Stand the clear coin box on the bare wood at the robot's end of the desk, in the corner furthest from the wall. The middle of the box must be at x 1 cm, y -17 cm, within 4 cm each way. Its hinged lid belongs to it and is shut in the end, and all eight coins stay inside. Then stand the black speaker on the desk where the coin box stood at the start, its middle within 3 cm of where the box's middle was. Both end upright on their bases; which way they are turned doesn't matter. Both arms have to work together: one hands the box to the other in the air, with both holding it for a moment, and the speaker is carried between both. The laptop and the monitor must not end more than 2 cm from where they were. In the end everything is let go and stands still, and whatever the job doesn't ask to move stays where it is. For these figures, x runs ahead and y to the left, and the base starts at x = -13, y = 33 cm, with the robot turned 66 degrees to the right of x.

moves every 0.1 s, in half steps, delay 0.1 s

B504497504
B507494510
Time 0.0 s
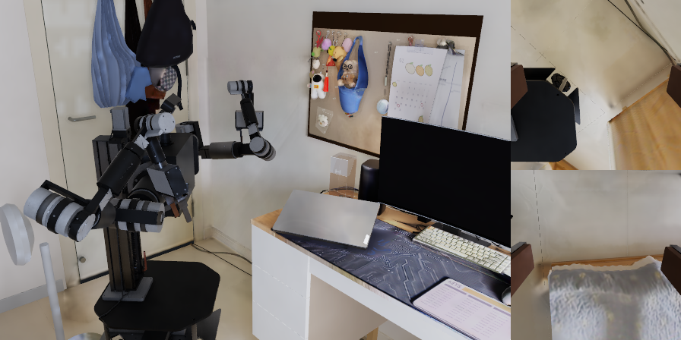C520 R446655564531595499557481420074e392626499 L493675821500600500600500493075e505660765 E500536

B511491516
B513488518
B514487520
B515486521
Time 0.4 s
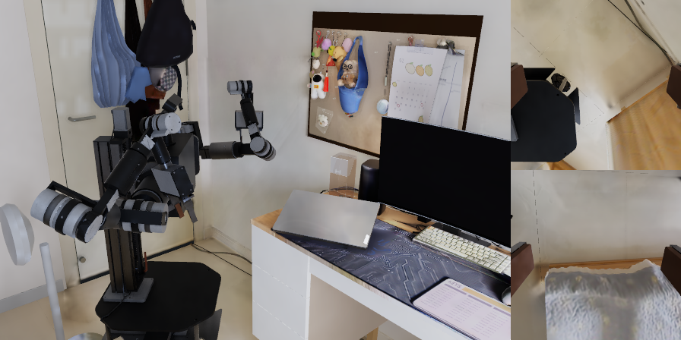C520 R451655563531595500559481422074e398626498 L492675821500600500600500495074e505660765 E500536

B515486521
B515486522
B515487522
B515487522
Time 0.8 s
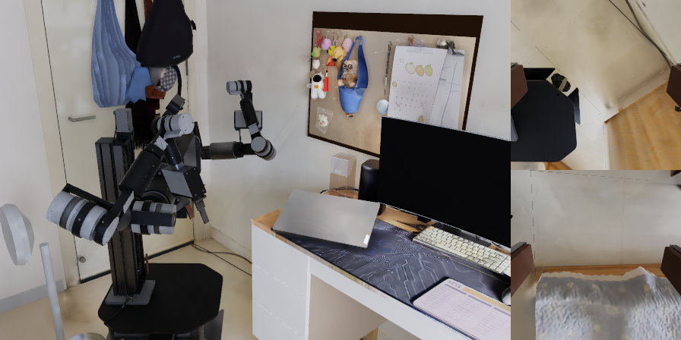C520 R459655562531595501562481424074e409626495 L491675821500600500600500499074e506660766 E500536

B514487521
B514487521
B514486521
B514486522
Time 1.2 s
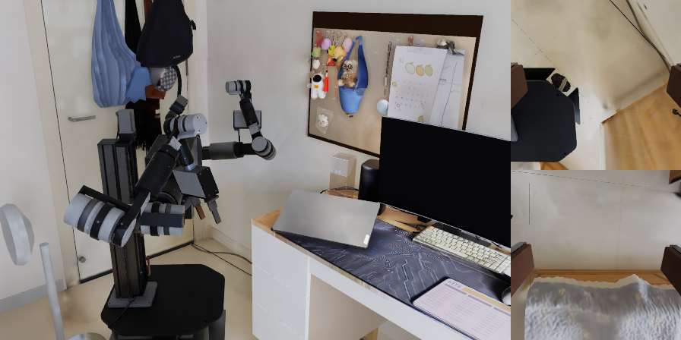C520 R468655561531595502565481426074e420626492 L490675822500600500600500503074e507660767 E500536

B515486522
B515486522
B515486521
B511490516
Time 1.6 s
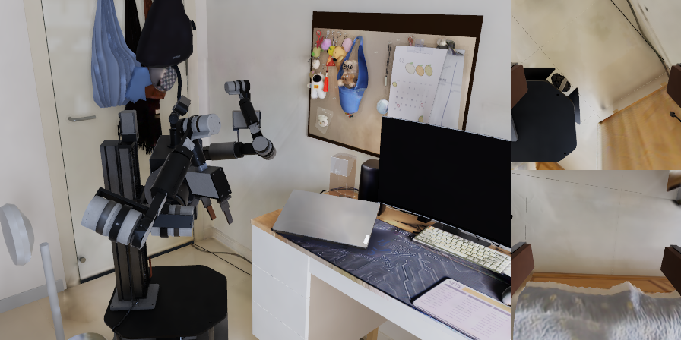C520 R477655561531595504568481429074e432626490 L488675822500600500600500507074e508660768 E500536

B507493510
B504496506
hold
hold
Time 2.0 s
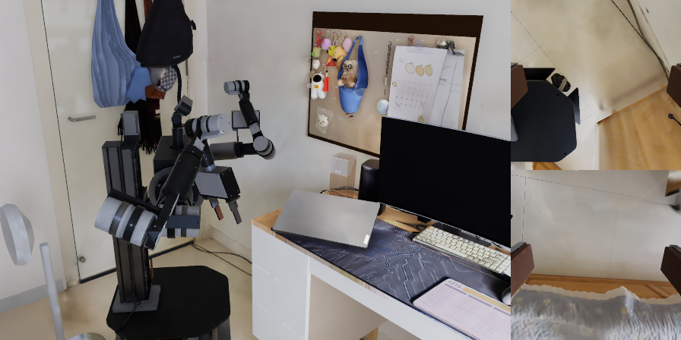C520 R481655561531595504569481430074e438626489 L488675822500600500600500509074e508660768 E500536

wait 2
R502500502
R502500504 L502498500502502500500
R509500513504502500500 L508498503510512499500e508532519
R518500522506502501500 L514498503516520498500e510544523
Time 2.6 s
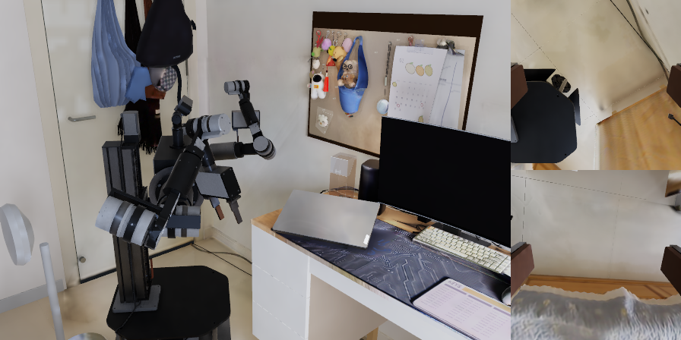C520 R482655562531595505569481430074e439626489 L488675822500600502600500506074e508661768 E500536

R529500537510502501500 L524494506526530500500
R537500550514504501500 L532492503534544501500
R546504563516506502500e510466517 L543490492542558506500e485566464
R553506575520506502500e514462519 L554488485547570511500e483582470
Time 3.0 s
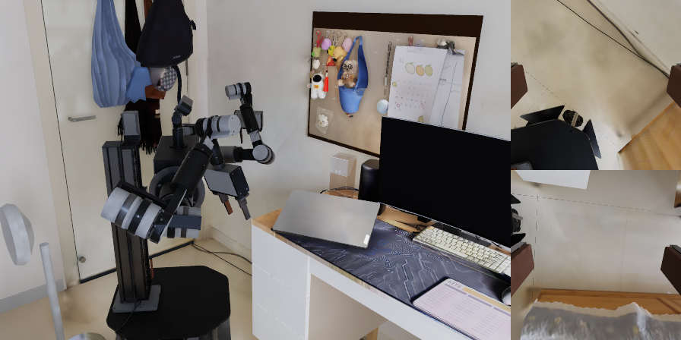C520 R489655571531594513567488427074e442622491 L494673823504597524597502477074e507671764 E500536

R557506580522506502500 L560492480551576515500
R558508584522508502500 L565494468550582519500
R558510584520508500500 L569496456550584525500e471586483
R558510584520506500500 L569498452550584527500e479584506
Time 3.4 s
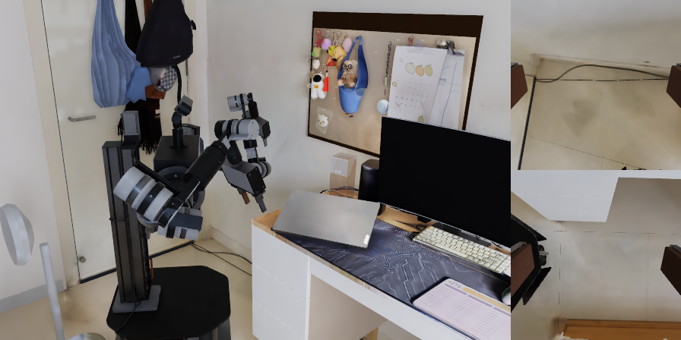C520 R502656590532591528563502422074e448614496 L508671817517583553566531431074e501689755 E500536

R558510584520506498500 L569500450549584529500
R562512586520506496500 L572500443549584531500
R560512584518504496500 L570502438549584531500e481558510
R560512586519502494500 L570502436551586531500e488552521
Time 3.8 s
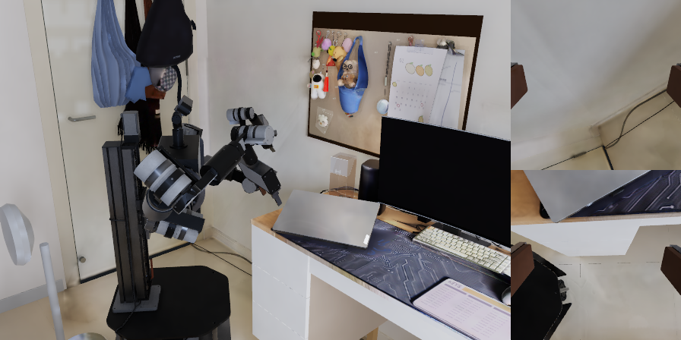C520 R516658609536584541560513421074e457608502 L524671805540566564504568427074e495704754 E500536

R560512586519502490500e540466540 L569500434553582531500
R560512586517502488500e540464546 L565498434553582531500
R558510584515500487500 L561498432553580529500e508522543
R558510586515496485500 L559496431554578527500e524512563
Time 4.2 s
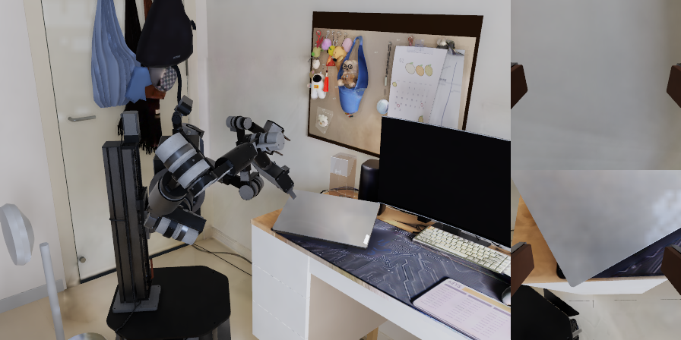C520 R530660628543573552560519422074e467601511 L539670791565554553451584476074e492713757 E500536

R558510586514496483500 L554492437556576523500
R556510584512494481500 L549490432556576521500
R556510586510492479463 L545492430556574519460e528490561
R554512586510494481463 L543492432555572517460e535480572
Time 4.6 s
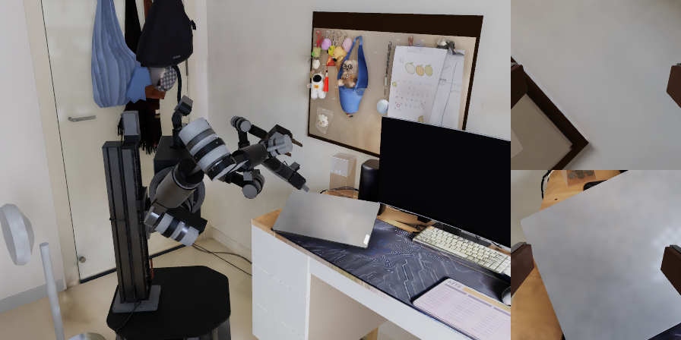C520 R543661647551560561566519427064e477595524 L550669775582549531442568545064e496714767 E500536

R556512588510492479485 L542490436553570513464
R556510588510490477500 L541492434549570513478
R554512590510492477500e586528567 L537496433545568510492e522476544
R553512592510492477500e619582536 L533496431541568508500e524472546
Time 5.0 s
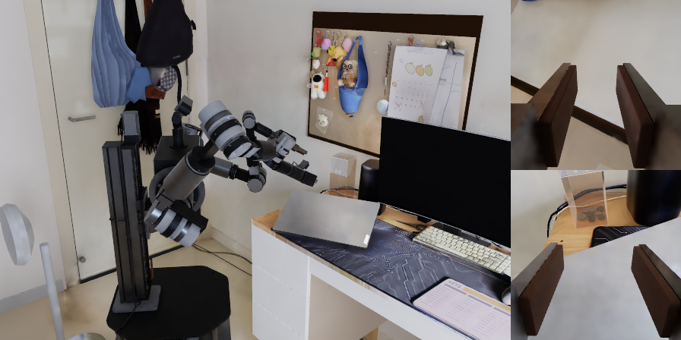C520 R556662666557545569572513432039e489592543 L559667760586551503476536590020e501710778 E500535

R553510594512492475500 L533500433539568508500
R554512590514494477500 L531500433533566507500
R552512587516496479500 L526500434526564504500
R548512581516498479500 L522500438520560502500
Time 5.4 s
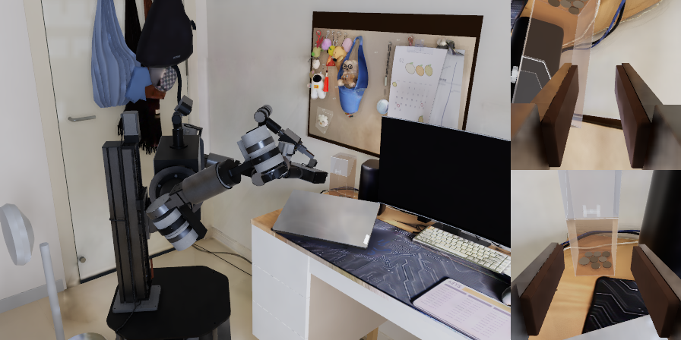C520 R569663686561526575577504436039e513612551 L566667745577558475525508596019e505705784 E500535

R538512566514500483500 L517500447512550501500
R531512555511500487500 L512496457506542501500
R520508540509500491500 L507496469504530500500e508484517
R512508525507502495500 L504496480502518500500e506488517
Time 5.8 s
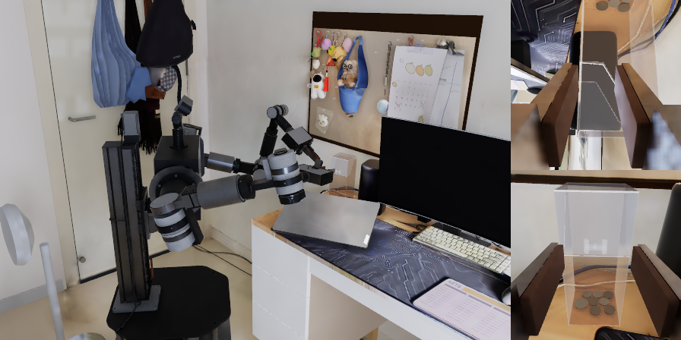C520 R577665699563511577577501437039e526631560 L570667734564561454558501581019e507702786 E500535

R506504517 L503498490502510500500
R501502508 L502498496500506500500
Re504512498
Re504514496
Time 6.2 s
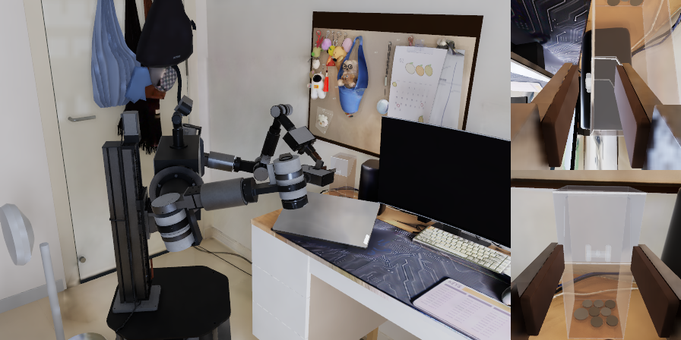C520 R579665702564508577577500436039e528637563 L570667732561562450564500577019e507700788 E500535

hold
hold
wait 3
R504504504500498498500
R507508509502498496500
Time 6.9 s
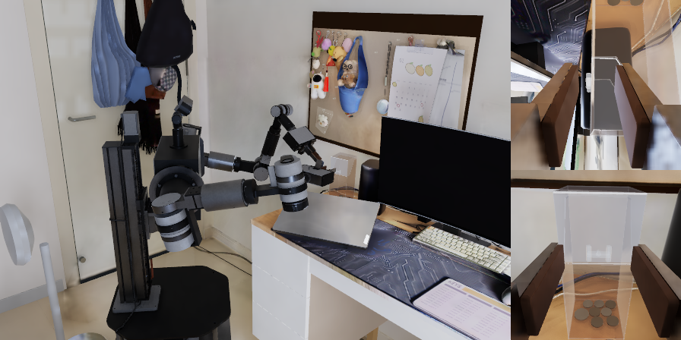C520 R579665702563507577577500437039e529639563 L570667732560562450564500577019e507700788 E500535

R514514517
R522518524504500498500
R525520529504500496500
R527524531504500496500
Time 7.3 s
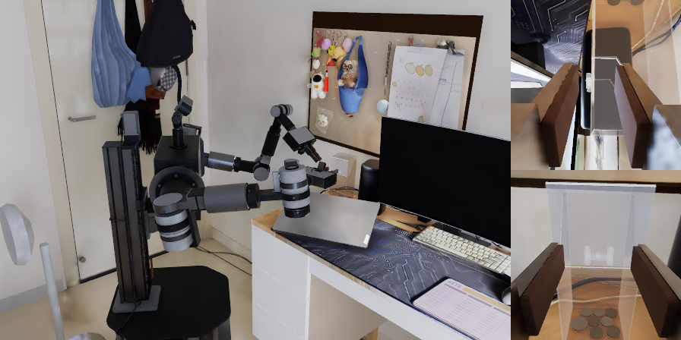C520 R582668706563504577577500437039e531645566 L570667732560562450564500577019e507700788 E500535

R525520531504500496500
R523518528504500498500
R518510522 Le503498514
R511504515 Le503498514
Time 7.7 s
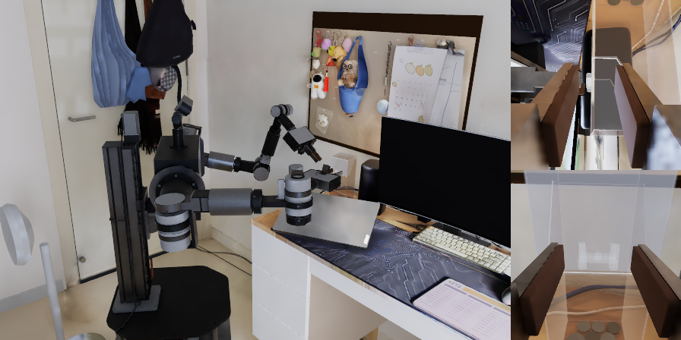C520 R588672712563500577577500437039e533654571 L570667732560562449564500577019e507700788 E500535

R505500507500500498485
R504500504500498498485
R502500502500500500495 L500500496
L503502494
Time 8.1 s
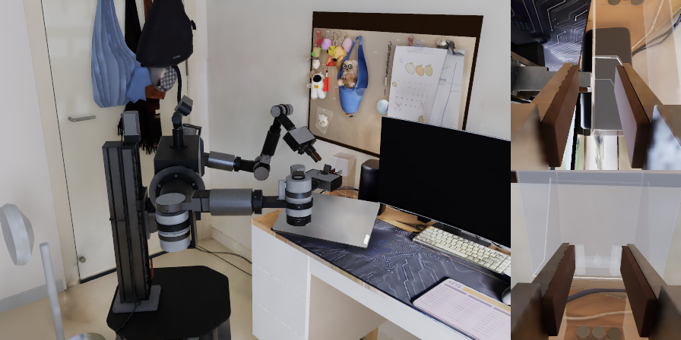C520 R589672714563500578578499437026e533655573 L570667732560562450564500577019e508700789 E500535

R498494498 L509502491
R497488494 L511502487
R493476489 L514502483
R491466489 L516504481
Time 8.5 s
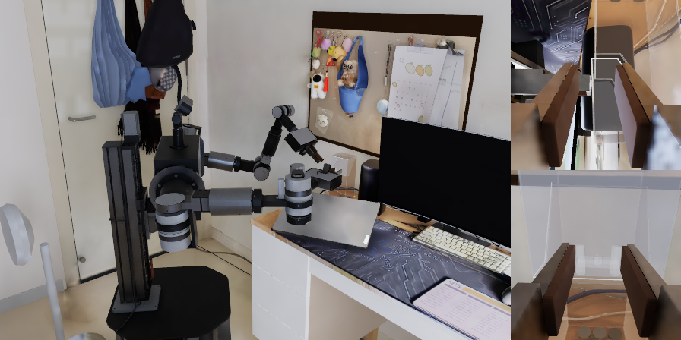C520 R588670713563500578578500437026e533652572 L573667729561562449564500577019e508700788 E500535

R491456489 L516504481
R493450491 L516504481500498500500e504494504
R498452496 L516504483e503492506
R500456498 L513502487
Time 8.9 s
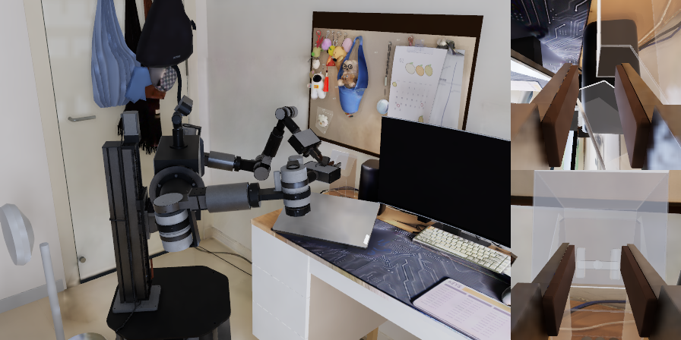C520 R587661711563500577577500437026e531645570 L576668725561561450563500577019e508699787 E500535

R500468500e496482498 L509502489
R502480502e498494498 L505502492
R502492500
hold
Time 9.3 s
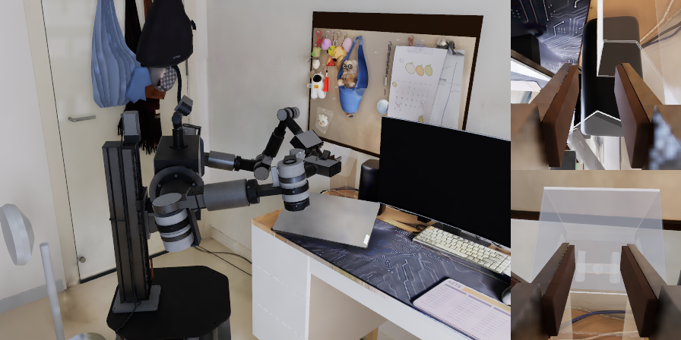C520 R587656711563500577577500437026e530641570 L578668724561562450563500577019e508699787 E500535

hold
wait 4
L504504498
L509508495
L517516488502502500500
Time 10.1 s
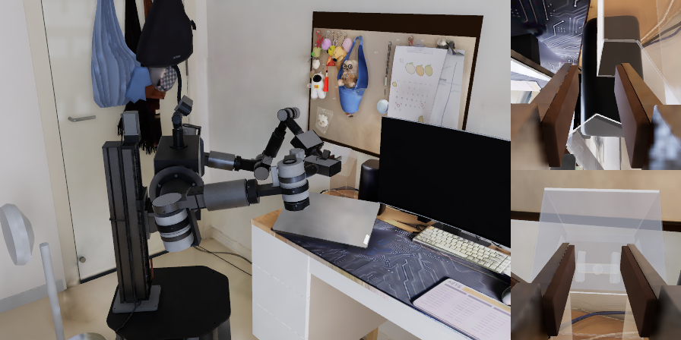C520 R587655711563500577577499437026e530641570 L578669723561561450563500577019e508699787 E500535

L524522482502504500500
L526528480500504500500
L528530479500504500500
R500502500 L526528480500504500500
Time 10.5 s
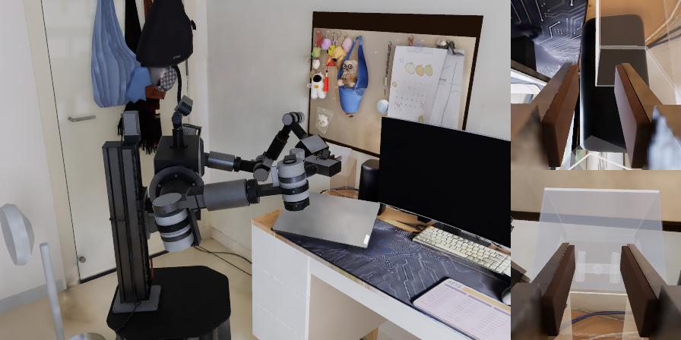C520 R587655711563500577577499437026e530641570 L584674719560561449565500576019e507700786 E500535

R500506500 L524526480e499504506
R500512500 L517520486500502500500e501500510
R498516500 L513514493
R498512498500500502512 L506506497502502500481
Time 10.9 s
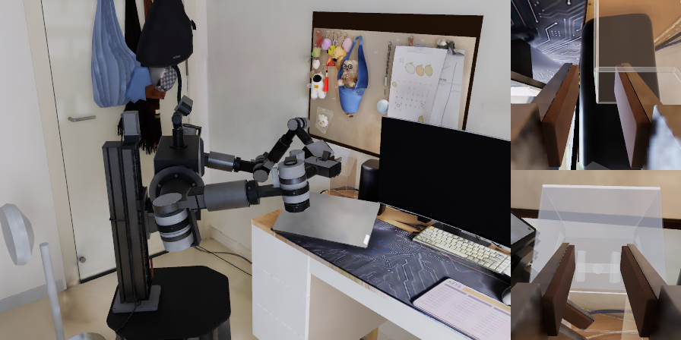C520 R587657711563500577577499437026e531642570 L588678716559561448567500575019e507701786 E500535

R500510498500500502512 L500502500502502500481
R500504498
R498502498
R491500489
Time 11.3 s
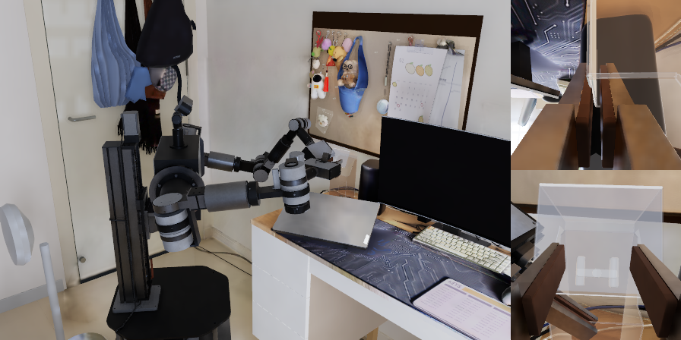C520 R586659711563500577577499437038e531643570 L589679716559562448567499574003e507701786 E500535

R484500480
R486496481 L500494500e505492513
R487494485 L500488500e507486515
R485490492 L494474501
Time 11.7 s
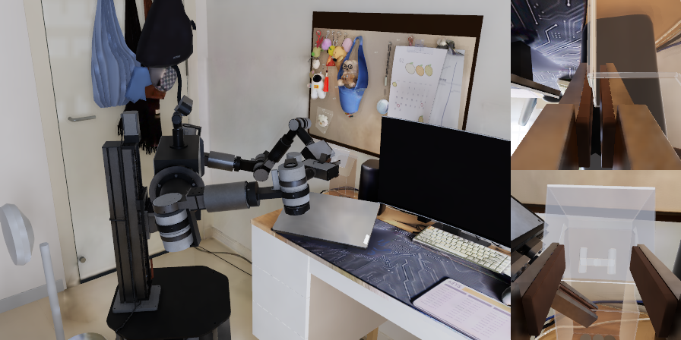C520 R583658708563500578578499437038e530642567 L589678716559562448567499574003e508700787 E500535

R484484498 L488464503
R476480496502502500500 L480456498
R469478491 L473450493498498500497
R470478479500500500490 L469448485
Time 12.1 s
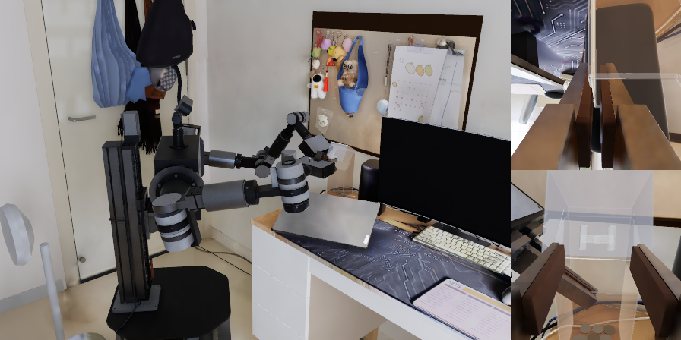C520 R579655706564500577577500436038e529639565 L585671716559562448567500574003e509695787 E500535

R473478465500500500490 L468448477500496498497
R485482452 L469452471
R493486445500498500500 L473458465500496500497
R499492446 L477470468
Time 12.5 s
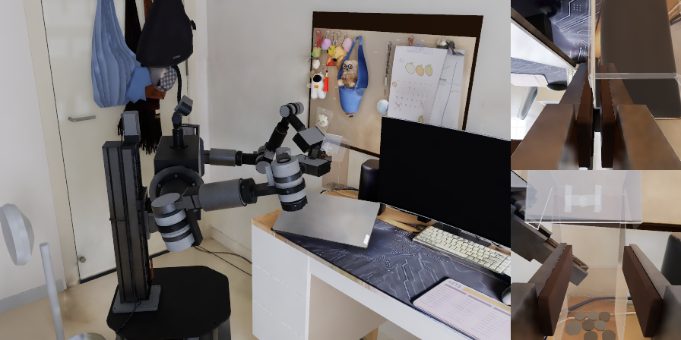C520 R574651698563500577577500437029e527635557 L579661711560562449564500577003e511688783 E500535

R505498448500498500500 L479480470500496498497e505476494
R506502460e488510455 L482490478e504482502
R507502471 L489496487
R503500486 L495500491
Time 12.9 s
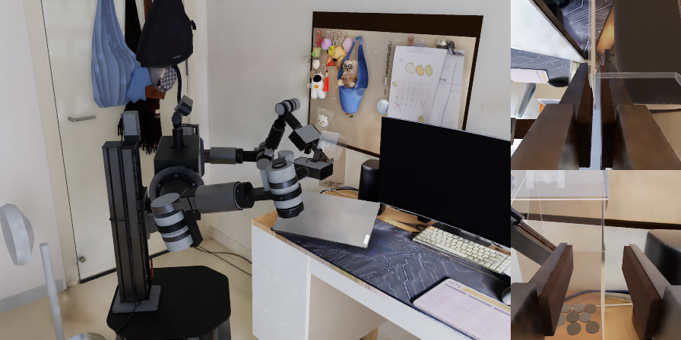C520 R574650689562500578578499438028e523635547 L575657705562561451563499578003e511684781 E500535

R500500496
Le503490510
Le503490510
hold
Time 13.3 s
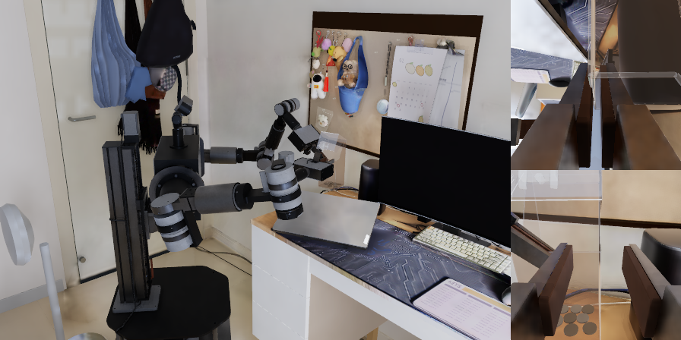C520 R575650687563500578578500437028e523635546 L574657704562561451563499578003e512683781 E500535

hold
hold
hold
hold
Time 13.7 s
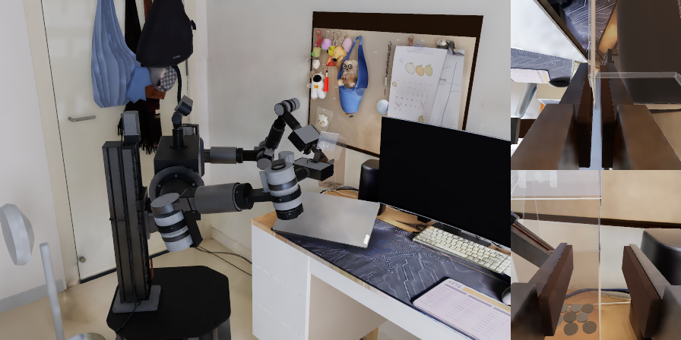C520 R575650687563500578578500437028e523635546 L574657704562561451563499578003e512683781 E500535

hold
hold
R505498507
R511498513
R521500528500498498500
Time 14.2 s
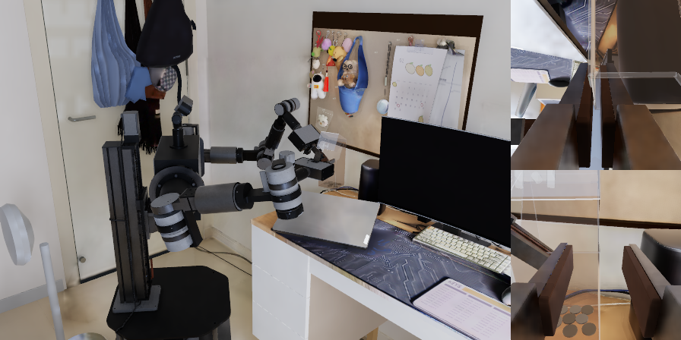C520 R576650688563500578578500437028e523636547 L574657704562561451563499578003e512683782 E500535

R530498539
R536498544498502498500 Le505488515
R537498550 Le506486519
R536498548498500498500
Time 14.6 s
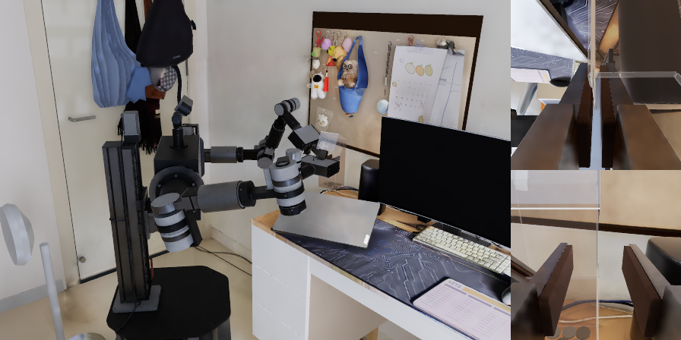C520 R583650696563499578578498437028e526636555 L574657704562561451563499578003e512682783 E500535

R532498543
R523500530
R514500519498500500500
R505500509498500500472
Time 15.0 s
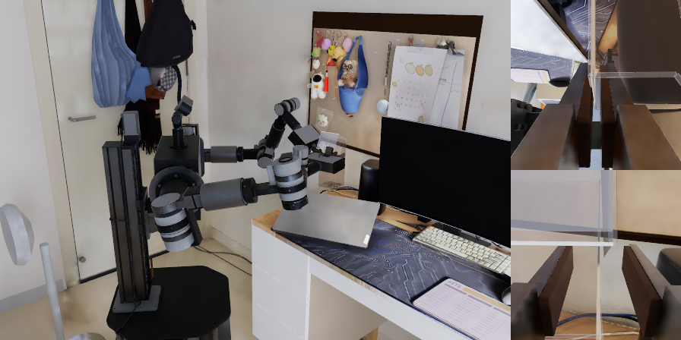C520 R589650705563500578578497437028e528636563 L574657704562561451563499578003e512682784 E500535

R500498502500500500472 Le503490510
R500498502500500500493 Le503490510
hold
hold
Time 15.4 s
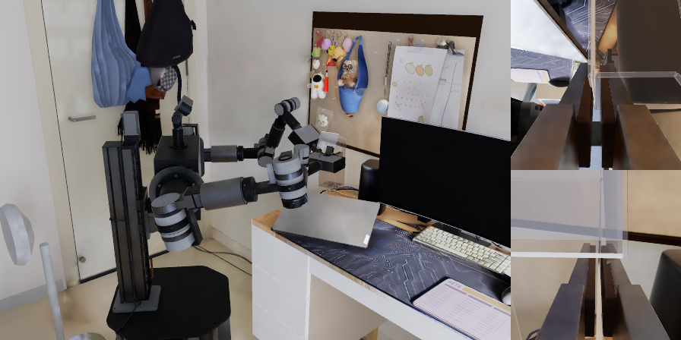C520 R589650705563500578578497437003e528636564 L574657704562561451563499578003e513681785 E500535

hold
hold
hold
hold
hold
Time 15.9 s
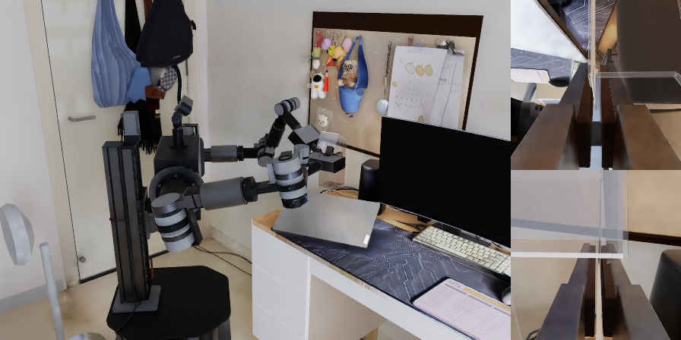C520 R589650705563500578578497437003e528636564 L574657704562561451563499578003e513681785 E500535

hold
hold
L500498500500498500515
L500498500500498500515
L500500500500500500507
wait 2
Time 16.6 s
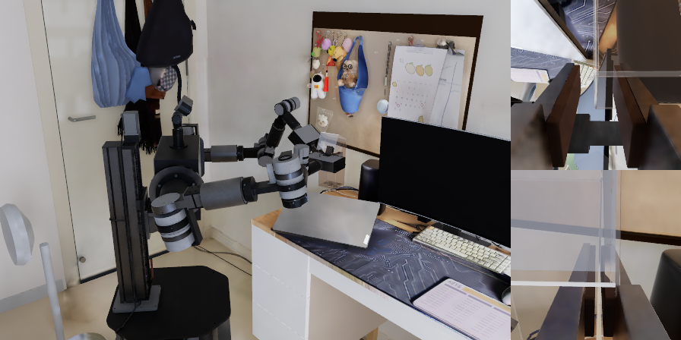C520 R589650705563500578578497437003e528635564 L574657704562561451562499578017e513681786 E500535

hold
L496494504
L489488509
L480474516
L476466522
L471462525
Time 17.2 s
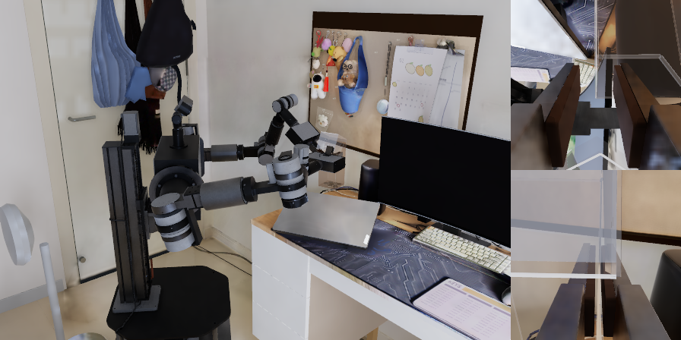C520 R589650705563500578578497437003e528635564 L570653707562562451562499578017e513678787 E500535

L469460527
L470466535
L470474541
R498494498 L478490544
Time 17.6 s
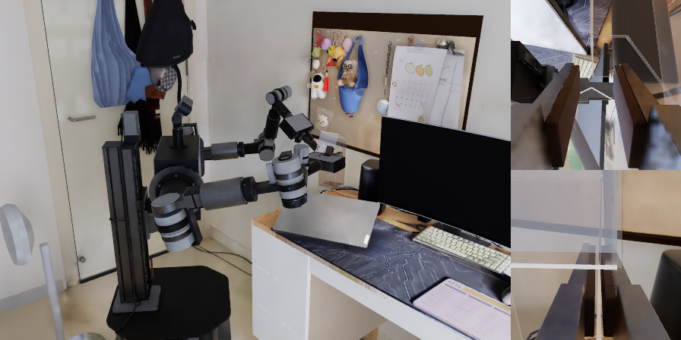C520 R589650705563500578578497437003e528635564 L564646714562562451562499578017e514675790 E500535

R496488498 L484500545
R483480490500496500498 L486506543
R471472485500492500498 L488508541
R458470478500482500498 L491508535
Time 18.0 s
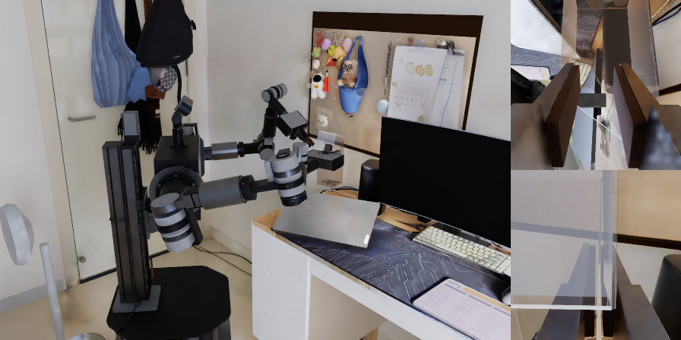C520 R586647704561500579579497439003e526632561 L560646723562561451562499578017e514676795 E500535

R446472473500472500498 L491506529
R437482466500462500498 L498506516498500502500
R427492465500456500498 L508506505494498501500
R420498460500450502498 L518508500486494503500
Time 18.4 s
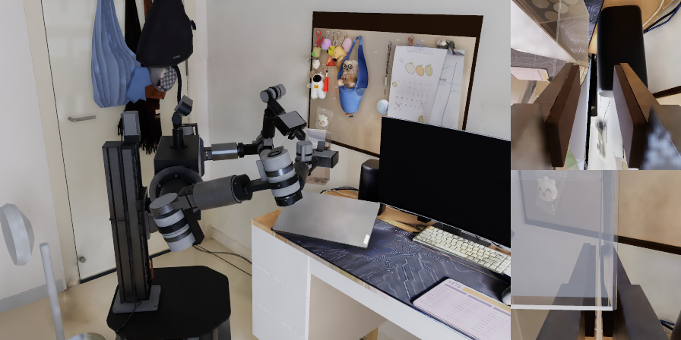C520 R572642699538500593592497462003e521628550 L559648728562561451562501579017e513679799 E500535

R414500459500446502498 L526512497479490506500
R410500459500442502498 L535518493473488507500
R405500462500438502498e496494498 L541520492467486509500
R407500465500440502498e506496519 L549524493459482510500
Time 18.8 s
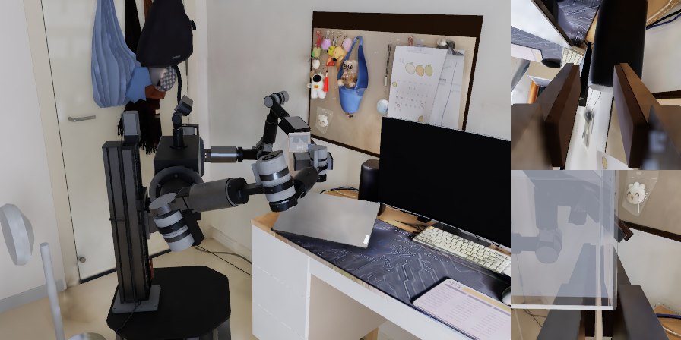C520 R551642691494501600600498506003e518628542 L566650727564554445555518582017e512688798 E500535

R411500469500442502498 L555528493457480512500
R412502473500442502498 L561532492452480513540
R418500476500446502498 L565534490448478513540
R431510481500454502498 L565536490446476515534e457584450
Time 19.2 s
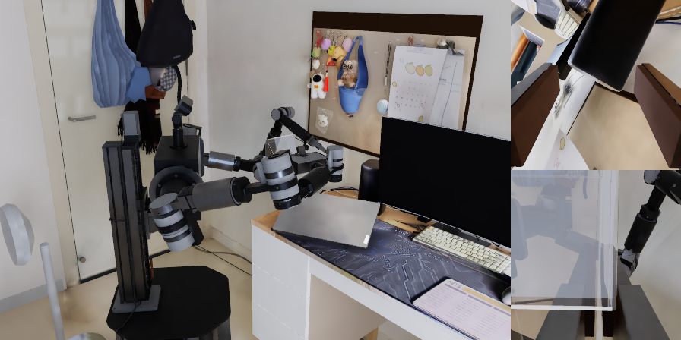C520 R530642683450501587587499550003e522630548 L579655725569538439540551577048e506704794 E500535

R441518486500460502498 L567536488444476515517e453578443
R459536492500470502498 L568536486444478515505
R476552498500478502498 L567536488446478513500
R490564501500488500498 L563536490450478513500
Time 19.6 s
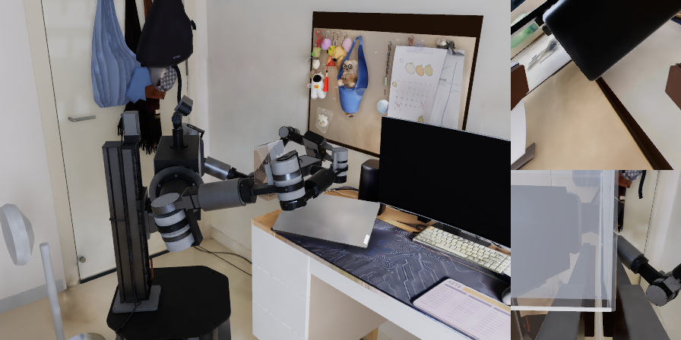C520 R519648681428500570570500572003e527635558 L594661723578519440521582553073e497720783 E500535

R498572502e512526517 L561534490450480513500
R498570500e509524511 L555530489455482512500e474524475
R500568500 L549530489459482512500e483518488
R500556500 L543526494467486511500
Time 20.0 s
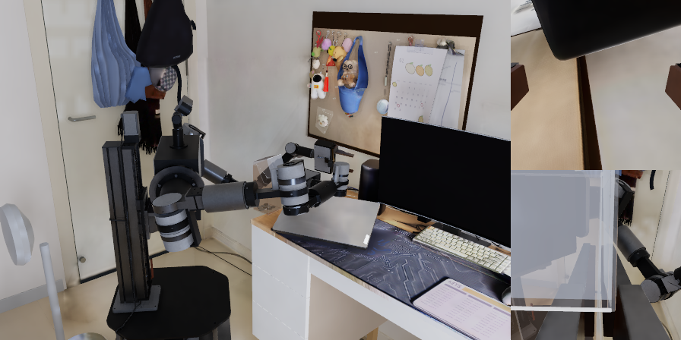C520 R518663681426500567567499574003e529642561 L608667722586506449507597522073e489727773 E500535

R500546500 L537520492471488507500
R500530500 L527514495477490506500
R498516500 L519512494483494504500e503502514
R498506500 L512506497492496503500e513504535
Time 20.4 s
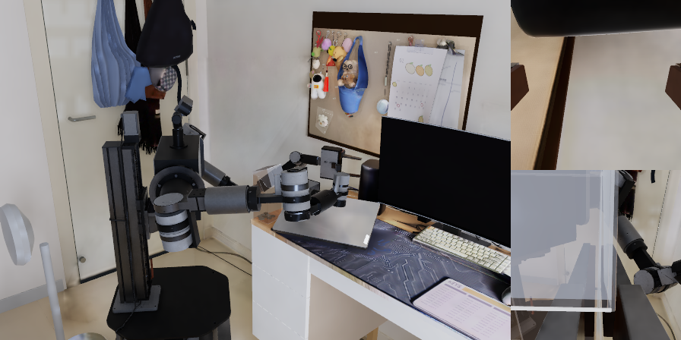C520 R518672681426500567567500574003e531646562 L615671721590500456500600502073e486728768 E500535

R500502500 L506504503
hold
hold
hold
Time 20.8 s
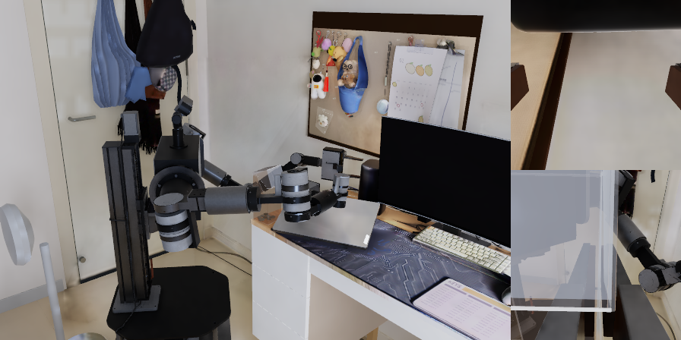C520 R518672681426500567567500574003e531647562 L616672721590501457499600500073e488728772 E500535

hold
R500500500500498500516
R500500500500498500516
R500500502500500500506
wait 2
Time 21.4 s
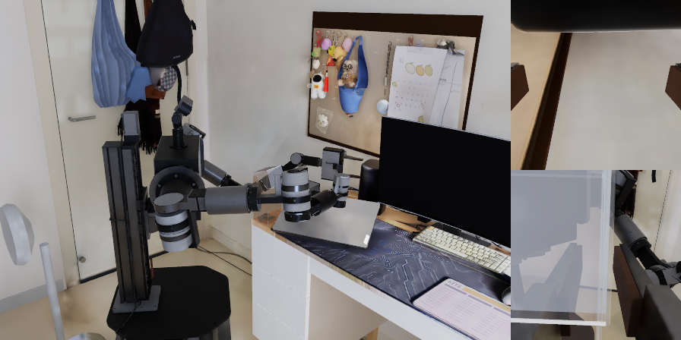C520 R518672681426500567567500574018e531647562 L616672721590501457499600500073e488728772 E500535

hold
R504498496
R509498493
R517498486
R524498478
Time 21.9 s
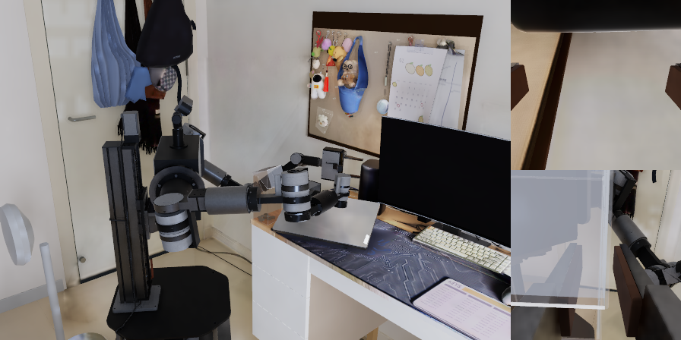C520 R520672680426500567567499574018e531647562 L616672721590501457499600500073e488728772 E500535

R531498473
R535498469
R539500468
R540500466
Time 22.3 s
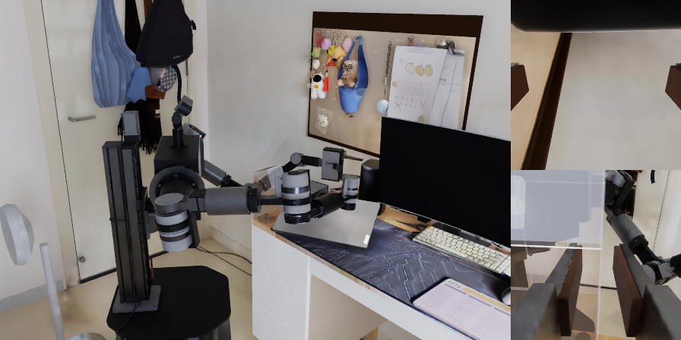C520 R527672673425500567567499575018e531648560 L616672721590501457499600500073e488728772 E500535

R541496470500504502500
R545492472498508502500
R548488481498516500500
R552482487498522498500
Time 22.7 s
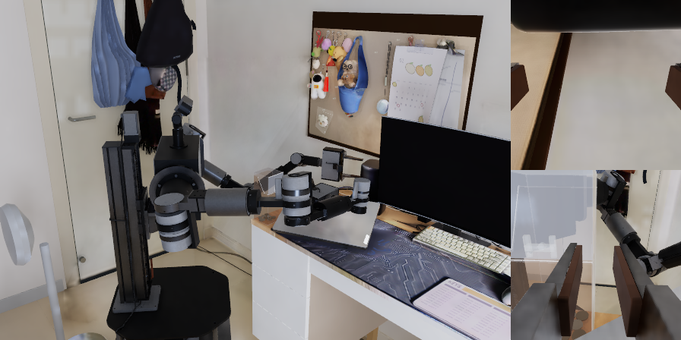C520 R536670667429500570570501571018e530648558 L616672721590501457499600500073e488728772 E500535

R555482493496528500500e485470466
R556486502496532500500e482466462
R562490504494538497500
R568492507494544499500
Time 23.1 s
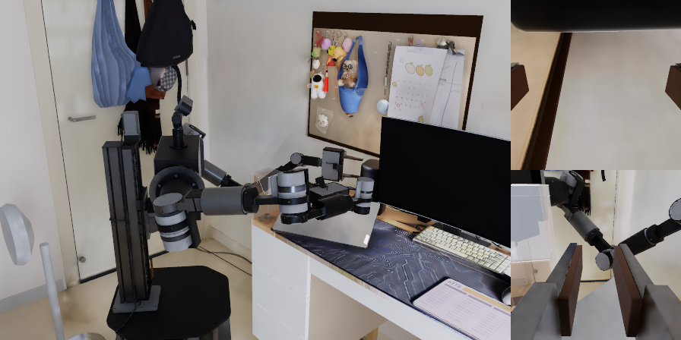C520 R549667667447503585585502553018e527643550 L616672721590501457499600500073e488728772 E500535

R574492505494548499500
R578492506494550499500
R580492506494552499532
R582492506492552499532
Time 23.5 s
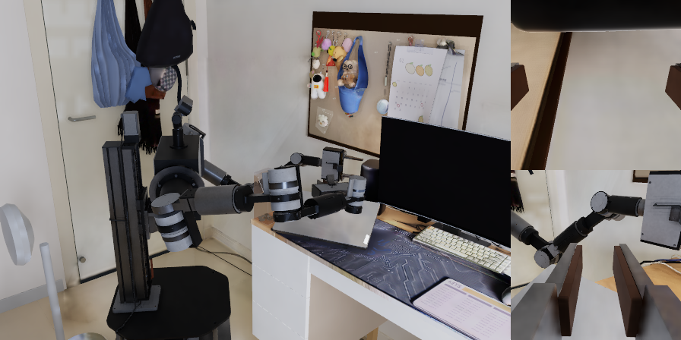C520 R569666669489508599599503511038e520635539 L616672721590501457499600500073e488728772 E500535

R574490505492550501511
R574490505492550501500
R570492507488546501500
R567492509486544503500e484428539
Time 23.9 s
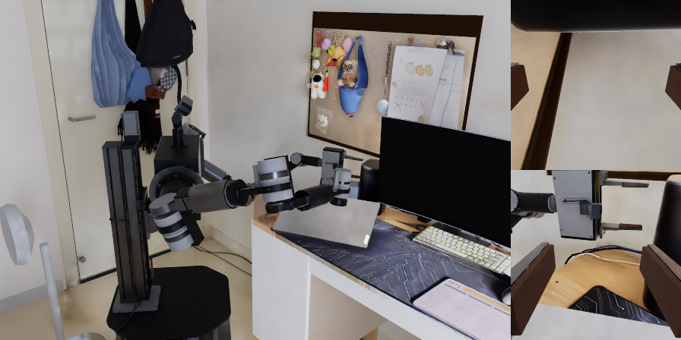C520 R585665670523514596597504476049e515626537 L616672721590501457499600500073e488728772 E500535

R558492508486538503500
R550494507485534505500
R544496506486530503500
R534496505486522501500
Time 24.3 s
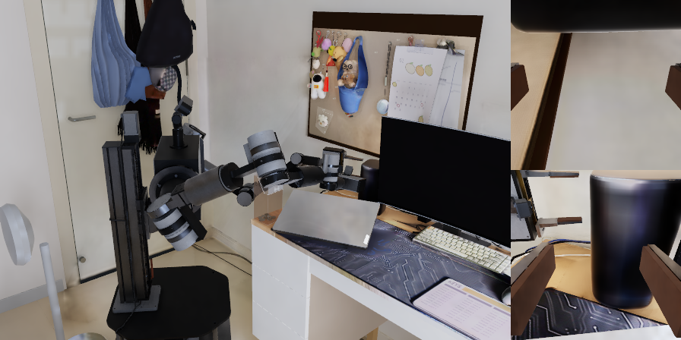C520 R598664671550525583585503448049e511611547 L616672721590501457499600500073e488728772 E500535

R522496504490514501500
R514496503494508501500
R506498501
hold
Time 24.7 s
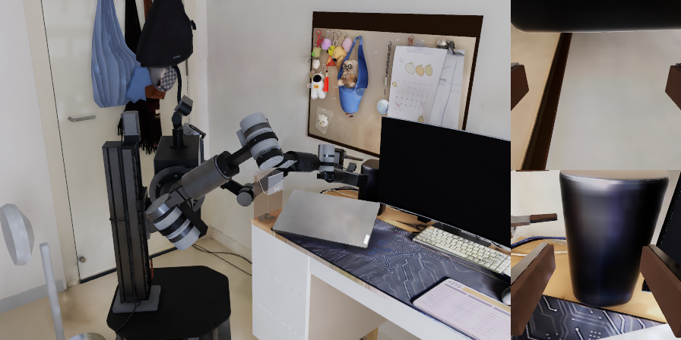C520 R602663671557531576580500440049e508602558 L616672721590501457499600500073e488728772 E500535

hold
hold
R506502505500498500468 L504500496
R509504507500496500468 L511500493498500500500
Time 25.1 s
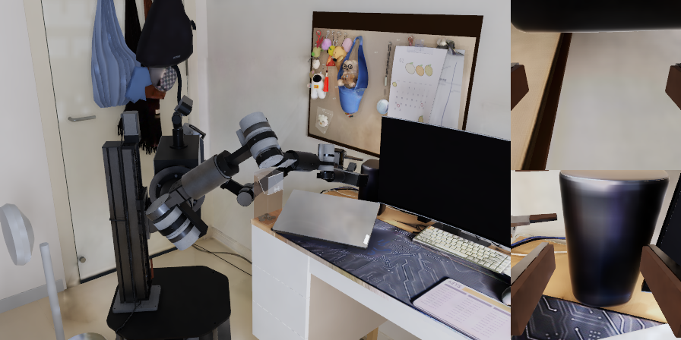C520 R602663671557531576580500440040e509602558 L616672720590501457499600500073e488728772 E500535

R517508512500492500488 L523500486498502500500
R525510516500488500500 L534500481e531476533
R530514519500486500500 L540498480500502500500e536470538
R534516521500484500500 L544500482500504500500
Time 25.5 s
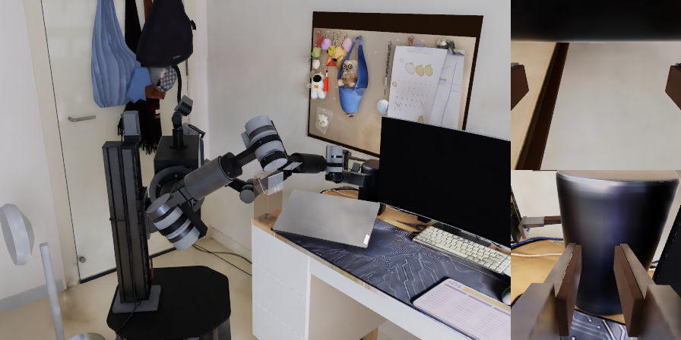C520 R606665674551531580584500446019e512606561 L622672717590500456499600498073e492724775 E500535

R532514521500486500500 L540500480
R528514521500488500500 L534498481
R522510518500492500500 L522498482500502500500
R517508514500496500500 L512498485e515482516
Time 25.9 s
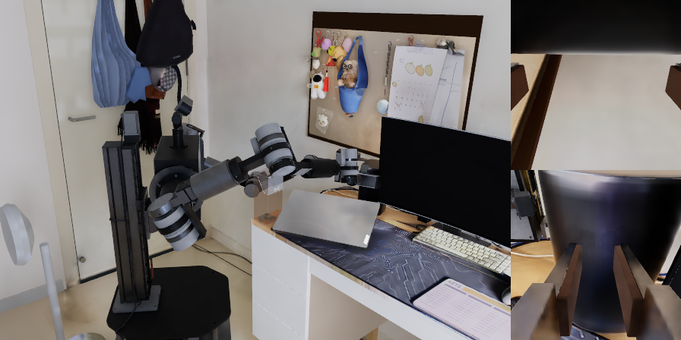C520 R613667679542531585590500456018e518613567 L630672713589500454499600498073e497717777 E500535

R511506513 L503500486e510490517
R507504513 L497500490
R503502510 L495500491
R503502508 L495500491
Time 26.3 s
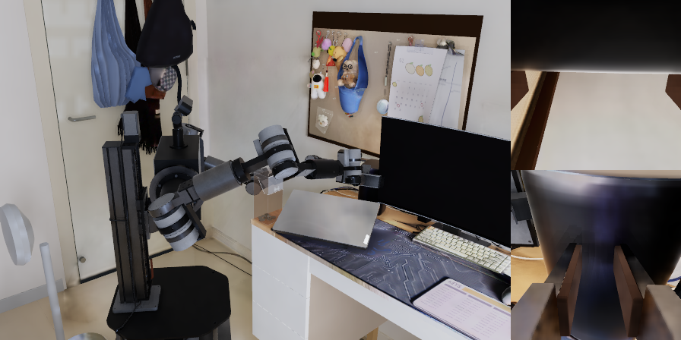C520 R615668682541531586590500457018e520615570 L631672712589500455499600498073e499715779 E500535

R501502506 L497500492
R499502506 L497500494e505498513
R499502506 L497500494e505498513
R498502504 L499498494
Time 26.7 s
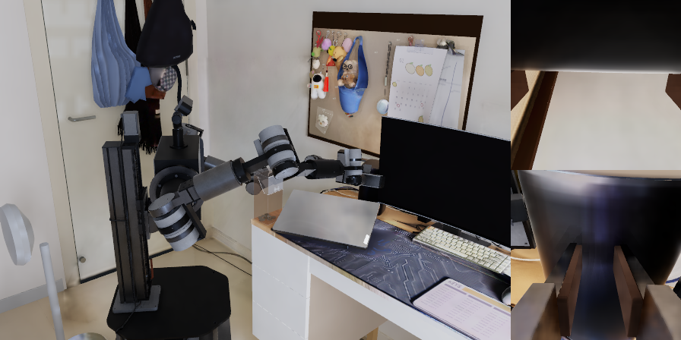C520 R616668682541531586590500456018e521615571 L631672712589500455499600497073e499715780 E500535

R498502504 L499498494
R497502506 L497500494
R497502506 L497500494
R497502506 L497500494
R497502506 L497500494
R497502508 L499500494
R497502508 L499500494
R497502506 L497500494
R497502506 L497498494
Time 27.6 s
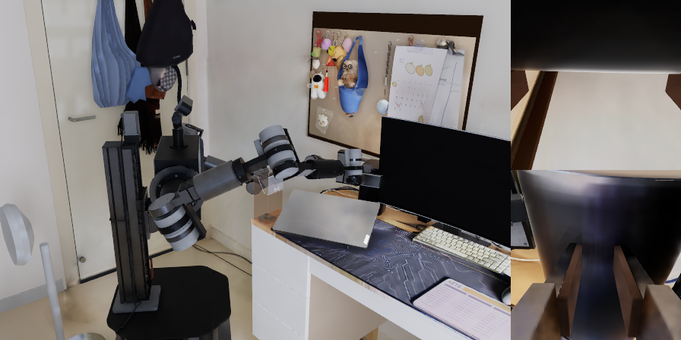C520 R616668682542531586590500456018e521615571 L631672712589500455499600497073e499715780 E500535

R497502508 L497498494
R497502506 L496500496
R497502508 L498500496
R497502508 L498500496
R497500506 L498498496
R495500506 L498496496
R495492506 L498490496e509492515
R497482506 L498482496e511488515
R497476506 L498474498
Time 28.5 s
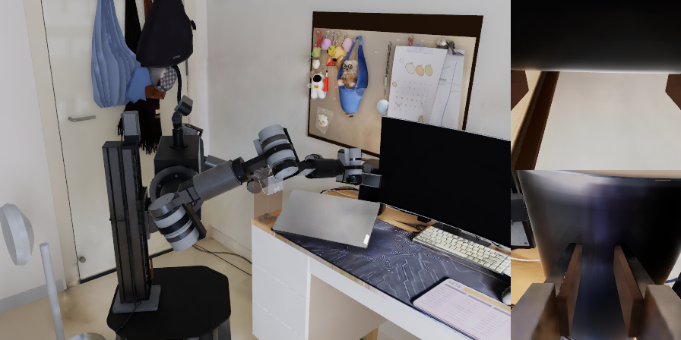C520 R616667682541531586590500456018e520614571 L631671711589500455499600498073e500714781 E500535

R497476506 L496472496
R498480504 L496478496
R498486504 L497484494
R498492504 L499492494
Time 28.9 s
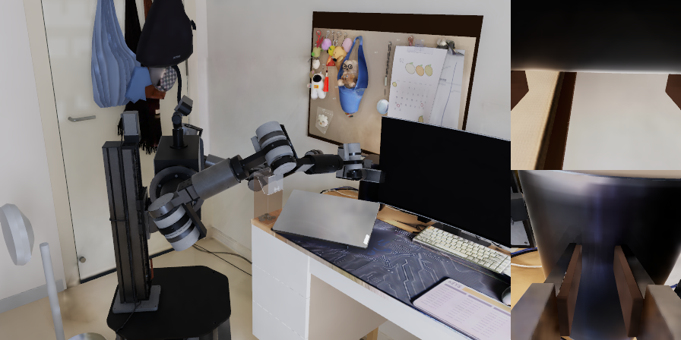C520 R616663682541531586590500456018e519612572 L631667712589500455499600498073e502712782 E500535

R498498504 L498496496e503496510
R498500504 L496498496e503498510
R498498504 L496498496
R496498504 L496498496
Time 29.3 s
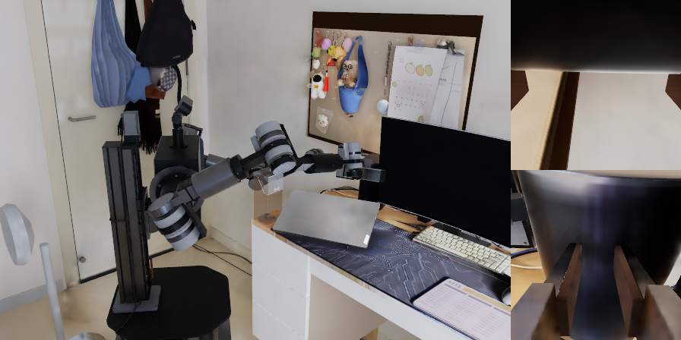C520 R616662682541531586590500456018e519611572 L631666712589500455499600498073e502711783 E500535

R496500504 L498498496
R498500504 L498498496
R498498504 L496498496
R498498504 L496498496
R498500504 L498498496
R498500504 L498498496
R498498504 L498498496
R498498504 L496498496
R493500507 L494498497
R491500509 L494498499
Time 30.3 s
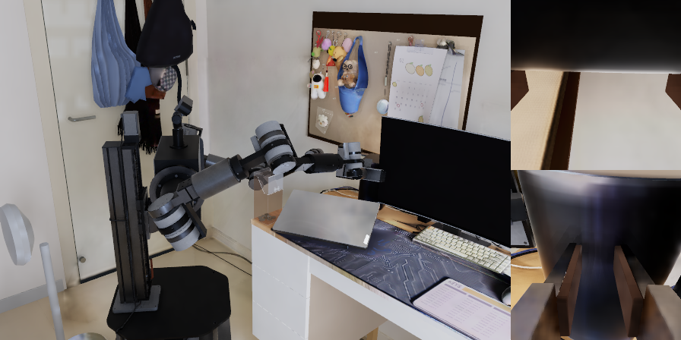C520 R616662682541531586590500456018e519611572 L631666712589500455499600498073e502711783 E500535

R482498520 L483498512
R473498529 L474498521
R468498535 L469500527
R464498539 L465500531e488528535
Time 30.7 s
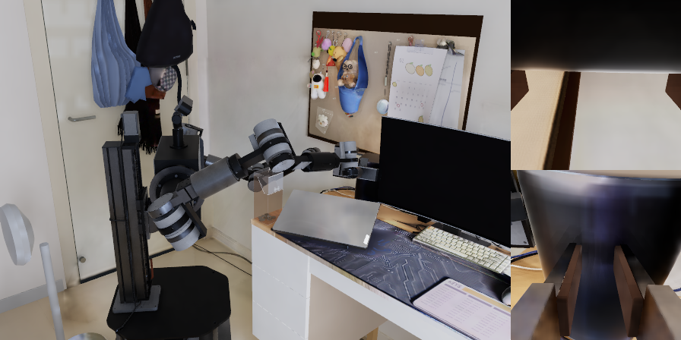C520 R612662685542531585590500456018e518610573 L627666715589500455499600498073e501714786 E500535

R462500542 L465500533e488526537
R462500540 L465500531
R462498540 L465500531
R462498540 L465498533
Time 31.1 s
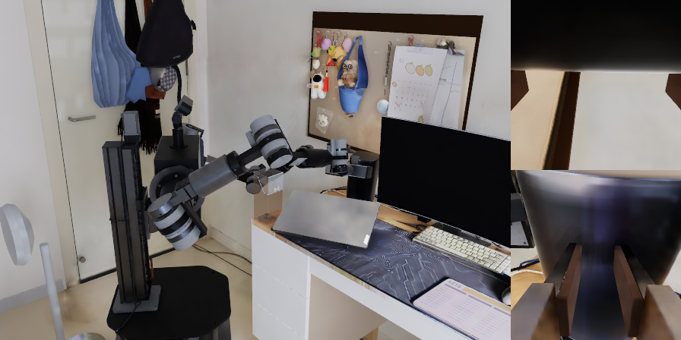C520 R605662693542531585590500456018e516607575 L619666722589500455499600499073e498720792 E500535

R462500540 L465498533
R462498540 L465500531
R462498540 L465500531
R464500539 L465500531
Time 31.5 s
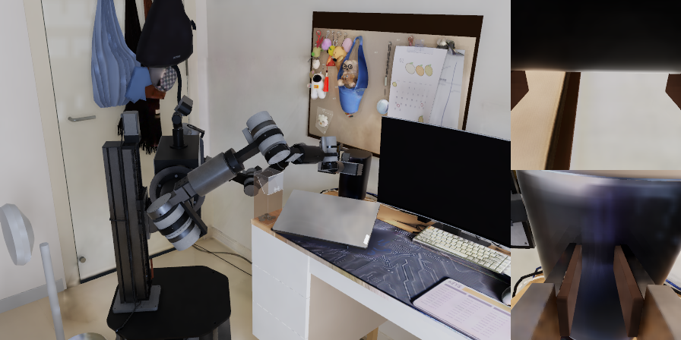C520 R597662700542531585590500456018e514605578 L612666730589500455499600499073e495725798 E500535

R464500541 L465498531
R464498539 L467500529
R471502531 L474502521
R479508524 L480506514
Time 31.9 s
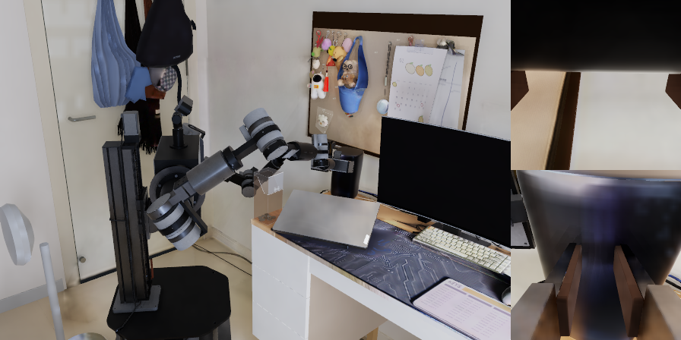C520 R591662707542531585590500456018e513603581 L605666737589500455499600499073e492729803 E500535

R489512513 L487512505
R493518507 L494516497
R496520504 L496518496
R498518504 L497518494
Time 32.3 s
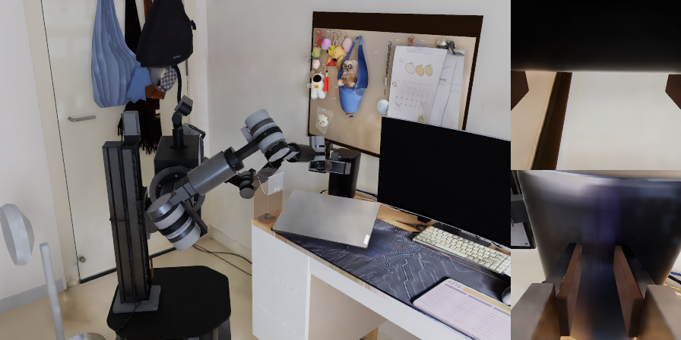C520 R589665709542531586590500456018e514605582 L604669739589500455499600499073e489732805 E500535

R498512504 L497512494
R496508504 L496508496
R496504504 L498504496
R498502504 L499500494
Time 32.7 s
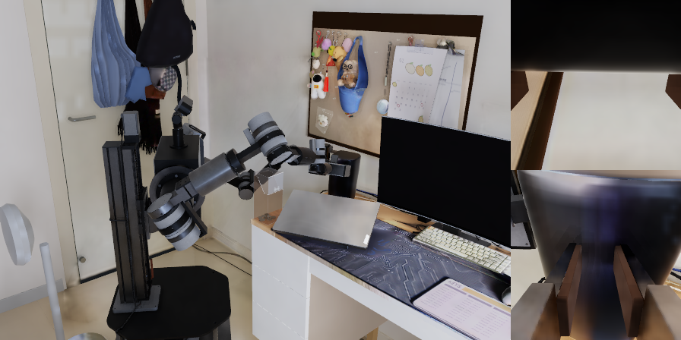C520 R589668710542531586590500456018e516607581 L604672739589500455499600498073e488733805 E500535

R494500497 L500500500
R491498491 L502500504
R491494485 L499500510
R492492481 L498500518
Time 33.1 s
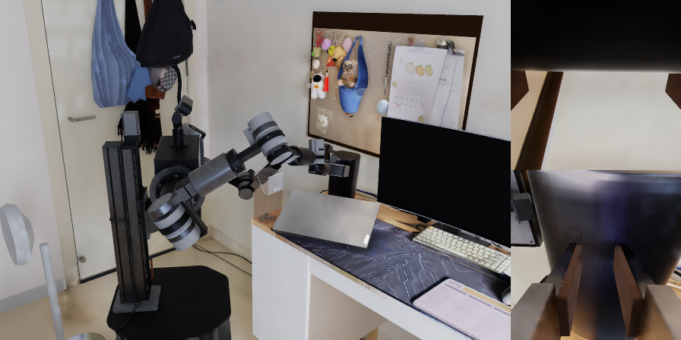C520 R587668709541531586590500457018e516606580 L603672739589500454499600498073e488733806 E500535

R487486474 L477500524
R481482468 L457500530
R481480466 L446502533
R481480466 L442502532
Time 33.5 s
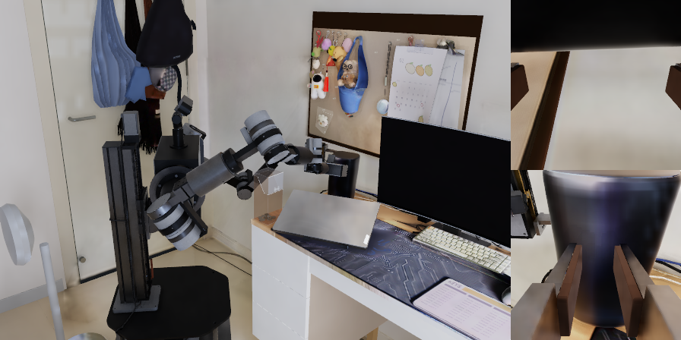C520 R584665703541531586590500457018e513604574 L597672744589500454499600498073e485736810 E500535

R485484472 L455502526
R490488481 L472502515
R495494491 L485500509
L496500504
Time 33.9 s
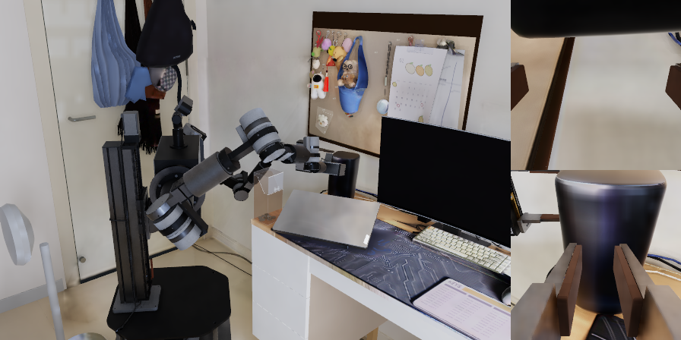C520 R581662698541531586590500457018e510601569 L589672749589500454499600498073e481739814 E500535

hold
hold
hold
hold
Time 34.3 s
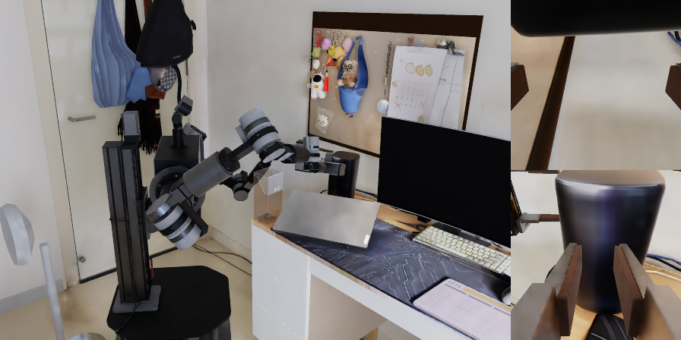C520 R581662697541531586590500457018e510601568 L588672749589500454499600498073e481739815 E500535

hold
hold
hold
hold
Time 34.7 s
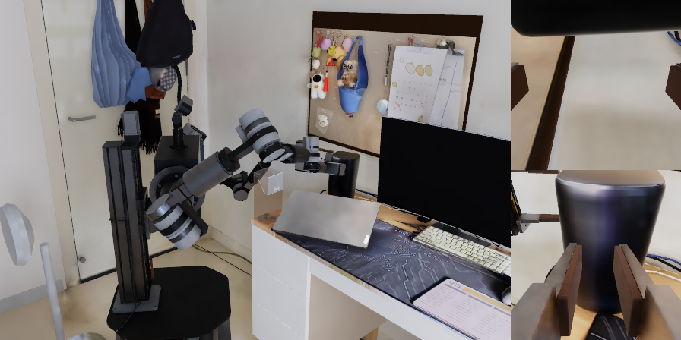C520 R581662697541531586590500457018e510601568 L588672749589500454499600498073e481739815 E500535

hold
hold
hold
hold
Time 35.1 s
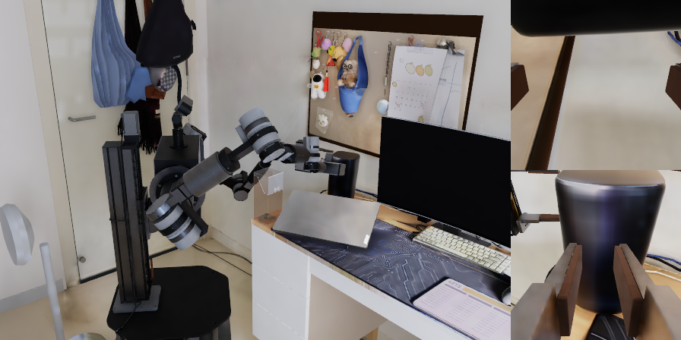C520 R581662697541531586590500457018e510601568 L588672749589500454499600498073e481739815 E500535

done
